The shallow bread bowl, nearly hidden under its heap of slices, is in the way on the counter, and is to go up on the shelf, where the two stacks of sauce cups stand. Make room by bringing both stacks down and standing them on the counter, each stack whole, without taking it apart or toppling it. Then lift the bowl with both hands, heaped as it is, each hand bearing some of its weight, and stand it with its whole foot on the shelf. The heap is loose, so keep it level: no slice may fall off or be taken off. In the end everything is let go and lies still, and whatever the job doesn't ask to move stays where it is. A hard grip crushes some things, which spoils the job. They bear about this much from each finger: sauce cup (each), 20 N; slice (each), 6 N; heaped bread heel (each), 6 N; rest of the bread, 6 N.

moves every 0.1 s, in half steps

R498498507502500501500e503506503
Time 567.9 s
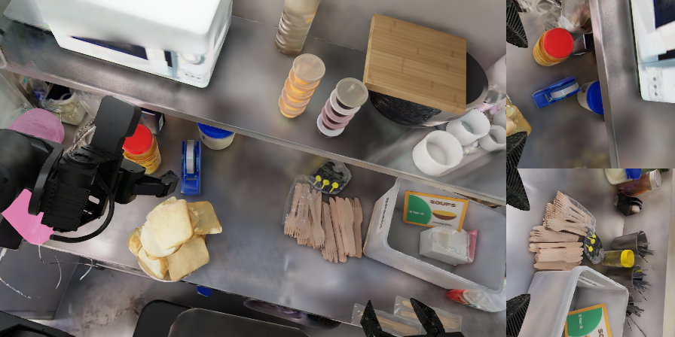C568 R599703262495559581600502505095e564661136 L472669320523582553592499461095e380613258

R493492529507498504500e512520513
R485484558512498507500e527540530
R476474587519496509500e540558547
R465460609524492512500e551570565
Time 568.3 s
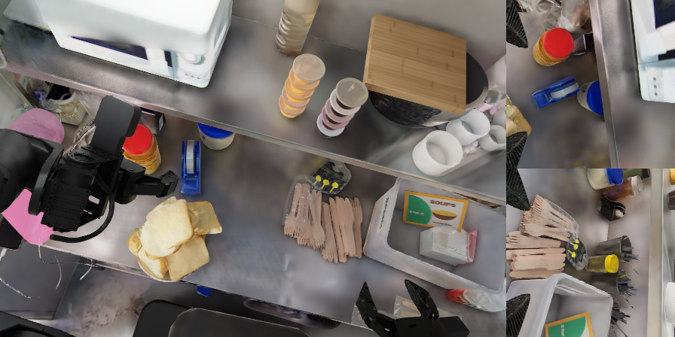C568 R595699275490550586599507507095e570668143 L472669320523582553592499461095e380613258

R457450624526488514500e560574583
R449436634526486512500e568574600
R443428635523484510500e576566614
R438416633522480506500e579552624
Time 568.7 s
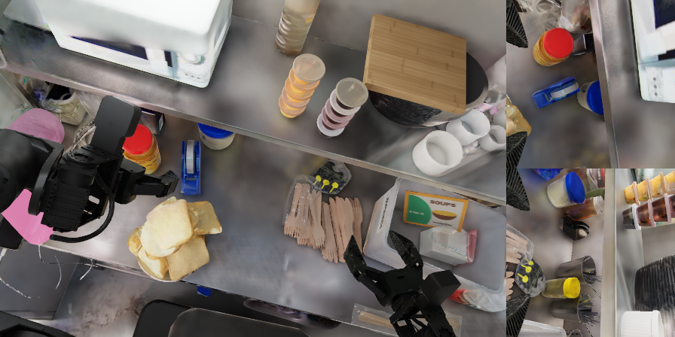C568 R584688300478535591597514518095e583681162 L472669320523582553592499461095e380613258

R438412624521480503500e579536630
R440410614518482497500e576518629
R444416598513482494500e573502625
R452418583512484491500e567488617
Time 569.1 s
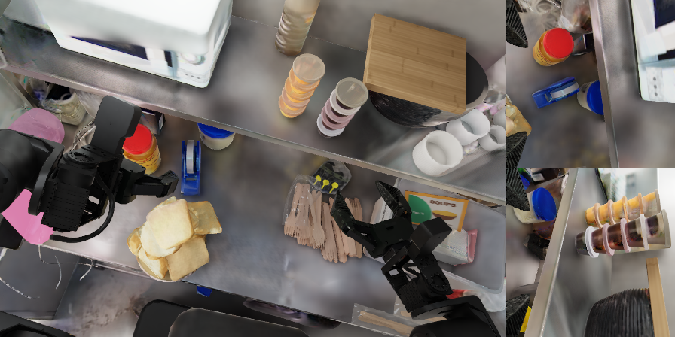C568 R573673320467526591594511531095e597684186 L472669320523582553592499461095e380613258

R463428570509488487500e559478604
R472438557507490486500e551472588
R481448545505492488500e542470571
R490460532504496491500e530474550
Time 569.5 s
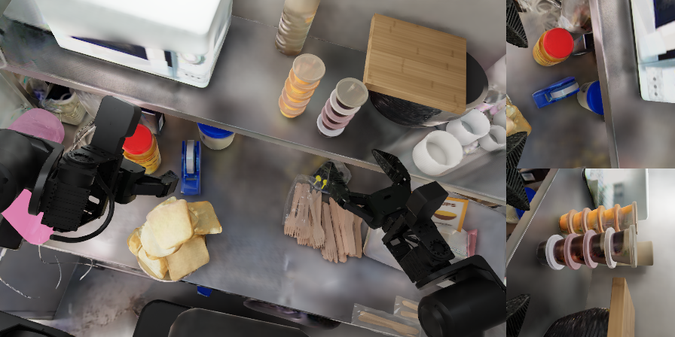C568 R567662330464526590593503537095e606680201 L472669320523582553592499461095e380613258

R497476519502498493500e519484530
R498490509e508492512
hold
hold
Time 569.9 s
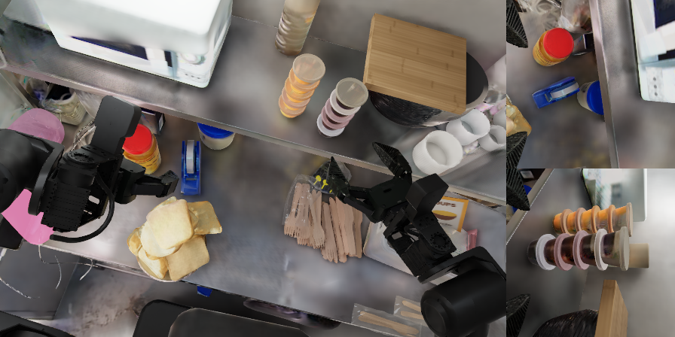C568 R567660332464526590593500537095e608678205 L472669320523582553592499461095e380613258

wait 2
R497504511500500500495
R491508521500500500495
R481512538500500500495
R476514550500500500490
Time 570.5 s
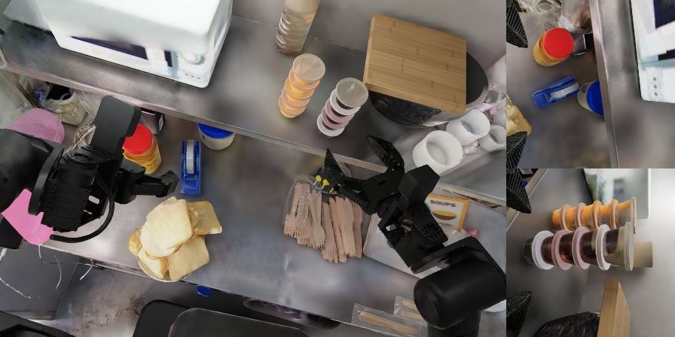C568 R565663338464526590593500537089e607678208 L472669320523582553592499461095e380613258

R479510539501498502490
R484506531501498502491
R487506528500500500495
R485504527
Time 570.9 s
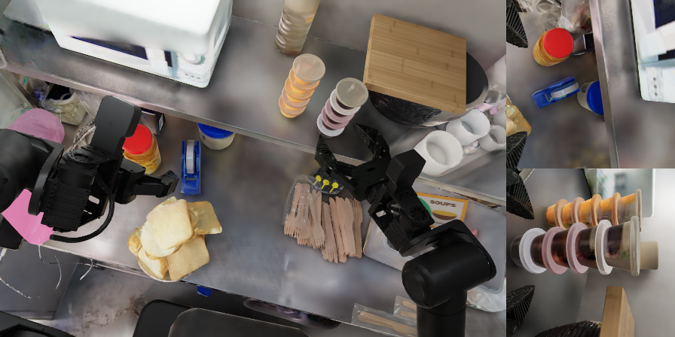C568 R562665344464527589593500537080e606679214 L472669320523582553592499461095e380613258

R488502524
R491502519
R493502512
R494502510
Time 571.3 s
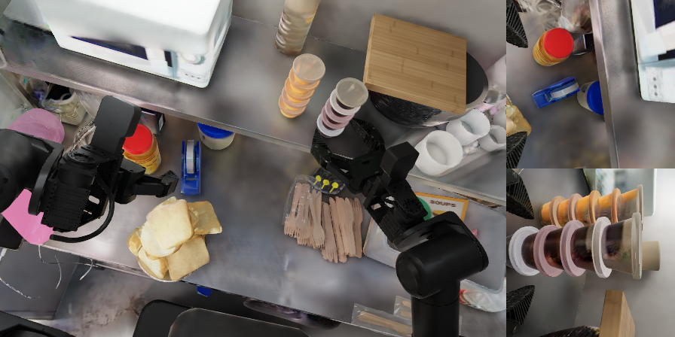C568 R561666347464526590593500537080e605679217 L472669320523582553592499461095e380613258

R494502510
R492500510
R494500510
R494500510
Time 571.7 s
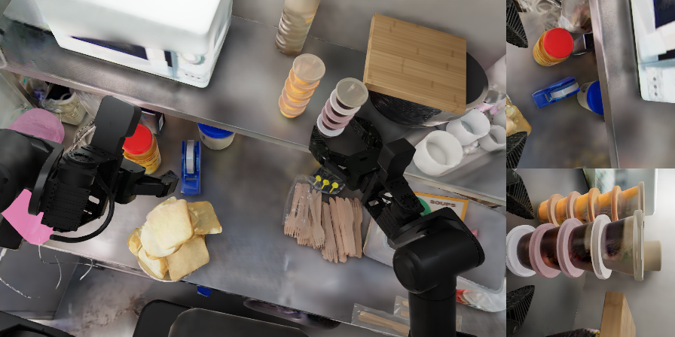C568 R560666349464526590593500537080e604679219 L472669320523582553592499461095e380613258

R494502508
R495500505501500502495
R499498502500500500495
R500498500500500500495
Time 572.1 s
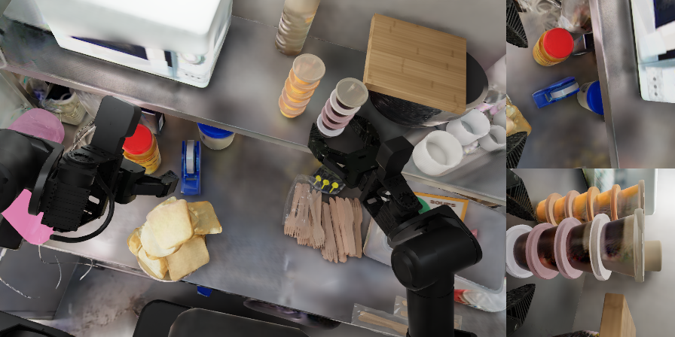C568 R560666350464526590593500537076e604679220 L472669320523582553592499461095e380613258

R500500500500500500490
R500500500500500500490
R500500500500500500490
R500500500500500500490
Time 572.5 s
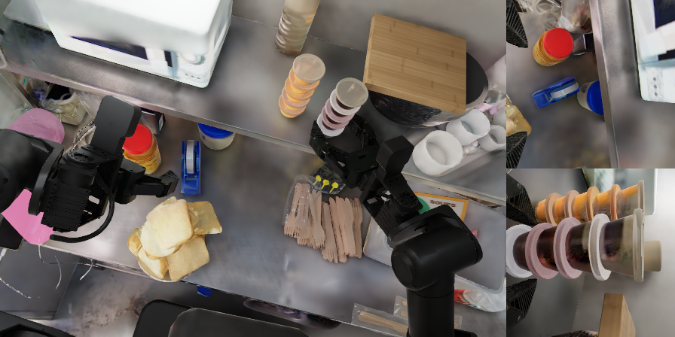C568 R560666350464526590593500537065e604679220 L472669320523582553592499461095e380613258

R500500500500500500490
R500500500500500500490
R500500500500500500490
R500500500500500500491
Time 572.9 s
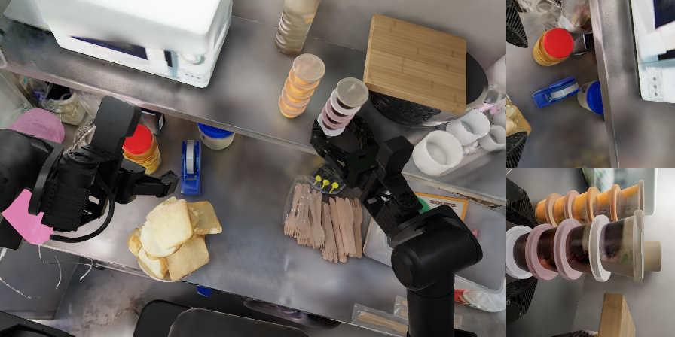C568 R560666350464526590593500537059e604679220 L472669320523582553592499461095e380613258

R500500500500500500495
R500500500500500500495
R500500500500500500495
R500500500500500500505
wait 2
R499494498
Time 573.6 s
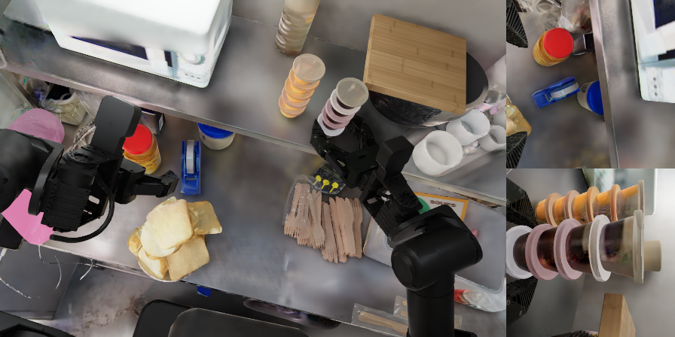C568 R560666350464526590593500537059e604679219 L472669320523582553592499461095e380613258

R501486496
R508476477
R516464460
R527470445
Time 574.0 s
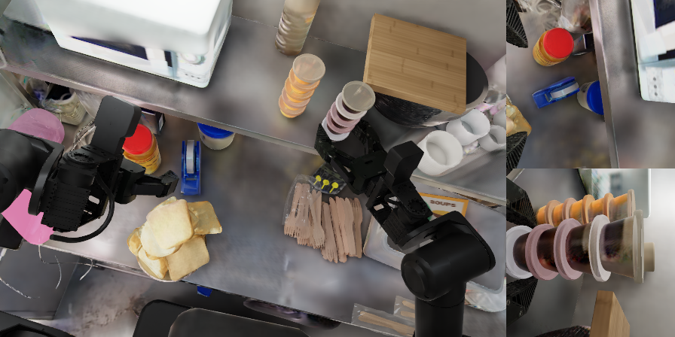C568 R561662345464526589593501538059e605678217 L472669320523582553592499461095e380613258

R531482438
R529492440502504499500
R531500438
R530508434500506500500
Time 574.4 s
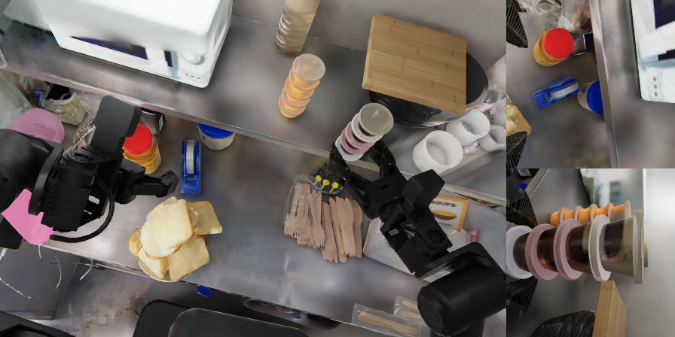C568 R567660332465525590593500536059e607679205 L472669320523582553592499461095e380613258

R533512431500508500500
R519508455
R520518459498506501500
R526524450500510500500
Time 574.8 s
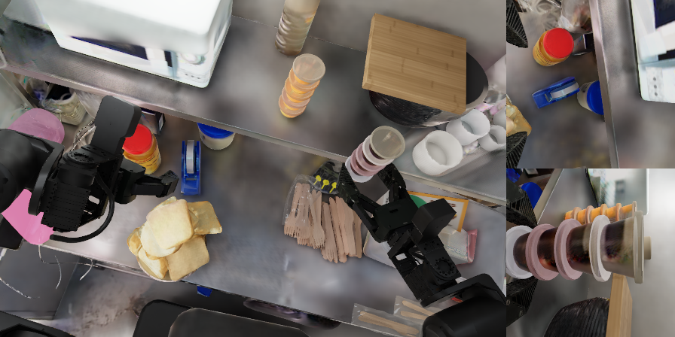C568 R572662323470525592595500531059e605680192 L472669320523582553592499461095e380613258

R531532440500512500500
R518526460498508501500
R517532464498510501500
R524538458500514500500
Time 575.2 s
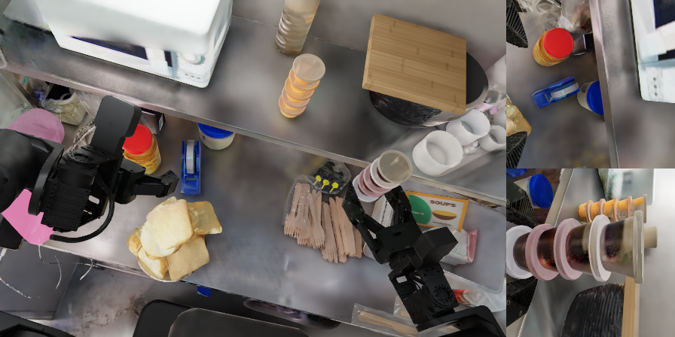C568 R577668314477525594597499524059e600680178 L472669320523582553592499461095e380613258

R527552447498516501500
R515536465498510501500
R514538467499510502500
R521542463501514502500e462476429
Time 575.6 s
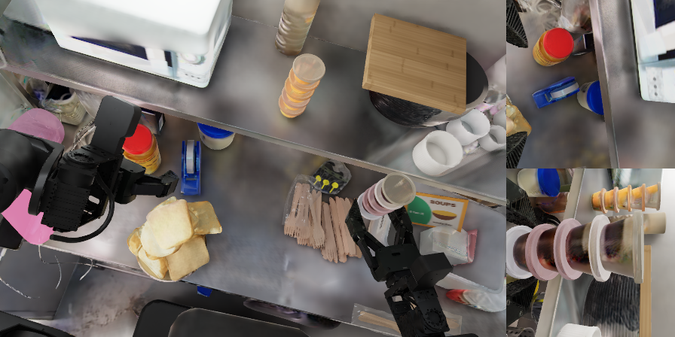C568 R582675307486525596599499514059e592678164 L472669320523582553592499461095e380613258

R523562454497518503500e454470421
R513544470496510501500
R511544470497510503500
R522546465500516500500
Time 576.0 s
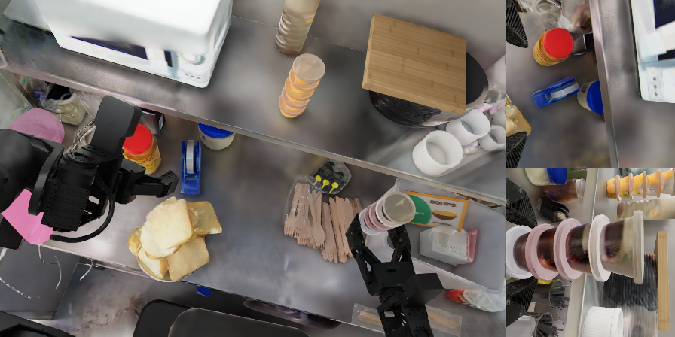C568 R586683301496525597600499505059e585674154 L472669320523582553592499461095e380613258

R523566454499518502500
R511544470497510503500
R513544470497510503500
R524542465500514500500e477474469
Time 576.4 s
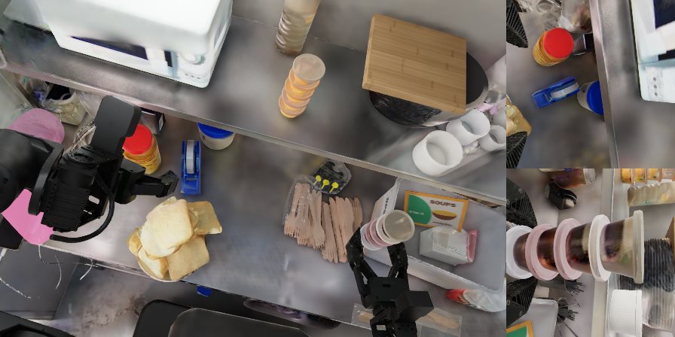C568 R591692295505525597600499495059e577671146 L472669320523582553592499461095e380613258

R527562455499516502500e474470466
R515542471499510502500
R517542472499510502500
R529542469500510500500
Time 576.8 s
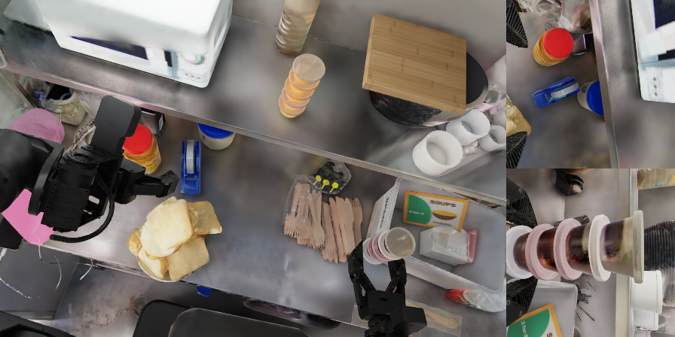C568 R595701289513525596599500487059e573667142 L472669320523582553592499461095e380613258

R535560460498512501500e494482485
R520536474498508501500e512482491
R519538478498506501500
R533540477500506500500
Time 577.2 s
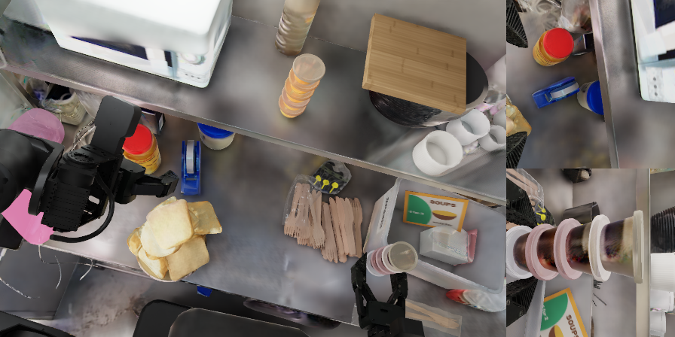C568 R601709283518526595598500481059e573665140 L472669320523582553592499461095e380613258

R543556468498510501500
R528530480500506500500e515494500
R529530486502504499500e524496504
R535540484502502499500
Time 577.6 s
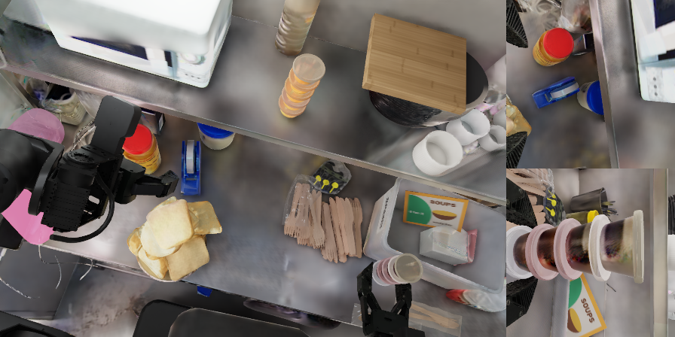C568 R608718278522526594597500477059e574665141 L472669320523582553592499461095e380613258

R546556477498504501500
R530526490
R533526491
R541538491502502499500
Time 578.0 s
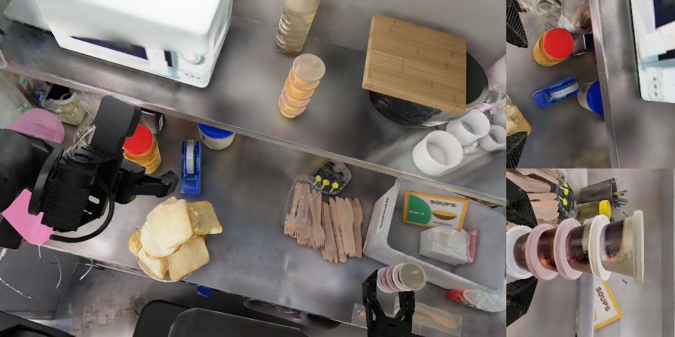C568 R615726275523527594597500476059e575667143 L472669320523582553592499461095e380613258

R552554484e518520522
R531528494e519510516
R520528499
R519530501
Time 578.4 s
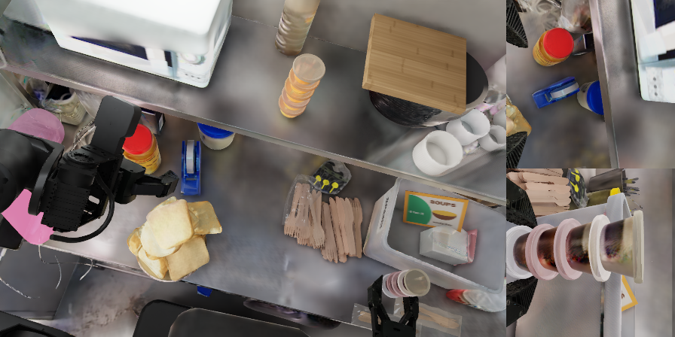C568 R621734273524527593597500475059e577670146 L472669320523582553592499461095e380613258

R522536498
R519526501
R511512501
R507510502
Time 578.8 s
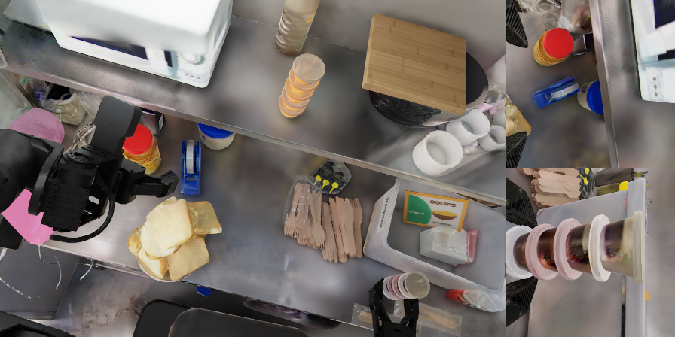C568 R624740272525527593597500475059e577673149 L472669320523582553592499461095e380613258

R505512503
R505514503
R503508505
R503506503
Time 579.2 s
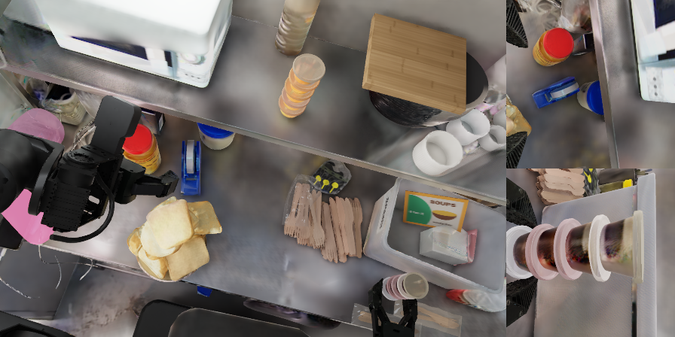C568 R625743272525527593597500474059e577675150 L472669320523582553592499461095e380613258

R501504504e510502508
R501504504e512502507
R501506504
R501506504
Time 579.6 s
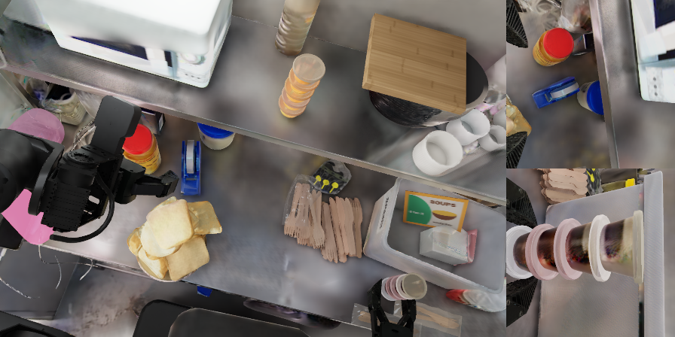C568 R625745272525527593597500474059e578675151 L472669320523582553592499461095e380613258

R501500504
hold
hold
hold
R499500502502502499520
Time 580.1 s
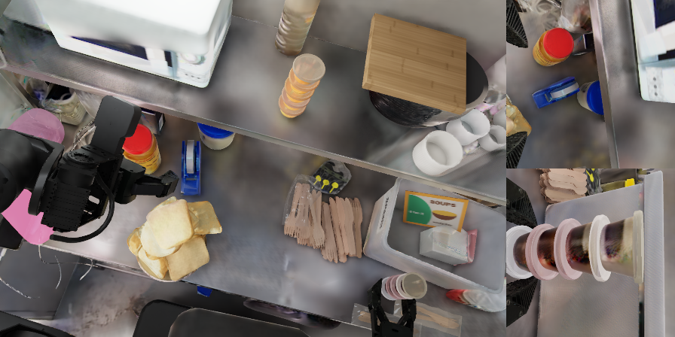C568 R625745272525526593597500474061e578676152 L472669320523582553592499461095e380613258

R499500502502502499520
R498502501500500500517
R502500499500500500507
hold
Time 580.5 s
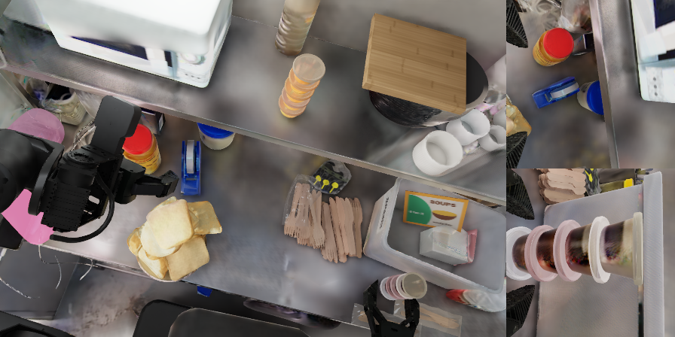C568 R625745272525526593597500474079e578676152 L472669320523582553592499461095e380613258

hold
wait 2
R496496485
R491492467
R480486448
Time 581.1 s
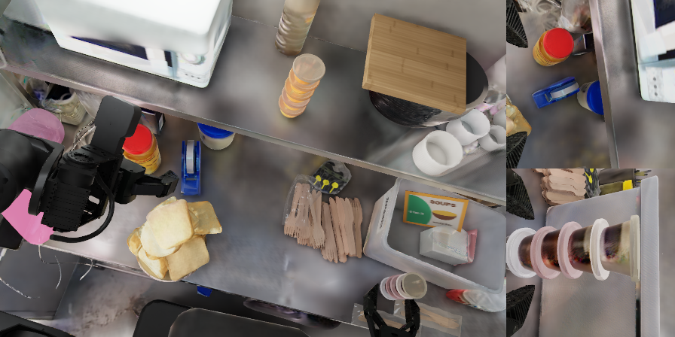C568 R624743268525525593597500474079e577674149 L472669320523582553592499461095e380613258

R471480437
R468480436
R453466450
R437450465e491436451
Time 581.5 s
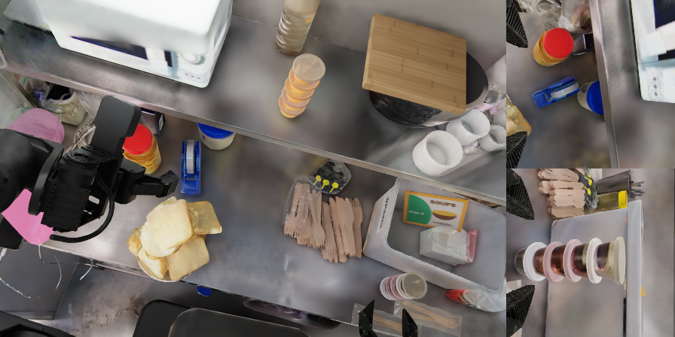C568 R617737259526525593596500473079e573666141 L472669320523582553592499461095e380613258

R425436498e499438459
R415432523
R417424547
R424426556
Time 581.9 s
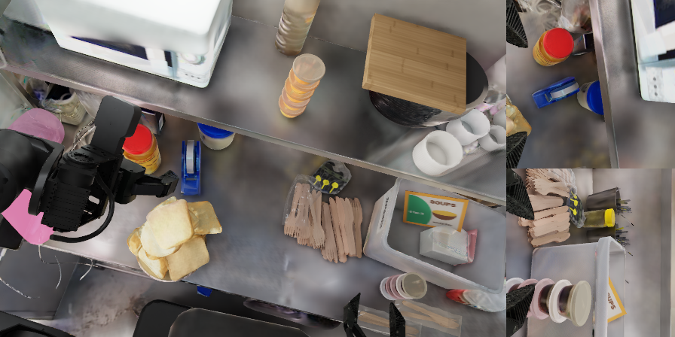C568 R602723264526526593596499473079e572658136 L472669320523582553592499461095e380613258

R428426565
R432428570501496502500e519504507
R433426574502494501500e527516515
R433422580504492501500
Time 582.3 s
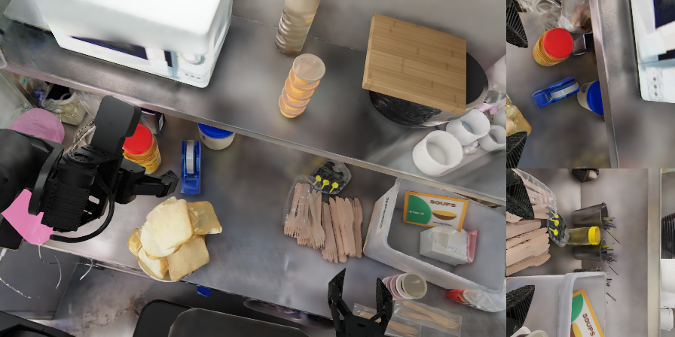C568 R589711277524527593597500475079e575659138 L472669320523582553592499461095e380613258

R435424582504490501500
R438420583504490499500
R440420585504490499500
R439416587506488500500
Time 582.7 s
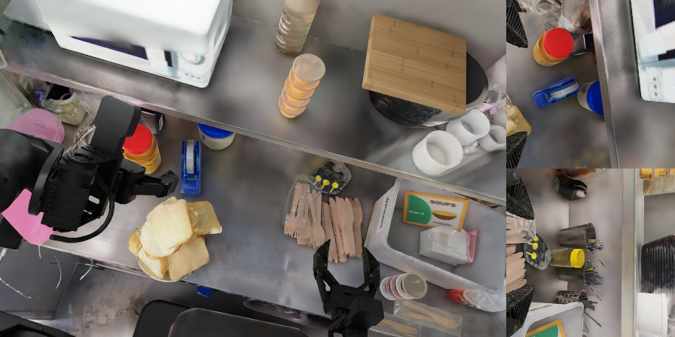C568 R577698293518528594598499481079e579670147 L472669320523582553592499461095e380613258

R441416588506486500500
R443416590506484500500
R446412591508482500500
R448410593508482500500
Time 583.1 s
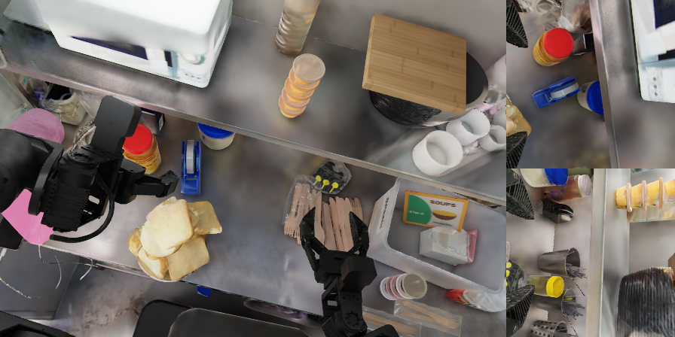C568 R566687309507529595600500493079e582685168 L472669320523582553592499461095e380613258

R448410593506480500500
R448406593508478500500e518540667
R455408595508478500500e526516665
R459416594506476498500
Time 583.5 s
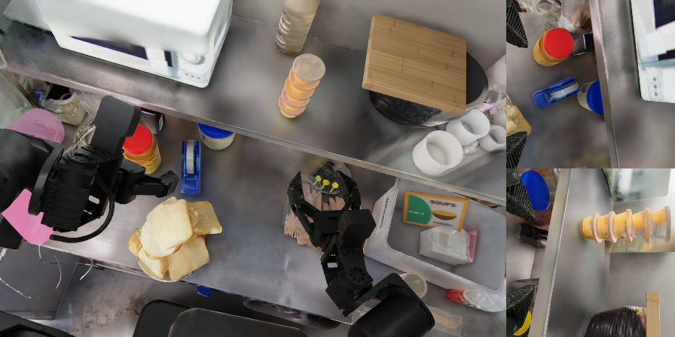C568 R555673326491528595600501509079e585692199 L472669320523582553592499461095e380613258

R459416592506472498500
R460418590506470498500
R473436567506478498500
R481454546504486499500e535464561
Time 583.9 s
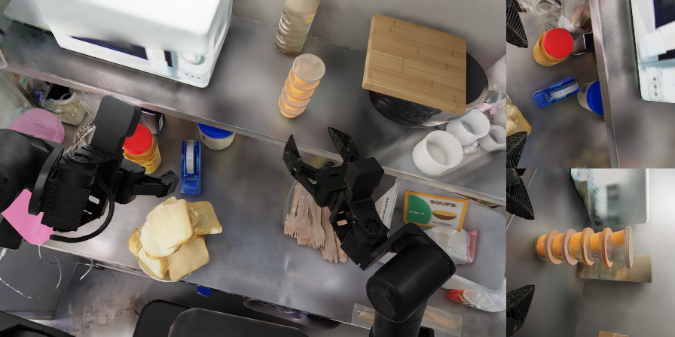C568 R547661340474526593596501527079e589687221 L472669320523582553592499461095e380613258

R489480522502492499500e528476528
R503492510
hold
hold
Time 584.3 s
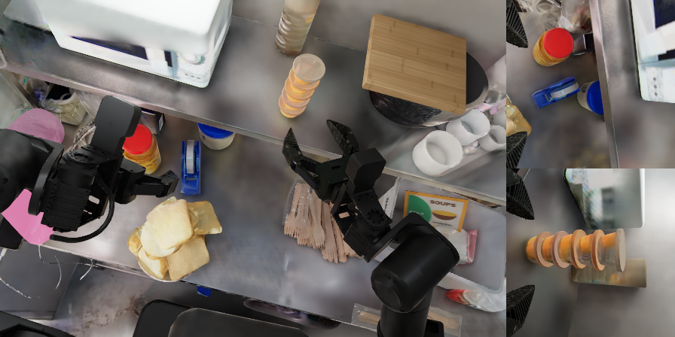C568 R546659342472526592596500529079e592685224 L472669320523582553592499461095e380613258

hold
R494506510
R489512520
R481520538
R478522549
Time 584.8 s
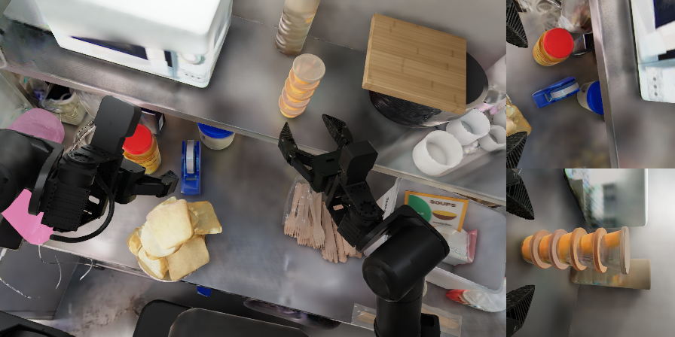C568 R545662348472525593596500529079e592685226 L472669320523582553592499461095e380613258

R481516536
R483512529
R487508530
R487510530
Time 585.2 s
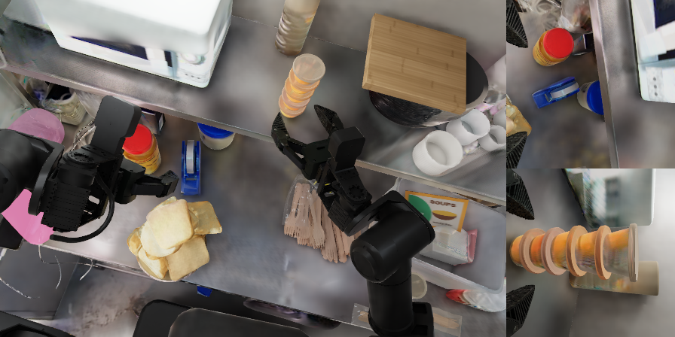C568 R542665355472526593596500529079e590684230 L472669320523582553592499461095e380613258

R490506523
R491504519
R493502512e507490511
R494502510e511490509
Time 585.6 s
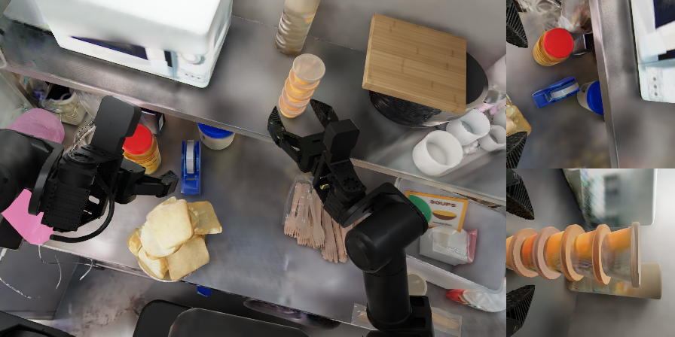C568 R540665358472525592596501529079e590683232 L472669320523582553592499461095e380613258

R499504511
R496502509
R496502509
R494502510
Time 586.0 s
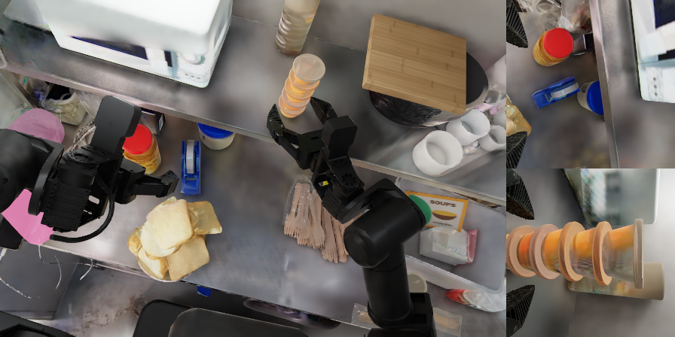C568 R540666360472526593596500529079e591682233 L472669320523582553592499461095e380613258

R496502509
R495500505500500500495
R499498502500500500495
R498498501500500500490
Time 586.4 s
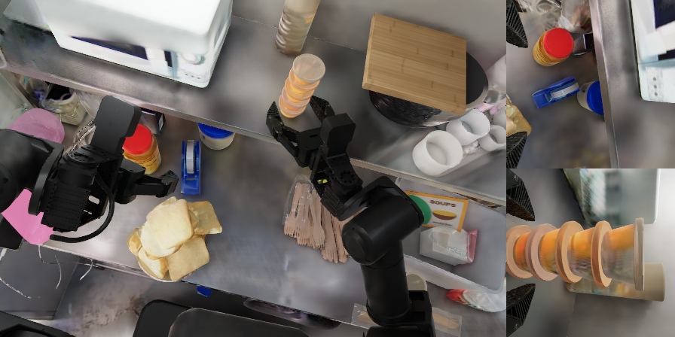C568 R540666361472526593596500529075e590681234 L472669320523582553592499461095e380613258

R500500500500500500490
R500500500500500500490
R500500500500500500490
R500500500500500500490
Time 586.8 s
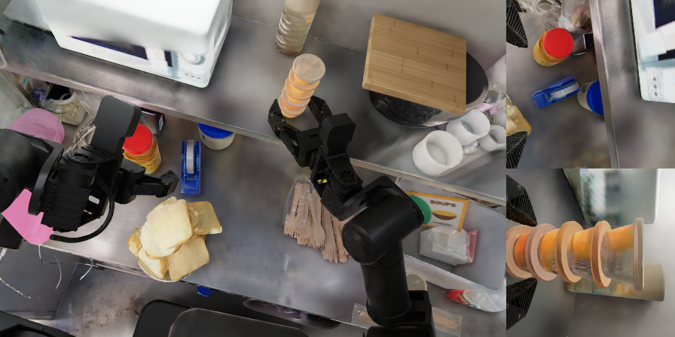C568 R540666361472526593596500529063e590681234 L472669320523582553592499461095e380613258

R500500500500500500490
R500500500500500500490
R500500500500500500491
R500500500500500500495
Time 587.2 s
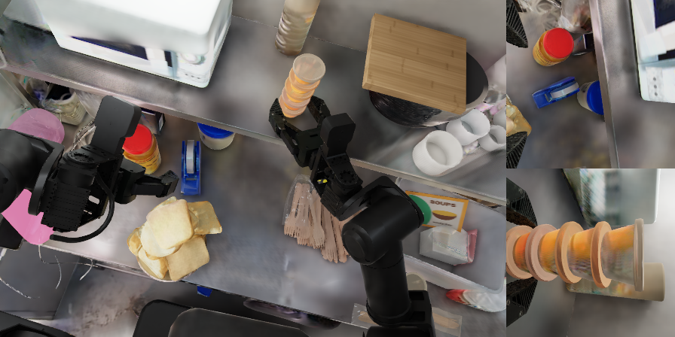C568 R540666361472526593596500529059e590681234 L472669320523582553592499461095e380613258

R500500500500500500495
R500502500500500500495
R500502500500500500505
R500500500
hold
R499494496
R500486494
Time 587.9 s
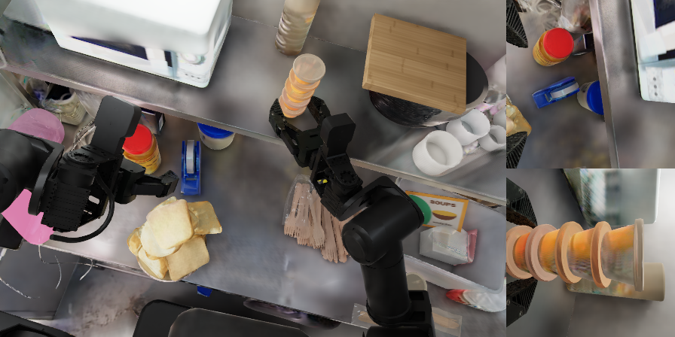C568 R540666361472526592596500529059e590682234 L472669320523582553592499461095e380613258

R504474476
R508460461
R514462444
R520474435
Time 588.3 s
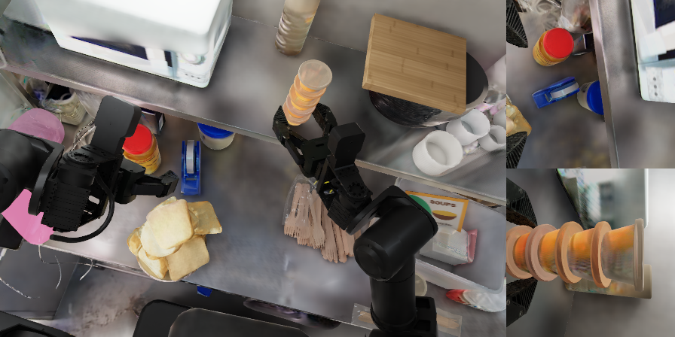C568 R541661352472526592596500529059e591682231 L472669320523582553592499461095e380613258

R520484437
R524492436
R525498431
R528504428
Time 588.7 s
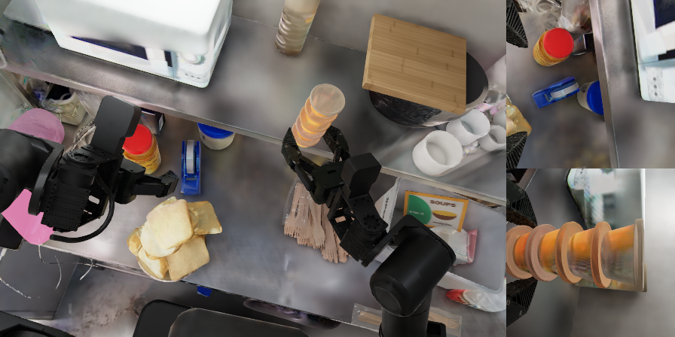C568 R545659339471526592596500529059e594685222 L472669320523582553592499461095e380613258

R519504455e523500456
R523516461e529496445
R528524451
R532532444
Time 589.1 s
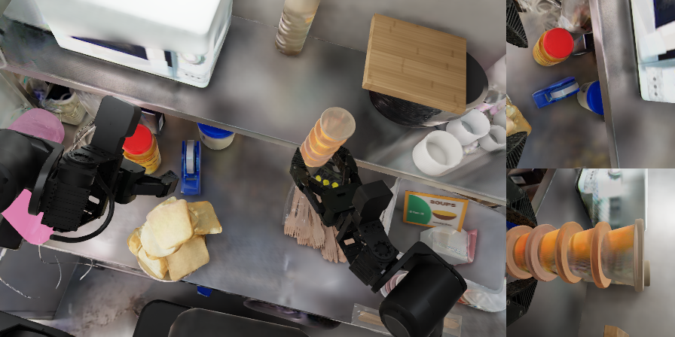C568 R550662329471525593596500529059e599685208 L472669320523582553592499461095e380613258

R534542449
R535552453498504499500
R534560451
R518540466
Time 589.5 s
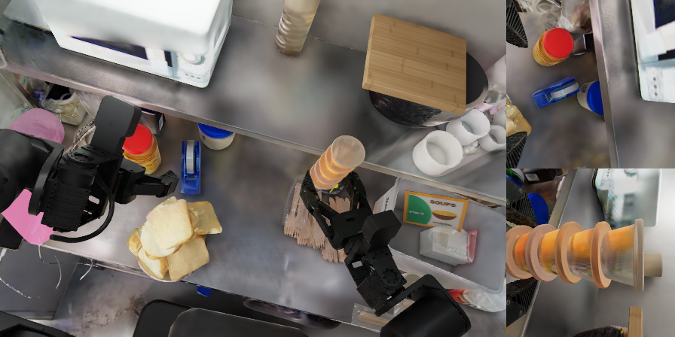C568 R556671321473526593596500528059e601682189 L472669320523582553592499461095e380613258

R519544470498504501500
R524546467500506500500
R528566457496506501500e498470409
R515544471e503476443
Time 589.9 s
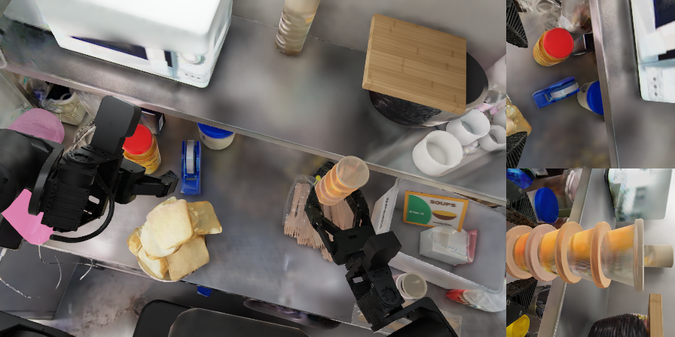C568 R561679315477525594597500524059e600679175 L472669320523582553592499461095e380613258

R516548469496506499500
R522546465500510500500
R521564455498512501500
R513546470496508501500
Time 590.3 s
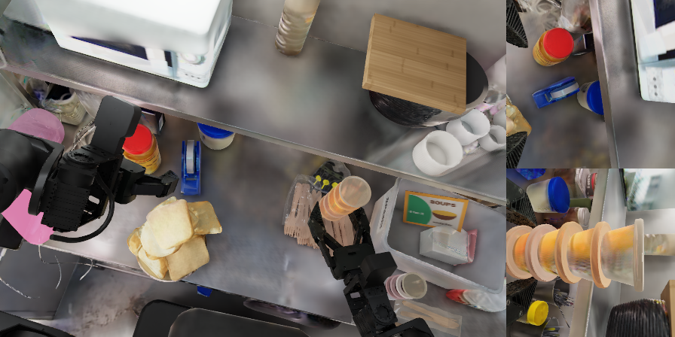C568 R565688309483525595598499518059e597675164 L472669320523582553592499461095e380613258

R510546466497508503500
R519544464501512502500
R520566451497514503500
R512544468496508501500
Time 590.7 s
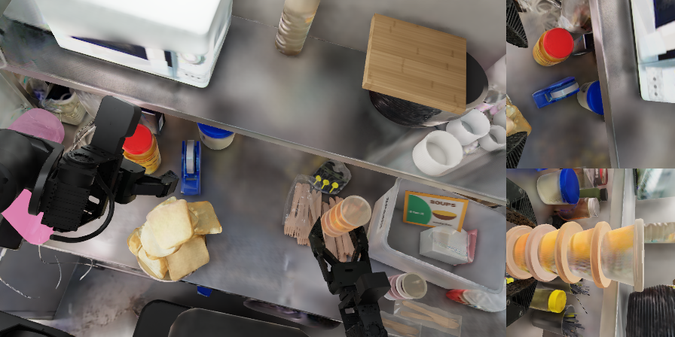C568 R569697303490526596599500510059e592672155 L472669320523582553592499461095e380613258

R514542467496508501500
R524542465500512500500
R525560454499516502500
R514540469499510502500
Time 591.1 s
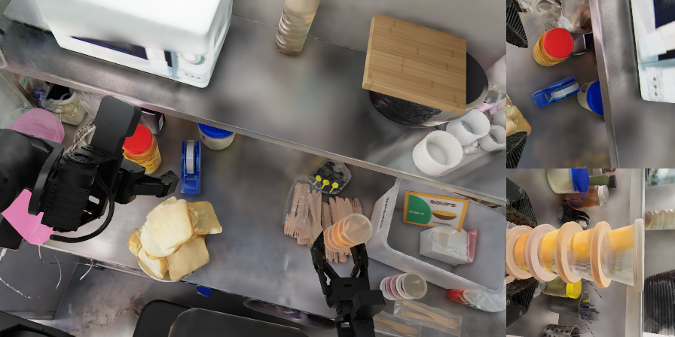C568 R573706296498526597600500502059e587669149 L472669320523582553592499461095e380613258

R517538471499508502500
R528540467502510499500
R534558458498512501500
R519538472498506501500
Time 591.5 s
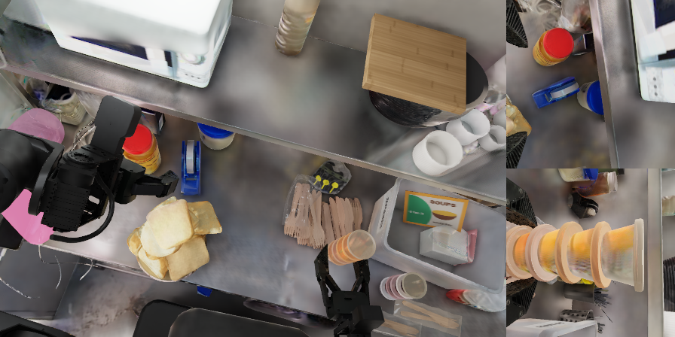C568 R579714290504526597600500496059e583667146 L472669320523582553592499461095e380613258

R522534475498504501500
R534538472500506500500
R544554465500508500500
R527534478
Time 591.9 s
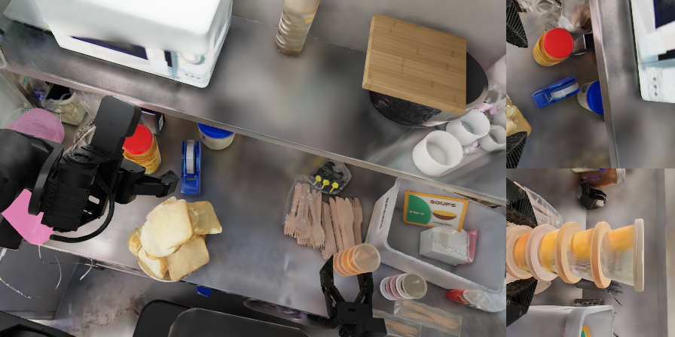C568 R585722284508526596600500492059e580667144 L472669320523582553592499461095e380613258

R528534482
R537538482502502499500
R548554477500506500500
R530532488
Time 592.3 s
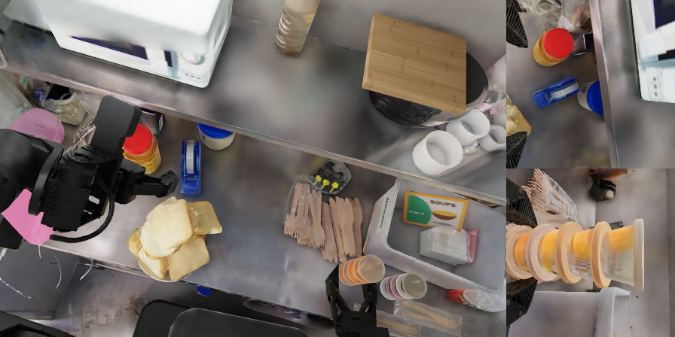C568 R591731280509526596600501490059e579668145 L472669320523582553592499461095e380613258

R523528494
R522530496
R523538494
R517528495
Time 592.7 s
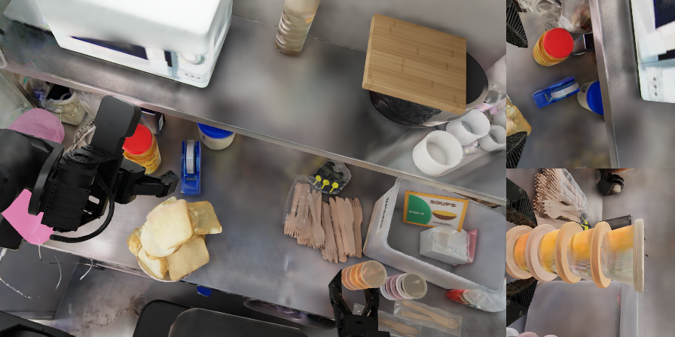C568 R595738278510526596599500490059e579671147 L472669320523582553592499461095e380613258

R511512501
R505510503
R503510503
R504514501
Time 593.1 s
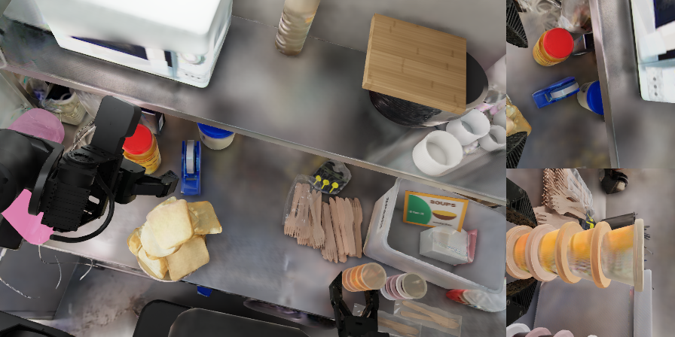C568 R596742277510526596599501490059e578673149 L472669320523582553592499461095e380613258

R503508503
R502506506
R502504506
R501504504
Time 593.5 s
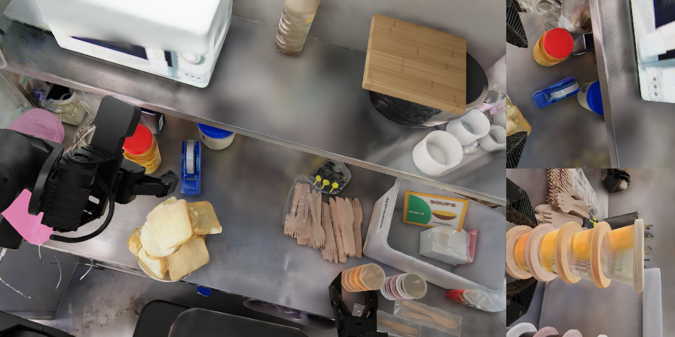C568 R597744277510526596599501490059e578674150 L472669320523582553592499461095e380613258

R501504504
R499504504
R499500504
hold
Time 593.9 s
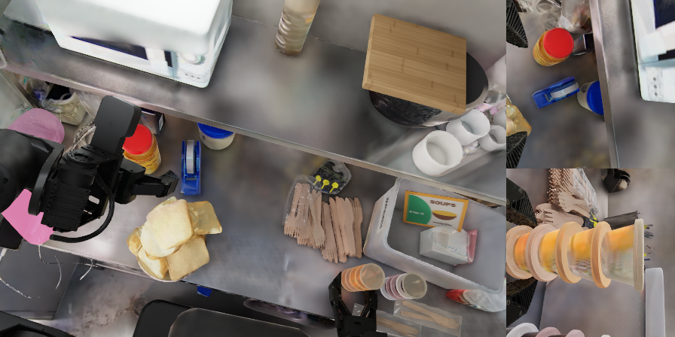C568 R597745277510526596599500489059e577675151 L472669320523582553592499461095e380614258

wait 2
L505502497499502498500e499504498
L517508485496504493500e497516495
L531516469491508484500e491532488
L541522454489512476500e486546479
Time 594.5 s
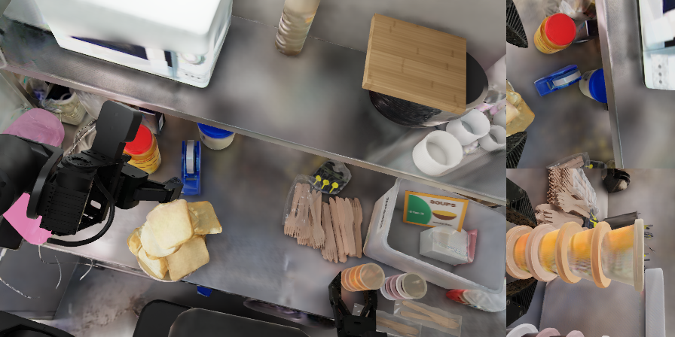C568 R597745277510526596599501490059e577675151 L476671315532581549590490457095e379618256

L545522442486514471500e483556467
L542520435485514469500e481558453
L534516433485512467500e481556439
L522514430485508467500e481548422
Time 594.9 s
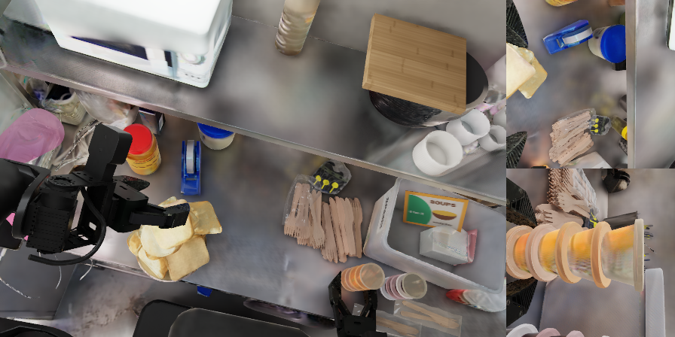C568 R597745277510526596599501490059e577675151 L485673303555575536580465451095e375628246

L506514430486504473500e483534407
L493516427485502477500e487518400
L484516432487502483500e490500395
L474520435487500489500e497482397
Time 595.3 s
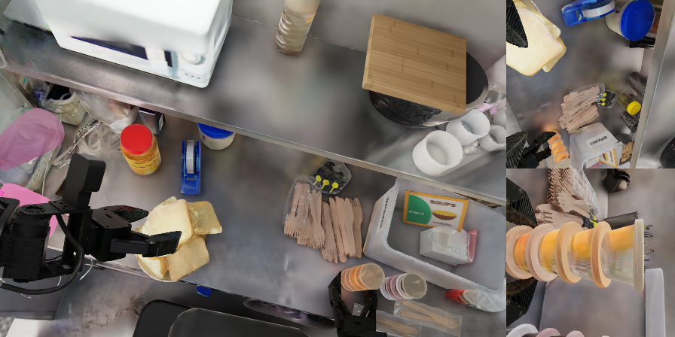C568 R597745277510526596599501490059e577675151 L485675289568568528571448453095e373631226

L470522436488498495500e503466402
L469524438487498499500e507454411
L469522440488500503500e509450427
L472520450491502505500e512452443
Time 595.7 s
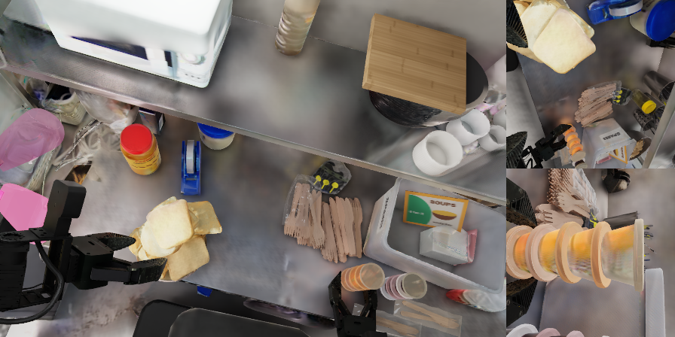C568 R597745277510526596599501490059e577675151 L479679277569568523570444456095e374624210

L479516462493502504500e510460460
L485512477495500503500e506474478
L493506489e504488491
L497502497
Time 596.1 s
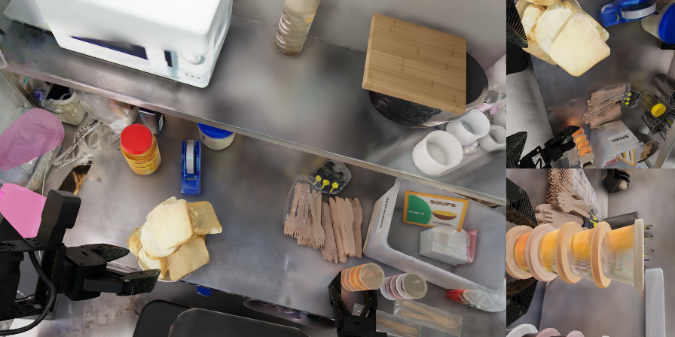C568 R597745277510526596599501490059e577675151 L477681273568570521571444458095e375619205

hold
hold
hold
R500500500500500500521 L493500496501496496500
R500500500500500500521 L487498491503494489500
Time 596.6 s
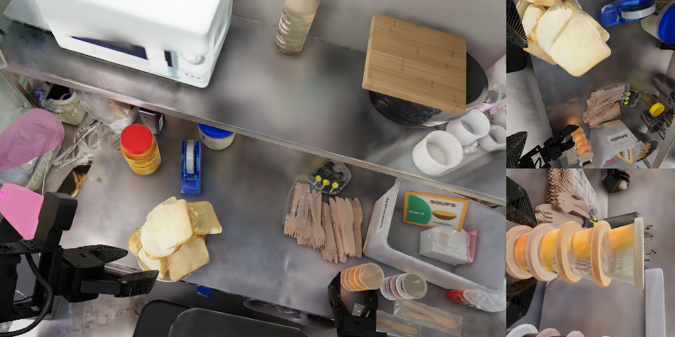C568 R597745277510526596599501490067e577675151 L476681272569569522570442458095e377620201

R502500499500500500517 L481500491504490484500
R502500499500500500507 L477502492506488484500
L477502492508488483500e557560404
L479506493508492485500e561574417
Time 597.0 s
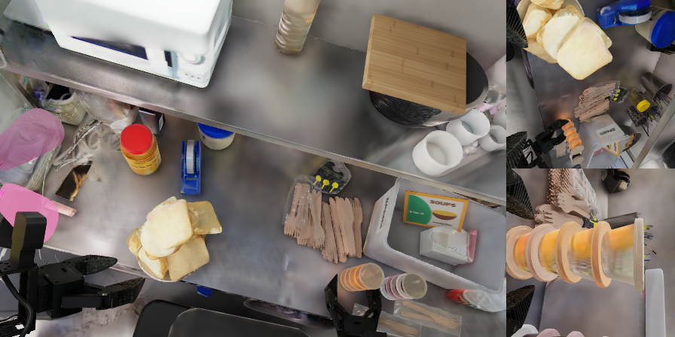C568 R597745277510526596599501490080e577675151 L471682269574560529567437460095e387628182

L481510497511494487500
L481510499511494489500
R499498490 L484512500510494491500
R499496480 L485516500511496493500
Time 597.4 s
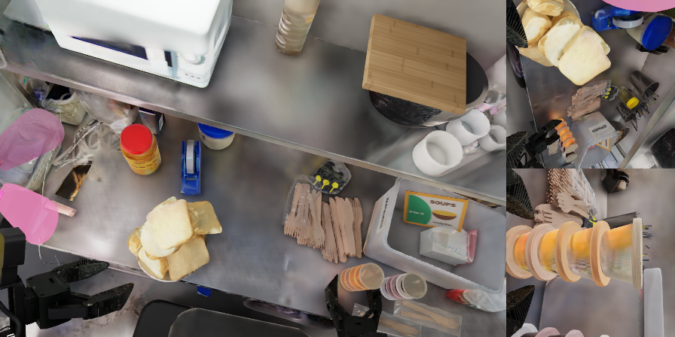C568 R597744276510525596599501490080e577675150 L467685268577553536564436457095e399640171

R497496472498502499500 L487516499511498493500
R494496471 L492512500509498494500
R492498469 L494512500507500496500
R493502467500502500500 L496514499508500498500
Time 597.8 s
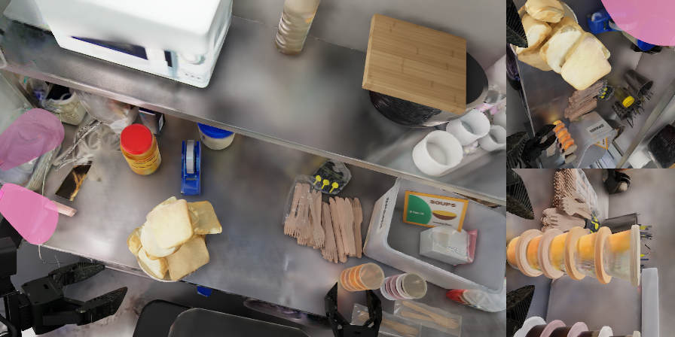C568 R596743271511525596599500489080e576672147 L464689268578549539563438453095e408645166

R493500467 L496512499507500496500e518480483
R495504472498504501500 L498508501e501462487
R489504474 L494516493502500499500
R481502476 L493518496504500501500
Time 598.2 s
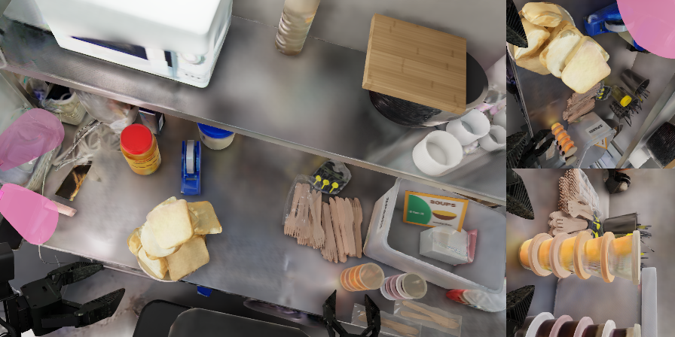C568 R594743266513525596599500487080e574670145 L463691268578547541562440450095e410642163

R477504475 L495516497506500498500e498466492
R477506475501498502500e502490491 L493516498506500498500e485456498
R482506480e509490494 L495518491
R479508485498496501500 L497516495502502499500
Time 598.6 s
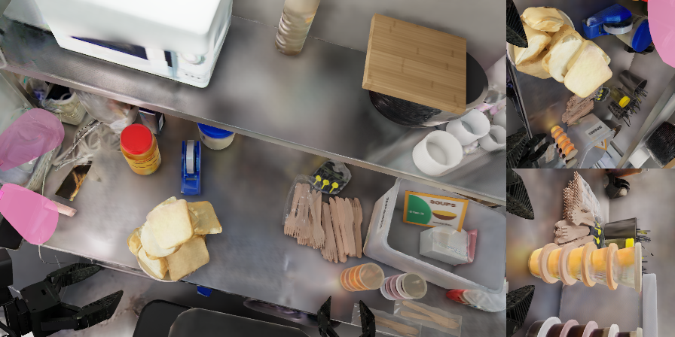C568 R591744263512525596599500488080e574669144 L461694268579545542562441448095e410636162

R472506489498494501500 L496516499506502500500e481472507
R470508487498494501500 L494518500506502498500e475462509
R468506488498494501500 L494524491502502499500
R475506490 L497518495
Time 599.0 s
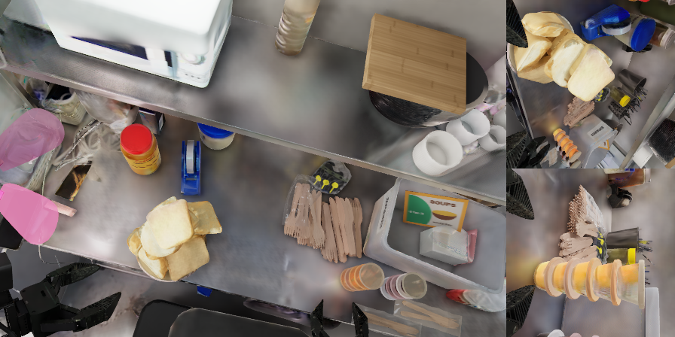C568 R585745261508526596600500492080e573668143 L460697268579544543561444444095e407632163

R473504493498496501500 L498514499504502499500e480478512
R470502496498494501500 L494516500506502500500e473474516
R466502499498492501500 L494524493502502501500
R466502499498492501500 L495522497504502501500
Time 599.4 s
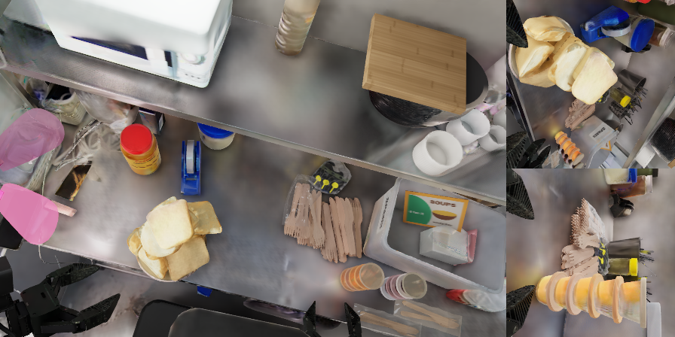C568 R580745261504526596600500496080e573668143 L459700268579543544561447442095e404630165

R475502499500494500500 L496514499e483492513
R473504499500492500508e511498501 L496514501504502501500e477488515
R469504500498492501508e513498503 L497520497502504501500
R468500504498490501506 L496520499504502501500
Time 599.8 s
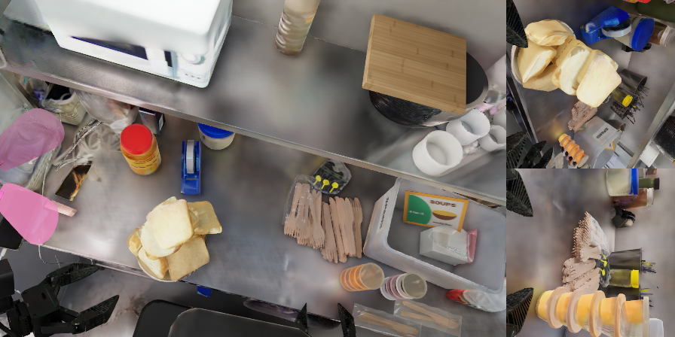C568 R574746261499527596600500501086e574668143 L458703268579542544561449439095e402629167

R468500504498490501500 L496518501507502502500
R474500503500492500500 L496514501e486500510
R472500503500492500500 L497514503504502501500e483498513
R470500504500492500500 L498518499504504501500
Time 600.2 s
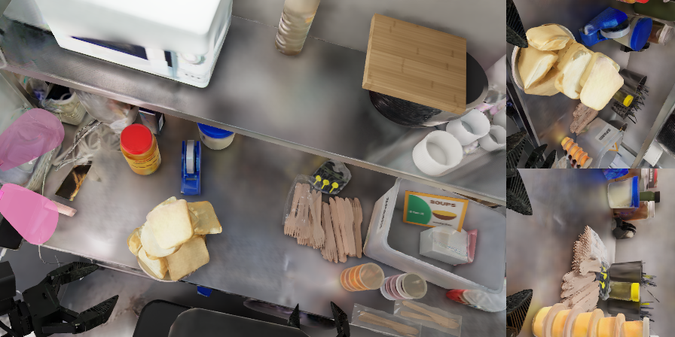C568 R569746262493527596600500507087e575668143 L457706268579541544560453436095e400630168

R469500506498490501500 L496520499504502501500
R469500506498490501500 L497520503506502500500
R475498507500492500500 L499516502506502500500
R472500505500492500507 L499514502504502501500e489506511
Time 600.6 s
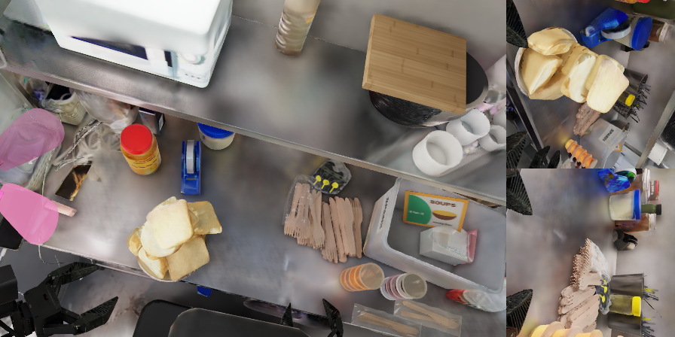C568 R564746262488528595599500513087e576668144 L456710268580540545560456433095e400633168

R471500506500492500507 L499516502505504503500e487506512
R469500508500490500506 L496520501505504503500
R467500509500490500500 L497520503507504502500
R475498507500492500500 L499514502
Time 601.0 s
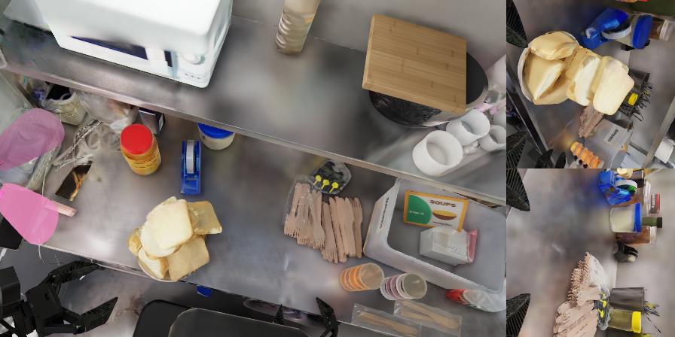C568 R558746264482529594598500519094e577669145 L455713268580541544559460430095e399636170

R474498505498492501500 L499514504504502501500
R471498508498490501500 L499516504505504503500
R467498509500490500500 L499520504507504502500
R469498508500490500500 L499518504507504502500
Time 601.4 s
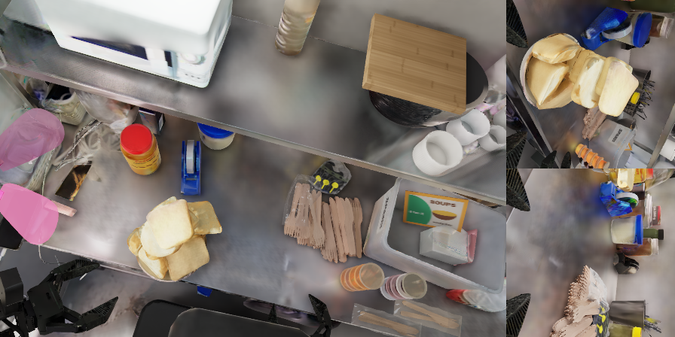C568 R553746265476529593597501525094e578669145 L454717269580540544558464427095e399639171

R475498507500492500500 L499516502
R475498507500492500500 L501514504504502501500
R471500508500490500500 L501516504507504502500
R467498509499490498500 L499518504507504502500
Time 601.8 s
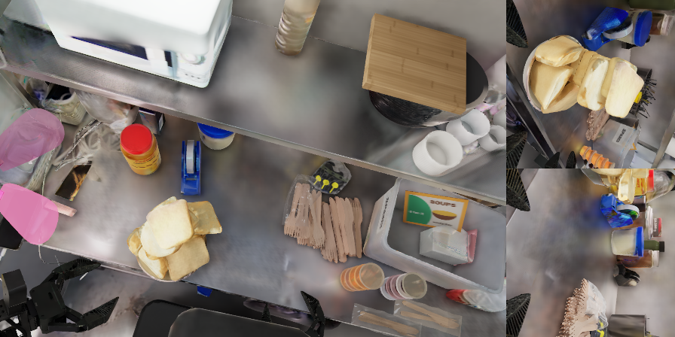C568 R547747266470530591595500531094e579670146 L454720270580540544558468425095e399642172

R469498508499490498500 L499520504505504503500
R475496507500492500500 L499516504504504501500
R475498507500492500500 L501514504504504501500
R471498508500490500500 L499518504505504503500
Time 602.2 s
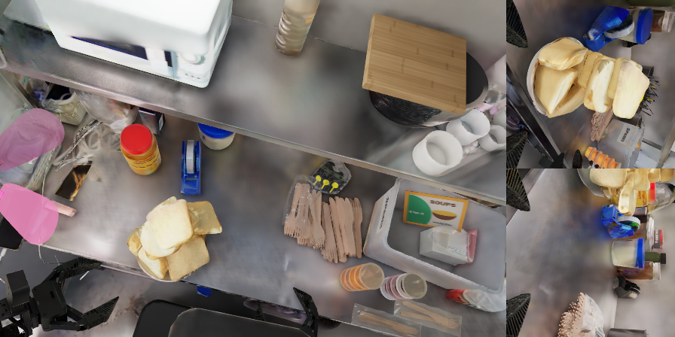C568 R542747267465531589593500536094e579671148 L453723270581540543556471422095e399645173

R469498508500490500500 L502518506507504502500
R470498510500490500500 L500518506507504502500
R473498507498492501500 L501514504504504501500
R475498509500492500500 L502514506505504503500
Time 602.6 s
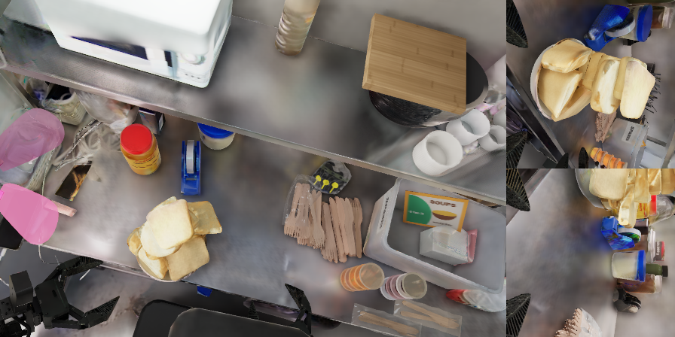C568 R537747269460531586591501542094e580673149 L453726271581540543555475420095e399648174

R471498508500490500500 L502518506505506503500
R469500508499490498500 L502518506505506503500
R469498508499490498500 L500518508507504502500
R475496507500492500500 L502514506504504501500
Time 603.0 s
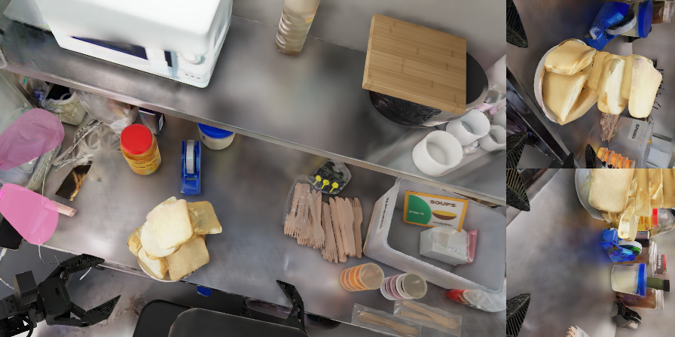C568 R531747270455532583588500548094e580674151 L453730272582540542552479417095e398652177

R475496507500492500500 L502516506504504501500e493512514
R471498508500490500500 L502516508507506502500
R469498508500490500500 L502520508505506503500
R470498510500490500500 L504518507505504503500
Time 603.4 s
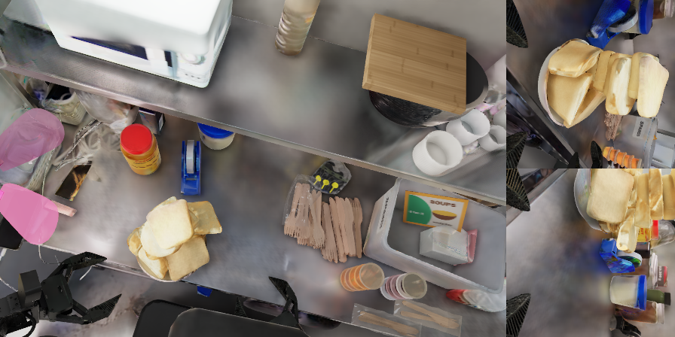C568 R526747271449532580584500553094e581676153 L453733273582540540550483415095e398655179

R475498507500492500500 L503514505505504503500
R475496509500492500500 L504514507504504501500
R471498508500490500500 L503516510504506501500
R470496510500490500500 L505518509507506502500
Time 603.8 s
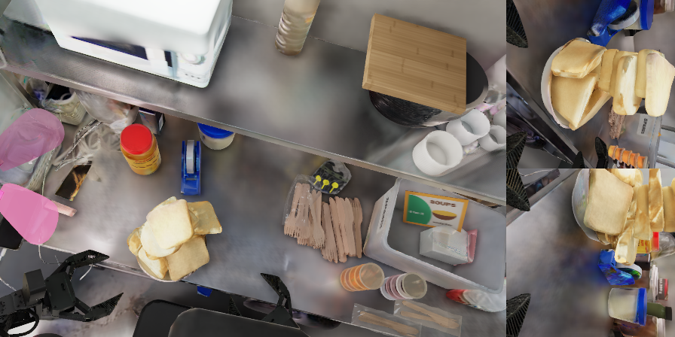C568 R521747272444533576581501559094e581678155 L454736274583540539547487413095e398658181

R470498510499490498500 L505518509507506502500
R475496509500492500500 L504514507504504501500
R475496509500492500500 L505512509504504501500
R471498508500492500500 L505514509505506503500
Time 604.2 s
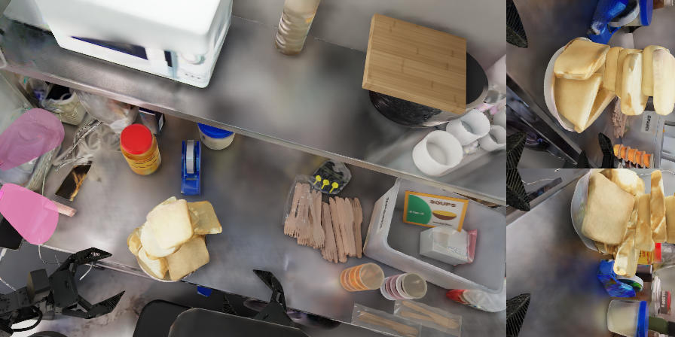C568 R516747274440534572577501564094e581680158 L454739275584540538545490411095e398661184

R467496509500490500500 L505516511505508503500
R467498509500490500500 L507516511504508501500
R475496509502492499500 L506512509504506501500
R475498509500492500500 L507512511504504501500
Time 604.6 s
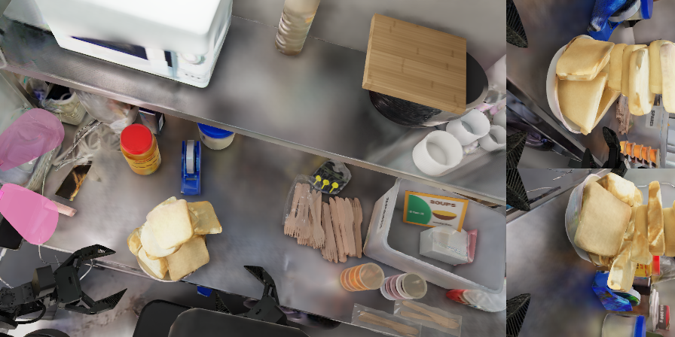C568 R510747275435534568573500568094e581682161 L455742277585540535541493409095e398665187

R473502507498490499500 L508512512504506501500
R469498508500490500500 L509514512504508501500
R472494510502492499500 L508512512504506501500
R475498507500492500500 L507510511504506501500
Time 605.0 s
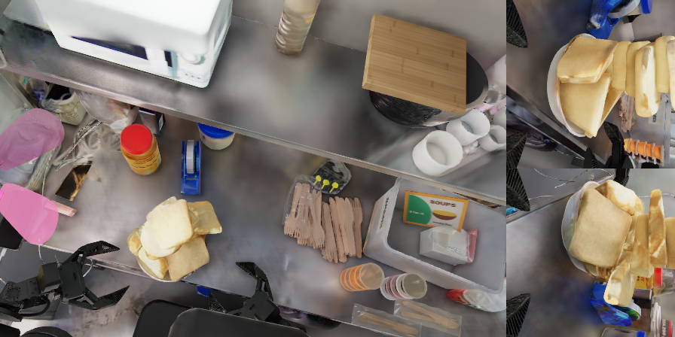C568 R505747276431535564568500573094e580684164 L456745279586539533537496407095e398668191

R477500506500492500500 L507508511504506501500
R479500506500494500500 L507508511
R481500505499494498500 L509506510502504499500
R480500503 L508506508502506499500
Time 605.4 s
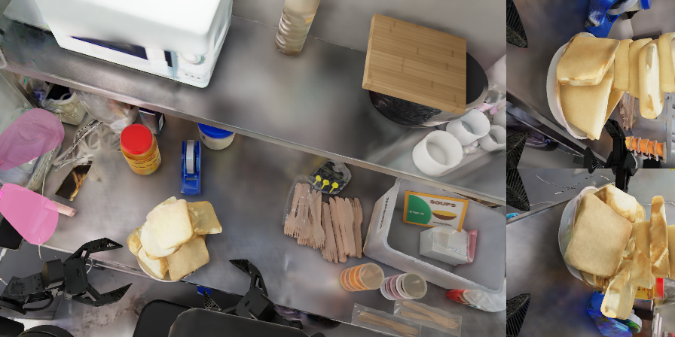C568 R501747277429535561565500576094e580686167 L458746281587539531535498406095e399670193

R483496505500496500500 L506504509
R485498504501494502500e504506514 L506504507502504499500
R487498506 L505504505
R488500503499496498500 L504504507
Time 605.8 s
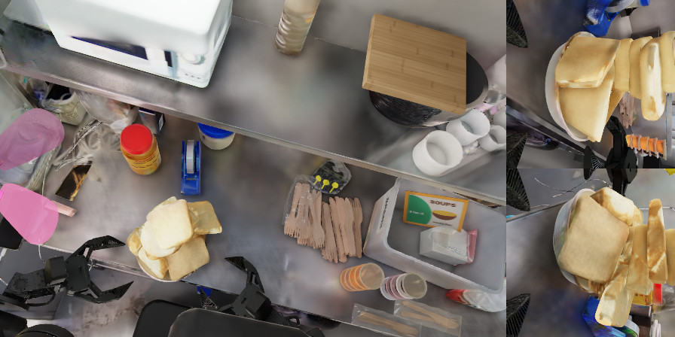C568 R499747278427535559563500578094e580687169 L459747282587538530533498406095e399672195

R488500501 L505504505502504499500
R490496503500496500500 L503502503
R490498503 L503502505
R490500503 L503502505
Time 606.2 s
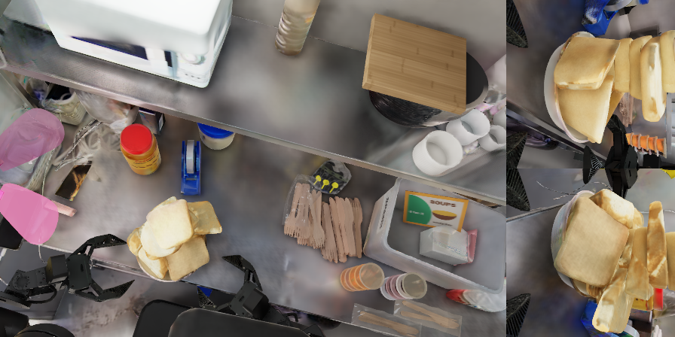C568 R497747278426536557561500579094e579688170 L459747283588538529531499405095e399673196

R488500501500496500500 L505502503
R490502501 L503502503500502500500
R490502503 L503502505
R490500501500496500500 L503502505502504499500
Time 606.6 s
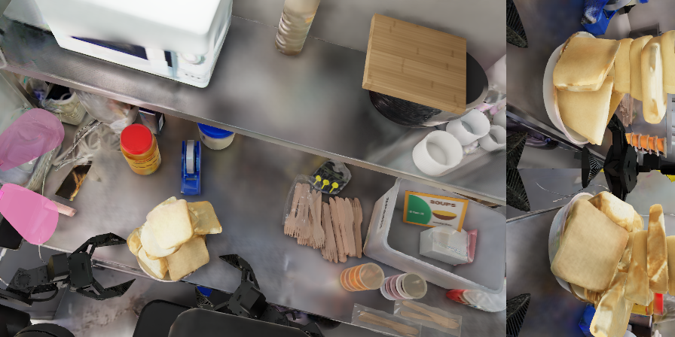C568 R495747278425535555559500581094e579688171 L460747283588537528531499405095e399673197

R488500503 L505502503
R491502505 L503502505
R490502501500498500500 L503502503
R494500500
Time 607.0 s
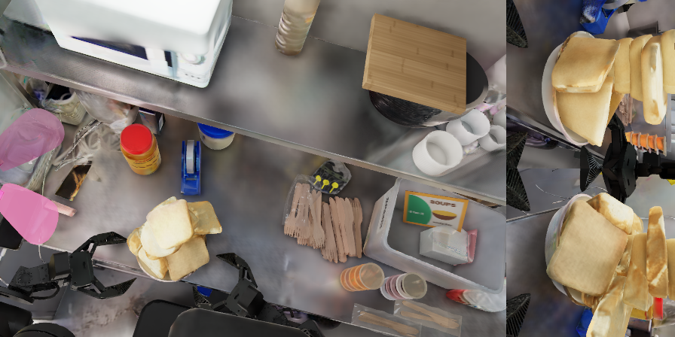C568 R493747279424535554558500581094e578689172 L460747284589537528530500405095e399674198

hold
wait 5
R497502503 L502502501
R495504503 L507502502
R488508508 L514506507
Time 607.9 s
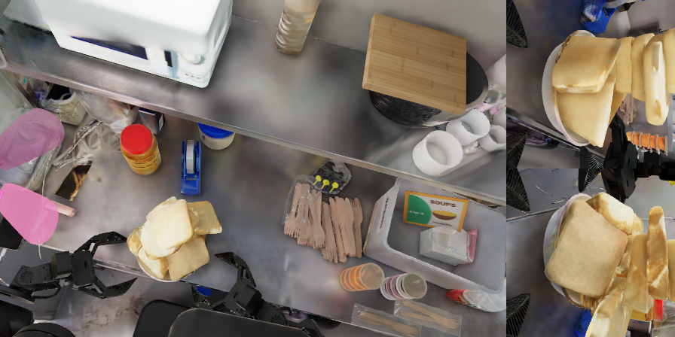C568 R492748279424535554558500582094e578689173 L461748284589538527529500404095e399675199

R480512512 L522508511
R486508510 L517506508
R484506510 L518504505
R481508513 L521506509
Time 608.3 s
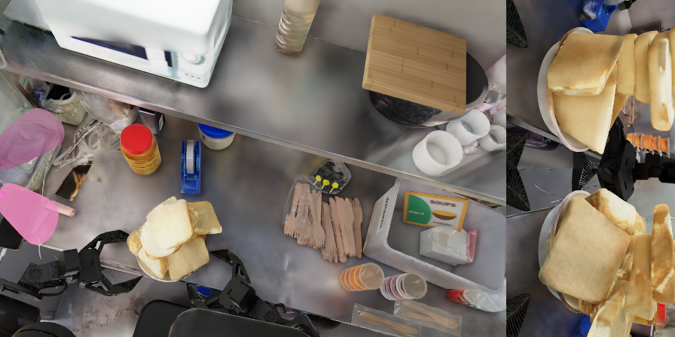C568 R489749281424535554558500582094e575691176 L464750285589538527529500404095e401676200

R477508515 L527506509
R488506509 L517502508
R488504509e505504519 L516500506
R487506512e506506521 L519500507
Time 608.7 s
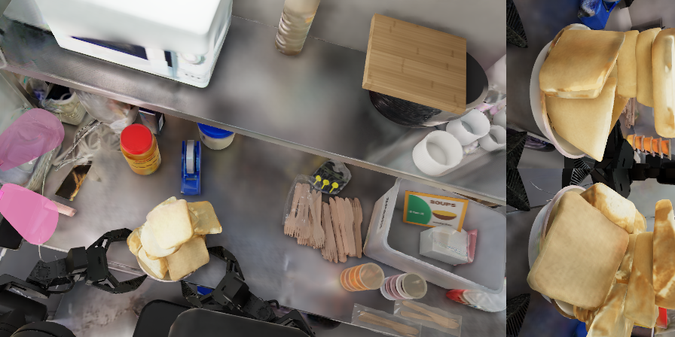C568 R485750283424535554558500582094e574692178 L468751287589538527529500404095e402678201

R484506510 L522500506
R486506510 L520500505
R489504507 L514500505
R492504508 L514498505
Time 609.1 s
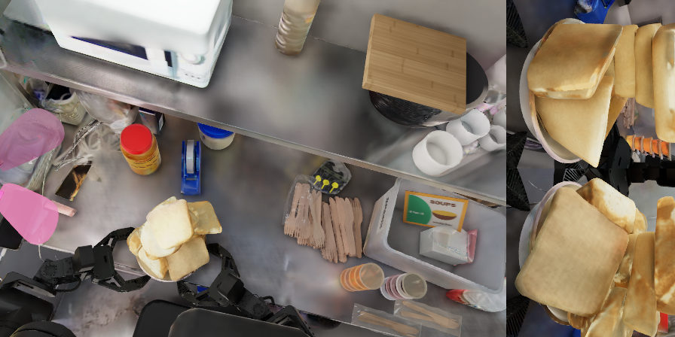C568 R483750285423535554558500582094e573693181 L471751288589538527529500404095e403679201

R492504508e507502517 L514498505
R490502509e509502518 L516498504
R493504506 L514498505
R495504505 L514498505
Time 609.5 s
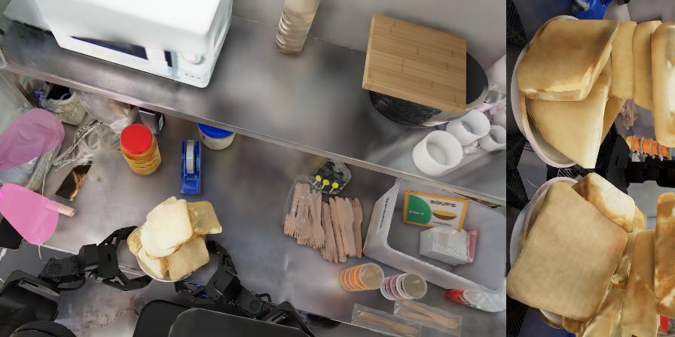C568 R481751287423535554558500582094e573694184 L473751289589538527529500404095e403680202

R493504506 L513498503
R493502506 L511498503
R497502503e510500514 L509498502
R498498501e516500512 L505496503
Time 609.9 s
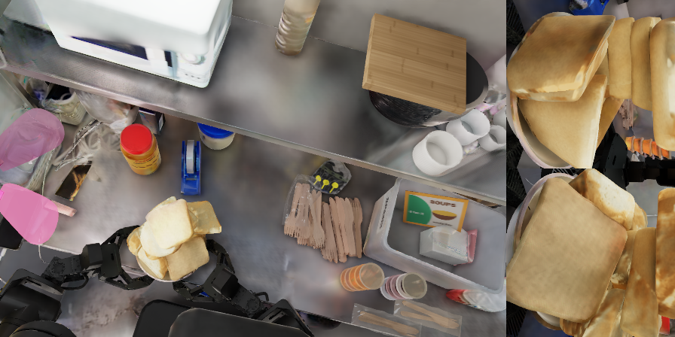C568 R480751287424535554558500581094e573694185 L474751289589538527529500404095e404680202

R500496500 L504492501
R500490500 L502488501
R500486500 L500486500
R498480501 L501482502
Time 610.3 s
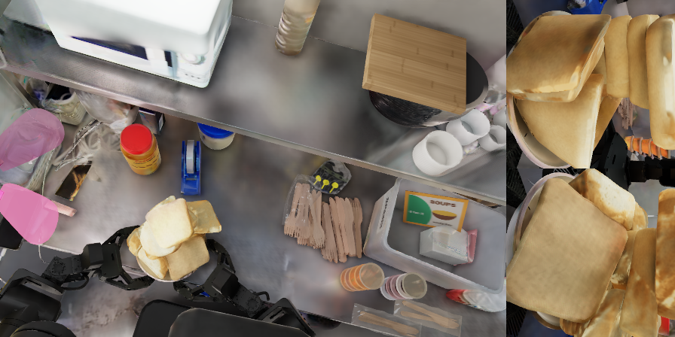C568 R480750287424536554558500582094e575694186 L475750289589538527529499404095e404679201

R498478501 L501478502
R498484501 L501482502
R498490501 L501490502
R498494501e507498504 L501494504
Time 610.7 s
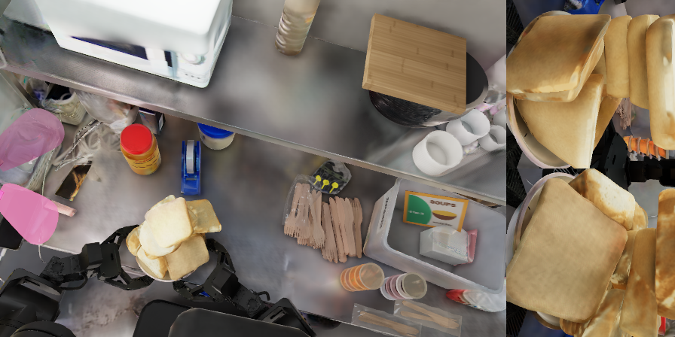C568 R480748287424536554558500582094e575694185 L475749289588538527529499404095e403679201

R498494501 L501494504
R498494501 L501492504
R498492501 L501492504
R498494501 L501494504
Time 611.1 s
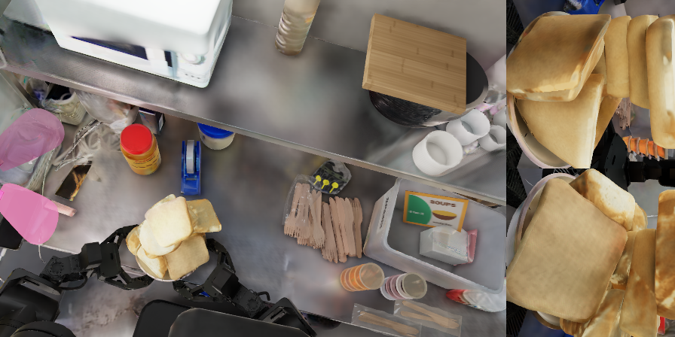C568 R480748288424536554558500582094e576694186 L475748289589538527529499404095e403679201

R498496501 L501496502
hold
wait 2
R500492500 L502490499
R500484500 L502484499
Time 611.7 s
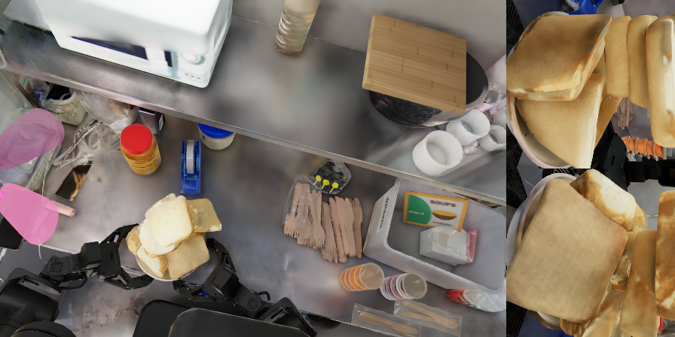C568 R480747288424536554558500582094e577694186 L475747289589537527529500404095e403678200

R506468500498496499500 L509468502501498498500
R513454503498494499500 L515456500501496498500
R527438509499490498500 L526438503502490493500
R537430513499486498500 L536430505502486491500
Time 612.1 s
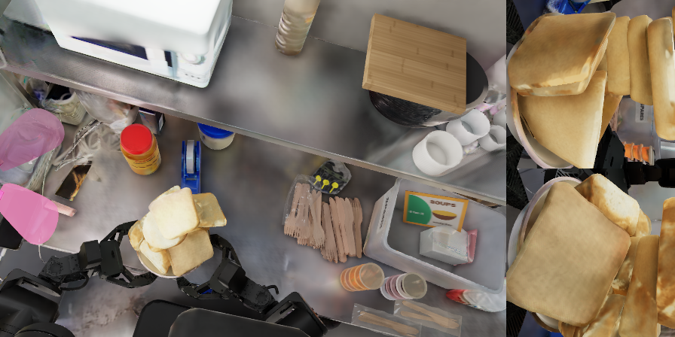C568 R483738288421538549553501585095e582692187 L478737291588534532534500406096e402675196

R546426519501484498500 L545428504502484491500
R549424522501482498500 L547426504504482491500
R549426522501480496500 L549426503504482491500
R550426524503480495500 L550428501502480493500e514482461
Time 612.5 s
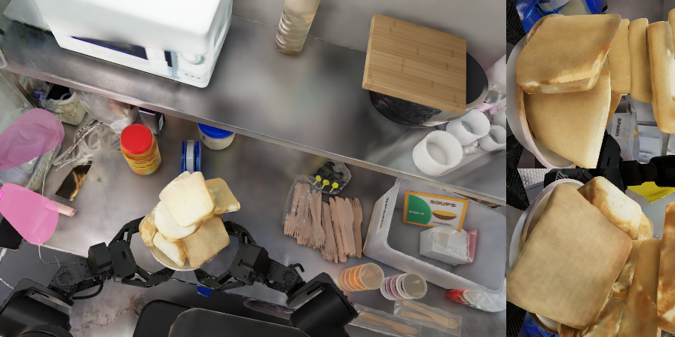C568 R492723290416539537540502591095e591689193 L487722293584528545547500412096e406673187

R552426525503482497500 L550428501502482493500e512484468
R552426523501484498500 L552428500502484493500
R553426527501488498500 L553428504502486493500
R552426530503490497500 L553426506502490493500
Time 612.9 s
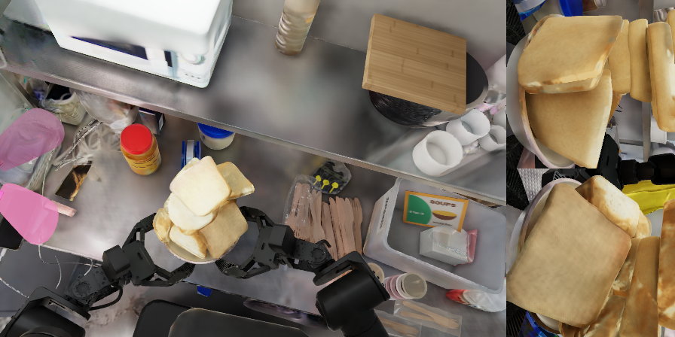C568 R501709293412540526529502596095e599685201 L496708295579525556558500418096e409671183

R552428530503494497500e540472539 L555426510505494495500e499510511
R552428530e536472534 L554424516505498495500e493518527
R554430531 L555426518505504495500
R553430533 L554424523504504493500
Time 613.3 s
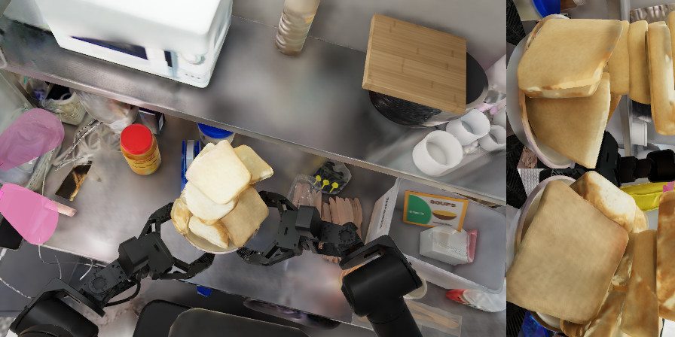C568 R511696298412541524527501596095e605680207 L506695299579522558559499419096e409676188

R553430535502504499500 L553424527504504493500
R552430538502506499500 L553424529507504494500e514552573
R552432540 L553424533507502494500e519554584
R551432542 L551424536505502497500
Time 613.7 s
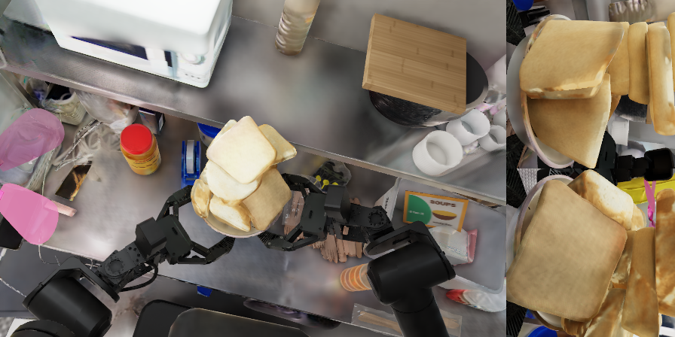C568 R520683304412541526529501596095e609676213 L515682305580519557558499419096e413686201

R548436549502498499500 L549426543505500497500
R548438555502496499500 L548426547505496497500
R537454546 L537446538505496497500
R524472537 L526460528e518516566
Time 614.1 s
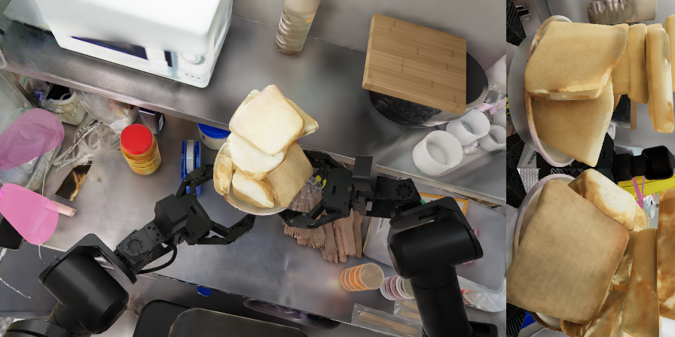C568 R528673313412541524527500596095e611671222 L523671313579516559560499420096e423694217

R516484527500500500500 L517482524e504506555
R515484525 L515488523
R516482527 L515486523
R513484525 L514486521
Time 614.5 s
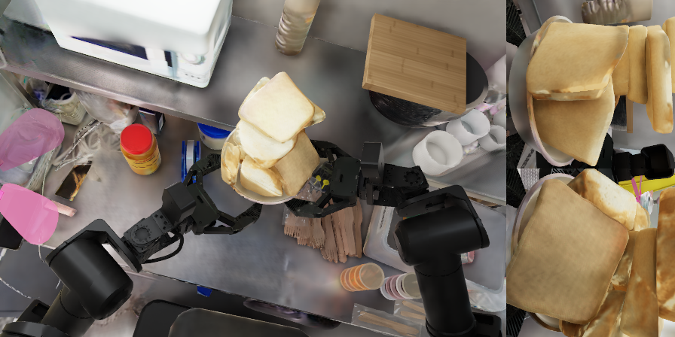C568 R530671317412541524526501597095e611669226 L525669317579516559560500420096e425696226

R514486527 L515486523e508502545
R514488529 L516490527e503498549
R514490529 L514492529
R512490528 L512494528500502500500
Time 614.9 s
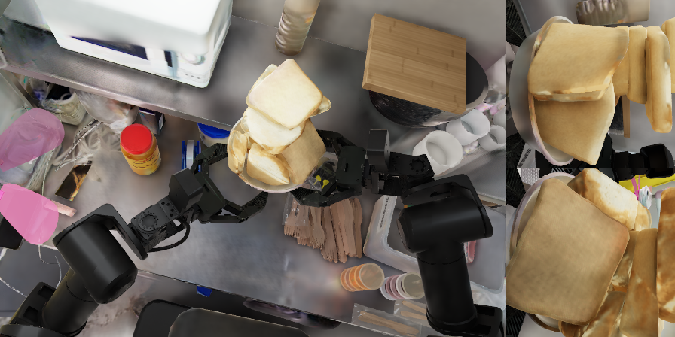C568 R533669322412541524526501596095e610668230 L528667322579516559560500420096e426696234

R512488528500502500500 L512492528
R511488526 L511492526e503494541
R512490528501504502500 L512494528500502500500e495492543
R512494528 L512496530501504502500
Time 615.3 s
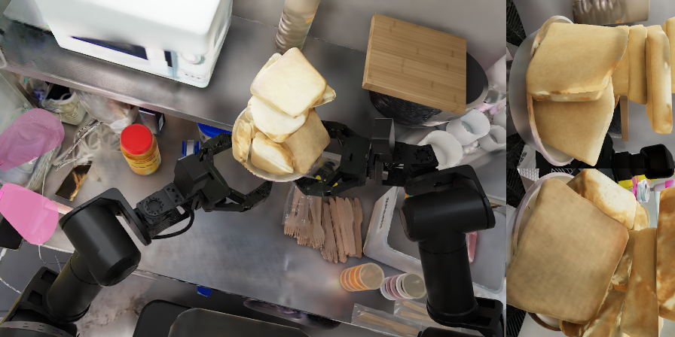C568 R535668327412541525528500596095e610666233 L530666327580516558558499419096e427695241

R512496530500504500500 L510496530501504502500
R510494530500504500500 L510496530502504499500
R510492530500506500500 L510498530
R509494527 L509500527500504500500
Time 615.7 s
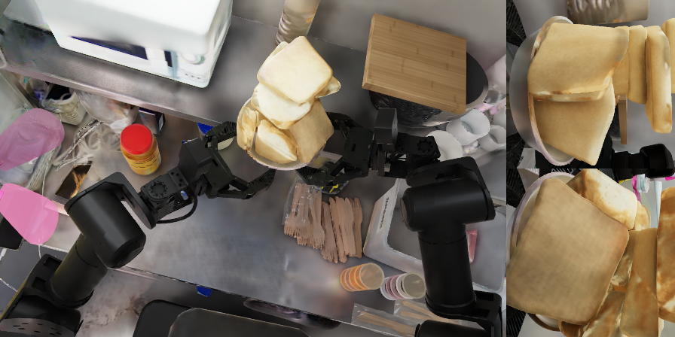C568 R537668333413541528531500595095e609665236 L532665333582516555556500417096e428694247

R511496526500504500500 L510500528e497488536
R510496528500504500500 L510498530501504502500
R510498528500506500500 L510500530501504502500
R510498528 L508500531500504500500
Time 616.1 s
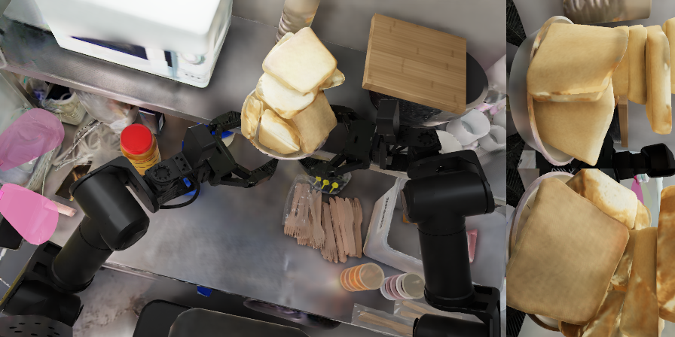C568 R539668338414542530534500594095e608664239 L534666338583516553554499416096e428691253

R510498528500504500500 L508502531500504500500
R509496527500504500500 L508502529501504502500
R509498527500506500500 L510502528501504502500
R509500527 L507504527499504502500
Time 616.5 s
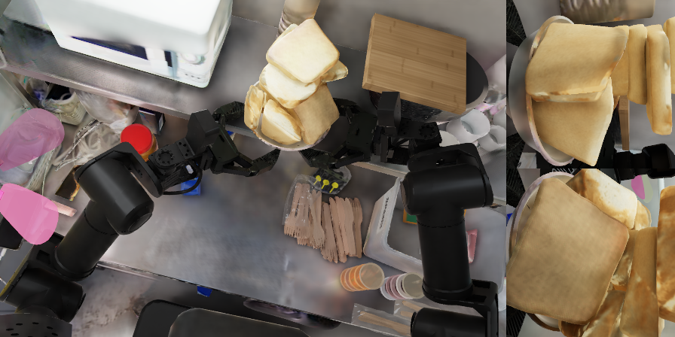C568 R541668343415542533536500593095e606663242 L536666343585517550551499414096e429690258

R506502523500504500500 L507506525
R506502521500504500500 L506506523501504502500
R505500519501504502500 L506506521
R505500517499504502500 L505504519501502502500
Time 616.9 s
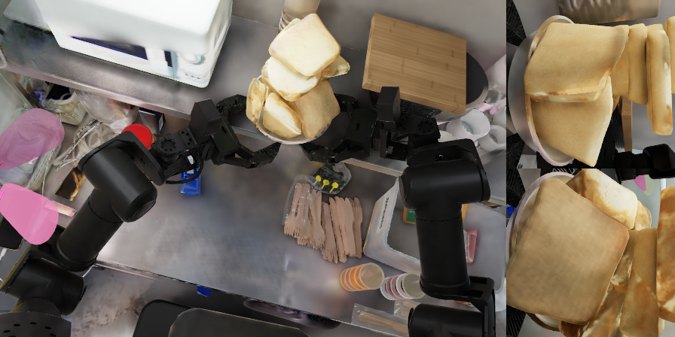C568 R542669347416542535539500592095e605663243 L537667347586518548549499413096e429688261

R507500517 L505504517
R506500515500504500500 L504504515501502502500
R503498510 L503502510
R502500508 L503504510499502502500
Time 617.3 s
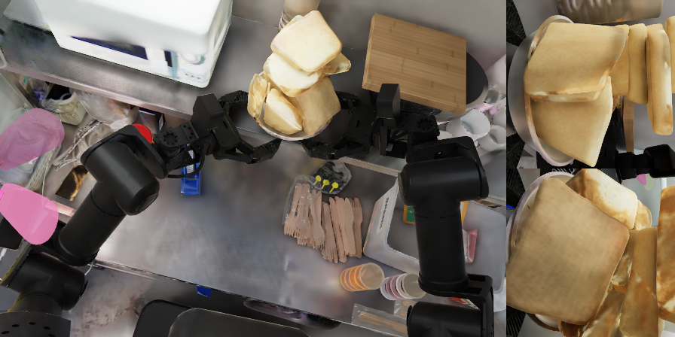C568 R542670349417542536540500592095e605662244 L537668349586519547548500412096e429687263

R505504509 L503508510
R505504509 L503508510
R502502508 L502508508499502502500
R502502508500502500500 L502506508
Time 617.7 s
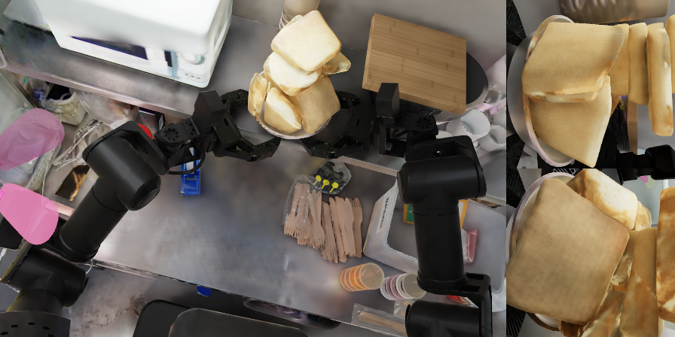C568 R543671350417542537540500592095e604662245 L538669351587520545547499411096e430686265

R503502510 L502506508
R505502509 L502506508499500502500
R504502507500502500500 L502506508
R504502507 L503506510501502502500
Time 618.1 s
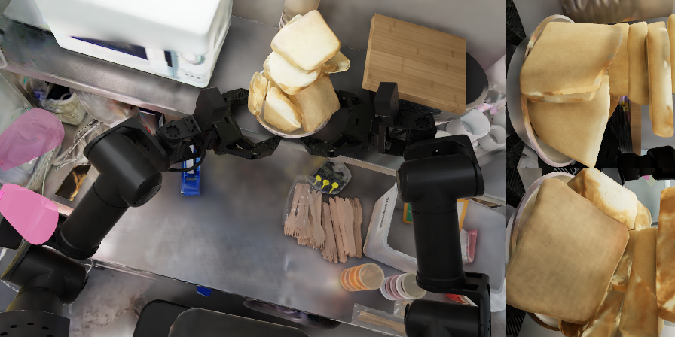C568 R543672352418543537541500591095e604662245 L538670352587522545546499411096e430685266

R502502508 L502506508
R502504506499502502500 L501508504499500504500
R501504504 L501512504
R502506501 L501512504
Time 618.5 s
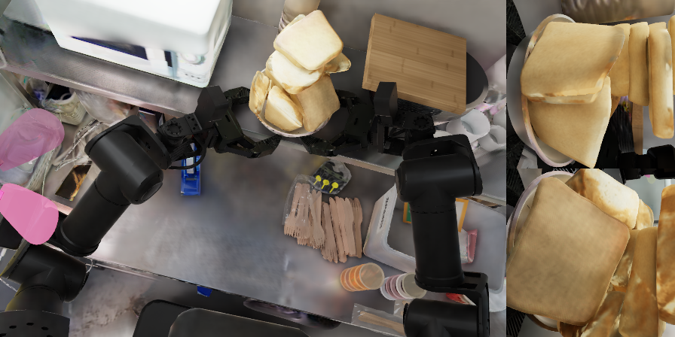C568 R543673352418542537541500591095e603663245 L538671353587523544545500411096e430685267

R502506501 L499512502
R502504501 L499512502
R503504503 L499512502
R505504503 L499510502
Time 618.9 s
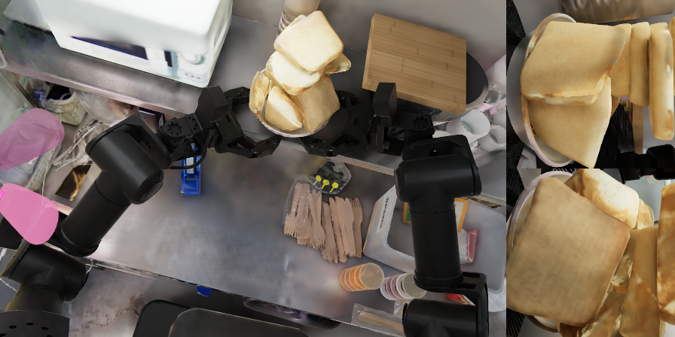C568 R543673352417542537541500591095e603663245 L539671353587522544545500411096e430685267

R504502501 L499510502e495496505
R504502501 L499510502
R504502501 L497510503
R504502501 L498506501
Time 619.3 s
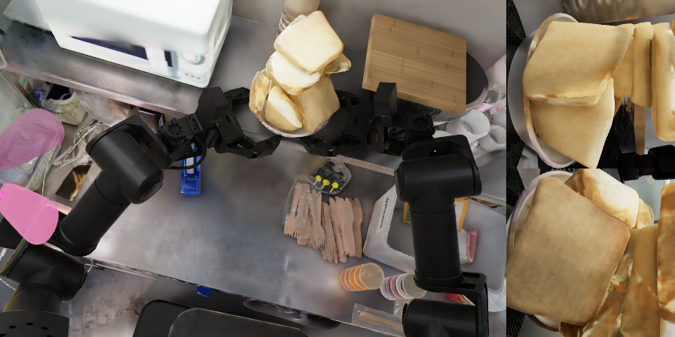C568 R543673352417542538542500591095e603663245 L538672353587523544546500411096e429685267

L498504501
L498504501
L498504501
L500504500
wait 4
R502500499 L498502499
R504500499 L495500497
R509500495499502498500 L490500494499494502500
R512498492499504498500 L485498490499488502500
R517498487499510498500 L483498482500482500500
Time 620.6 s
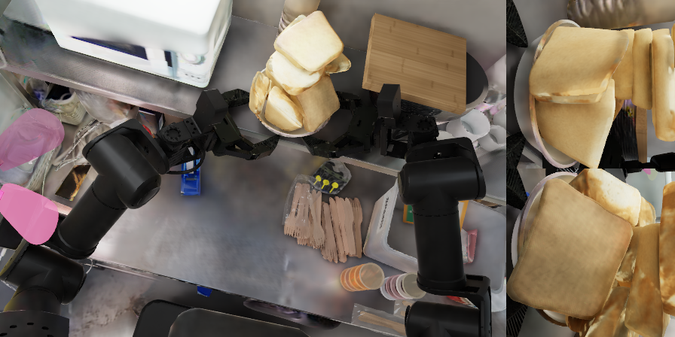C568 R546673352419543540544501590095e604663244 L536672352583525550551501414096e429686265

R521496484500512500500 L483496476499480498500
R520496480500512500500 L484496473499482498500
R513498486499508498500 L491496482499490498500
R508498485501508498500 L493494481499490498500
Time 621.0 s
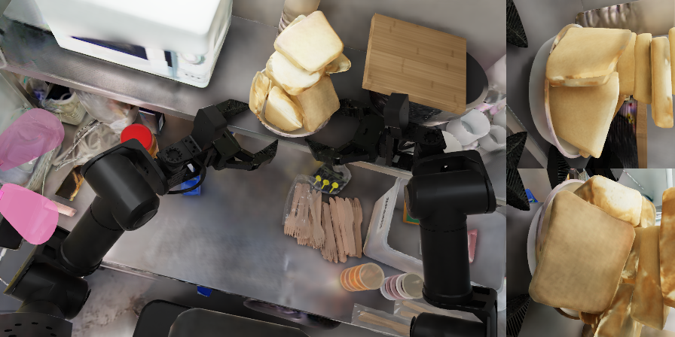C568 R549673349423544546551501586095e607665239 L533672348577525559561500421096e431690259

R510496485502510499500 L489494482499486498500
R512496482500510500500 L492492477499486498500
R510498483499510498500 L490492480501488498500e503510479
R507496486499508498500 L491490484501490498500e496506485
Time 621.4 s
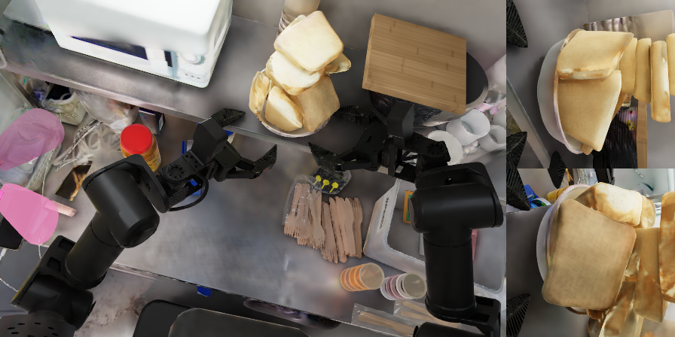C568 R552672346427544552558500582095e608667234 L530672345571525566568500427096e433692254

R505496486500508500500 L494492485501492498500
R505496488500508500500 L498490484501492498500
R505498486500508500500 L500490484501492498500
R503496487500506500500 L498490486501494498500
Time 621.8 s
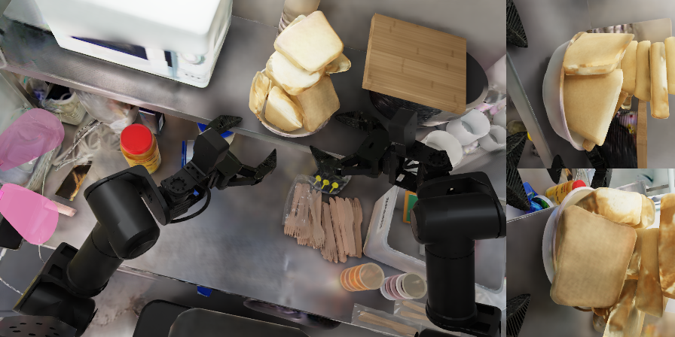C568 R553672344430545556563501578095e609669231 L529672342567525570573500431096e434694252

R501496487500506500500 L499490488501494498500e497500497
R502496491 L497490490502494499500e494498500
R502498491502504499500 L499490490502496499500
R502498491500506500500 L499488490501496498500
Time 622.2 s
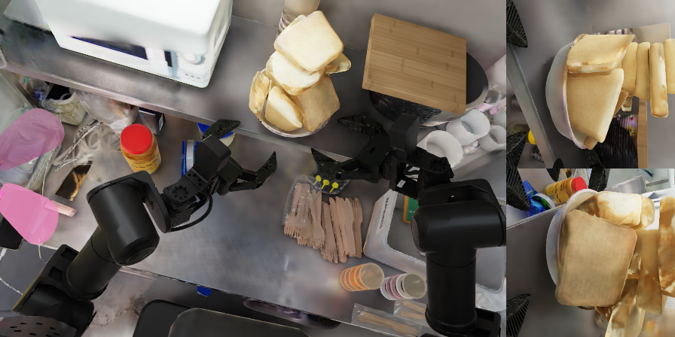C568 R554671342433545559566500575095e609670229 L528672341564525573575500434096e434694251

R501498489500506500500 L499488488501496498500
R498496492 L499490490501496498500
R498496492500504500500 L500490492501496498500e494498502
R498496492 L500490492501494498500e493498504
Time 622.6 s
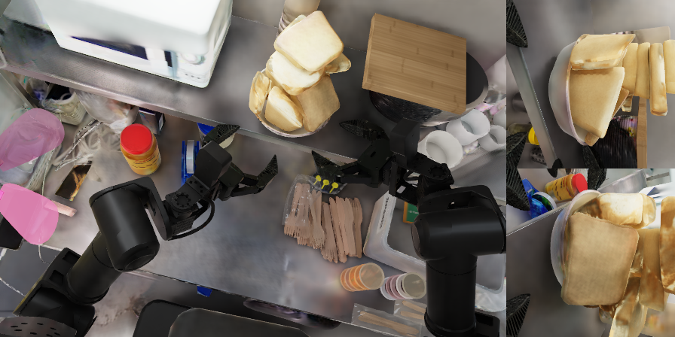C568 R555671341435545561569501573095e608671228 L528672339561525575578500437096e434694249

R497494490502504499500 L498488492
R499498490500506500500 L501486489501496498500
R497498488500506500500 L499488490
R498496492 L504488491501496498500
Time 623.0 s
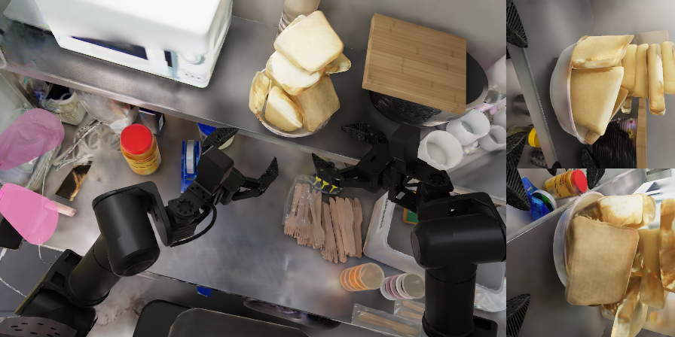C568 R556671339438546564572500570095e608673227 L528671337559525577580500439096e434695249

R495496495 L501490496
R498498499 L501490498e489496507
R496498499 L500490500e488496508
R496498499 L499490502
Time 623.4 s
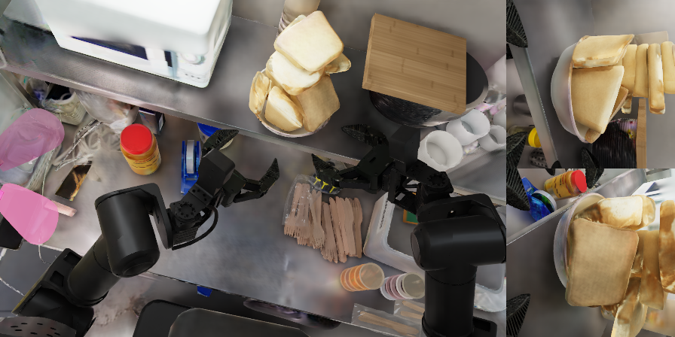C568 R555671339438546564572500570095e607673226 L528671337558525578580500440096e434694249

R498498499 L501490502
R498498501 L500492500
L498494501
L498496501
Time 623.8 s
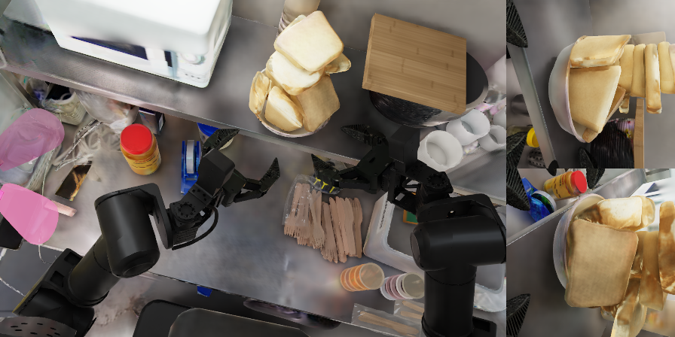C568 R555671339438546564572500570095e607673226 L528670337558524578580500440096e434694249

hold
hold
hold
hold
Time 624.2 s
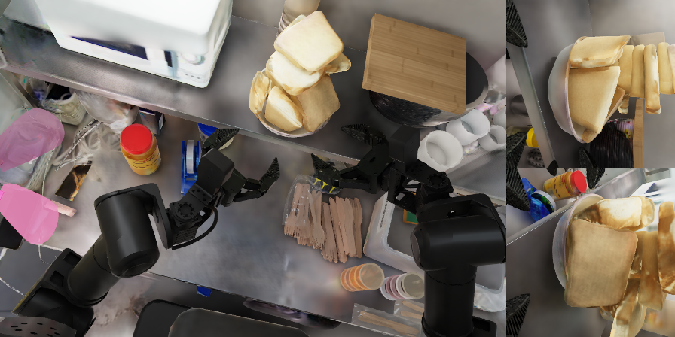C568 R555671339438545564572500570095e607673226 L528670337558524578580500440096e434694249

hold
hold
hold
hold
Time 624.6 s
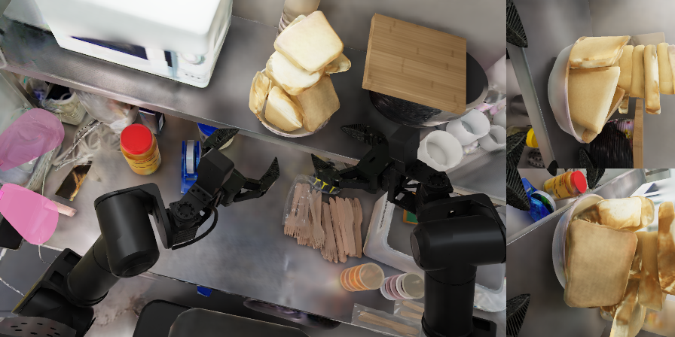C568 R555671339438545564572500570095e607673226 L528670337558524578580500440096e434694249

hold
hold
hold
hold
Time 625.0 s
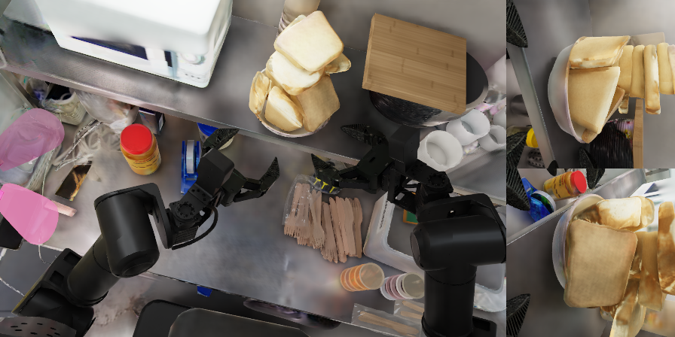C568 R555671339438545564572500570095e607673226 L528670337558524578580500440096e434694249

done
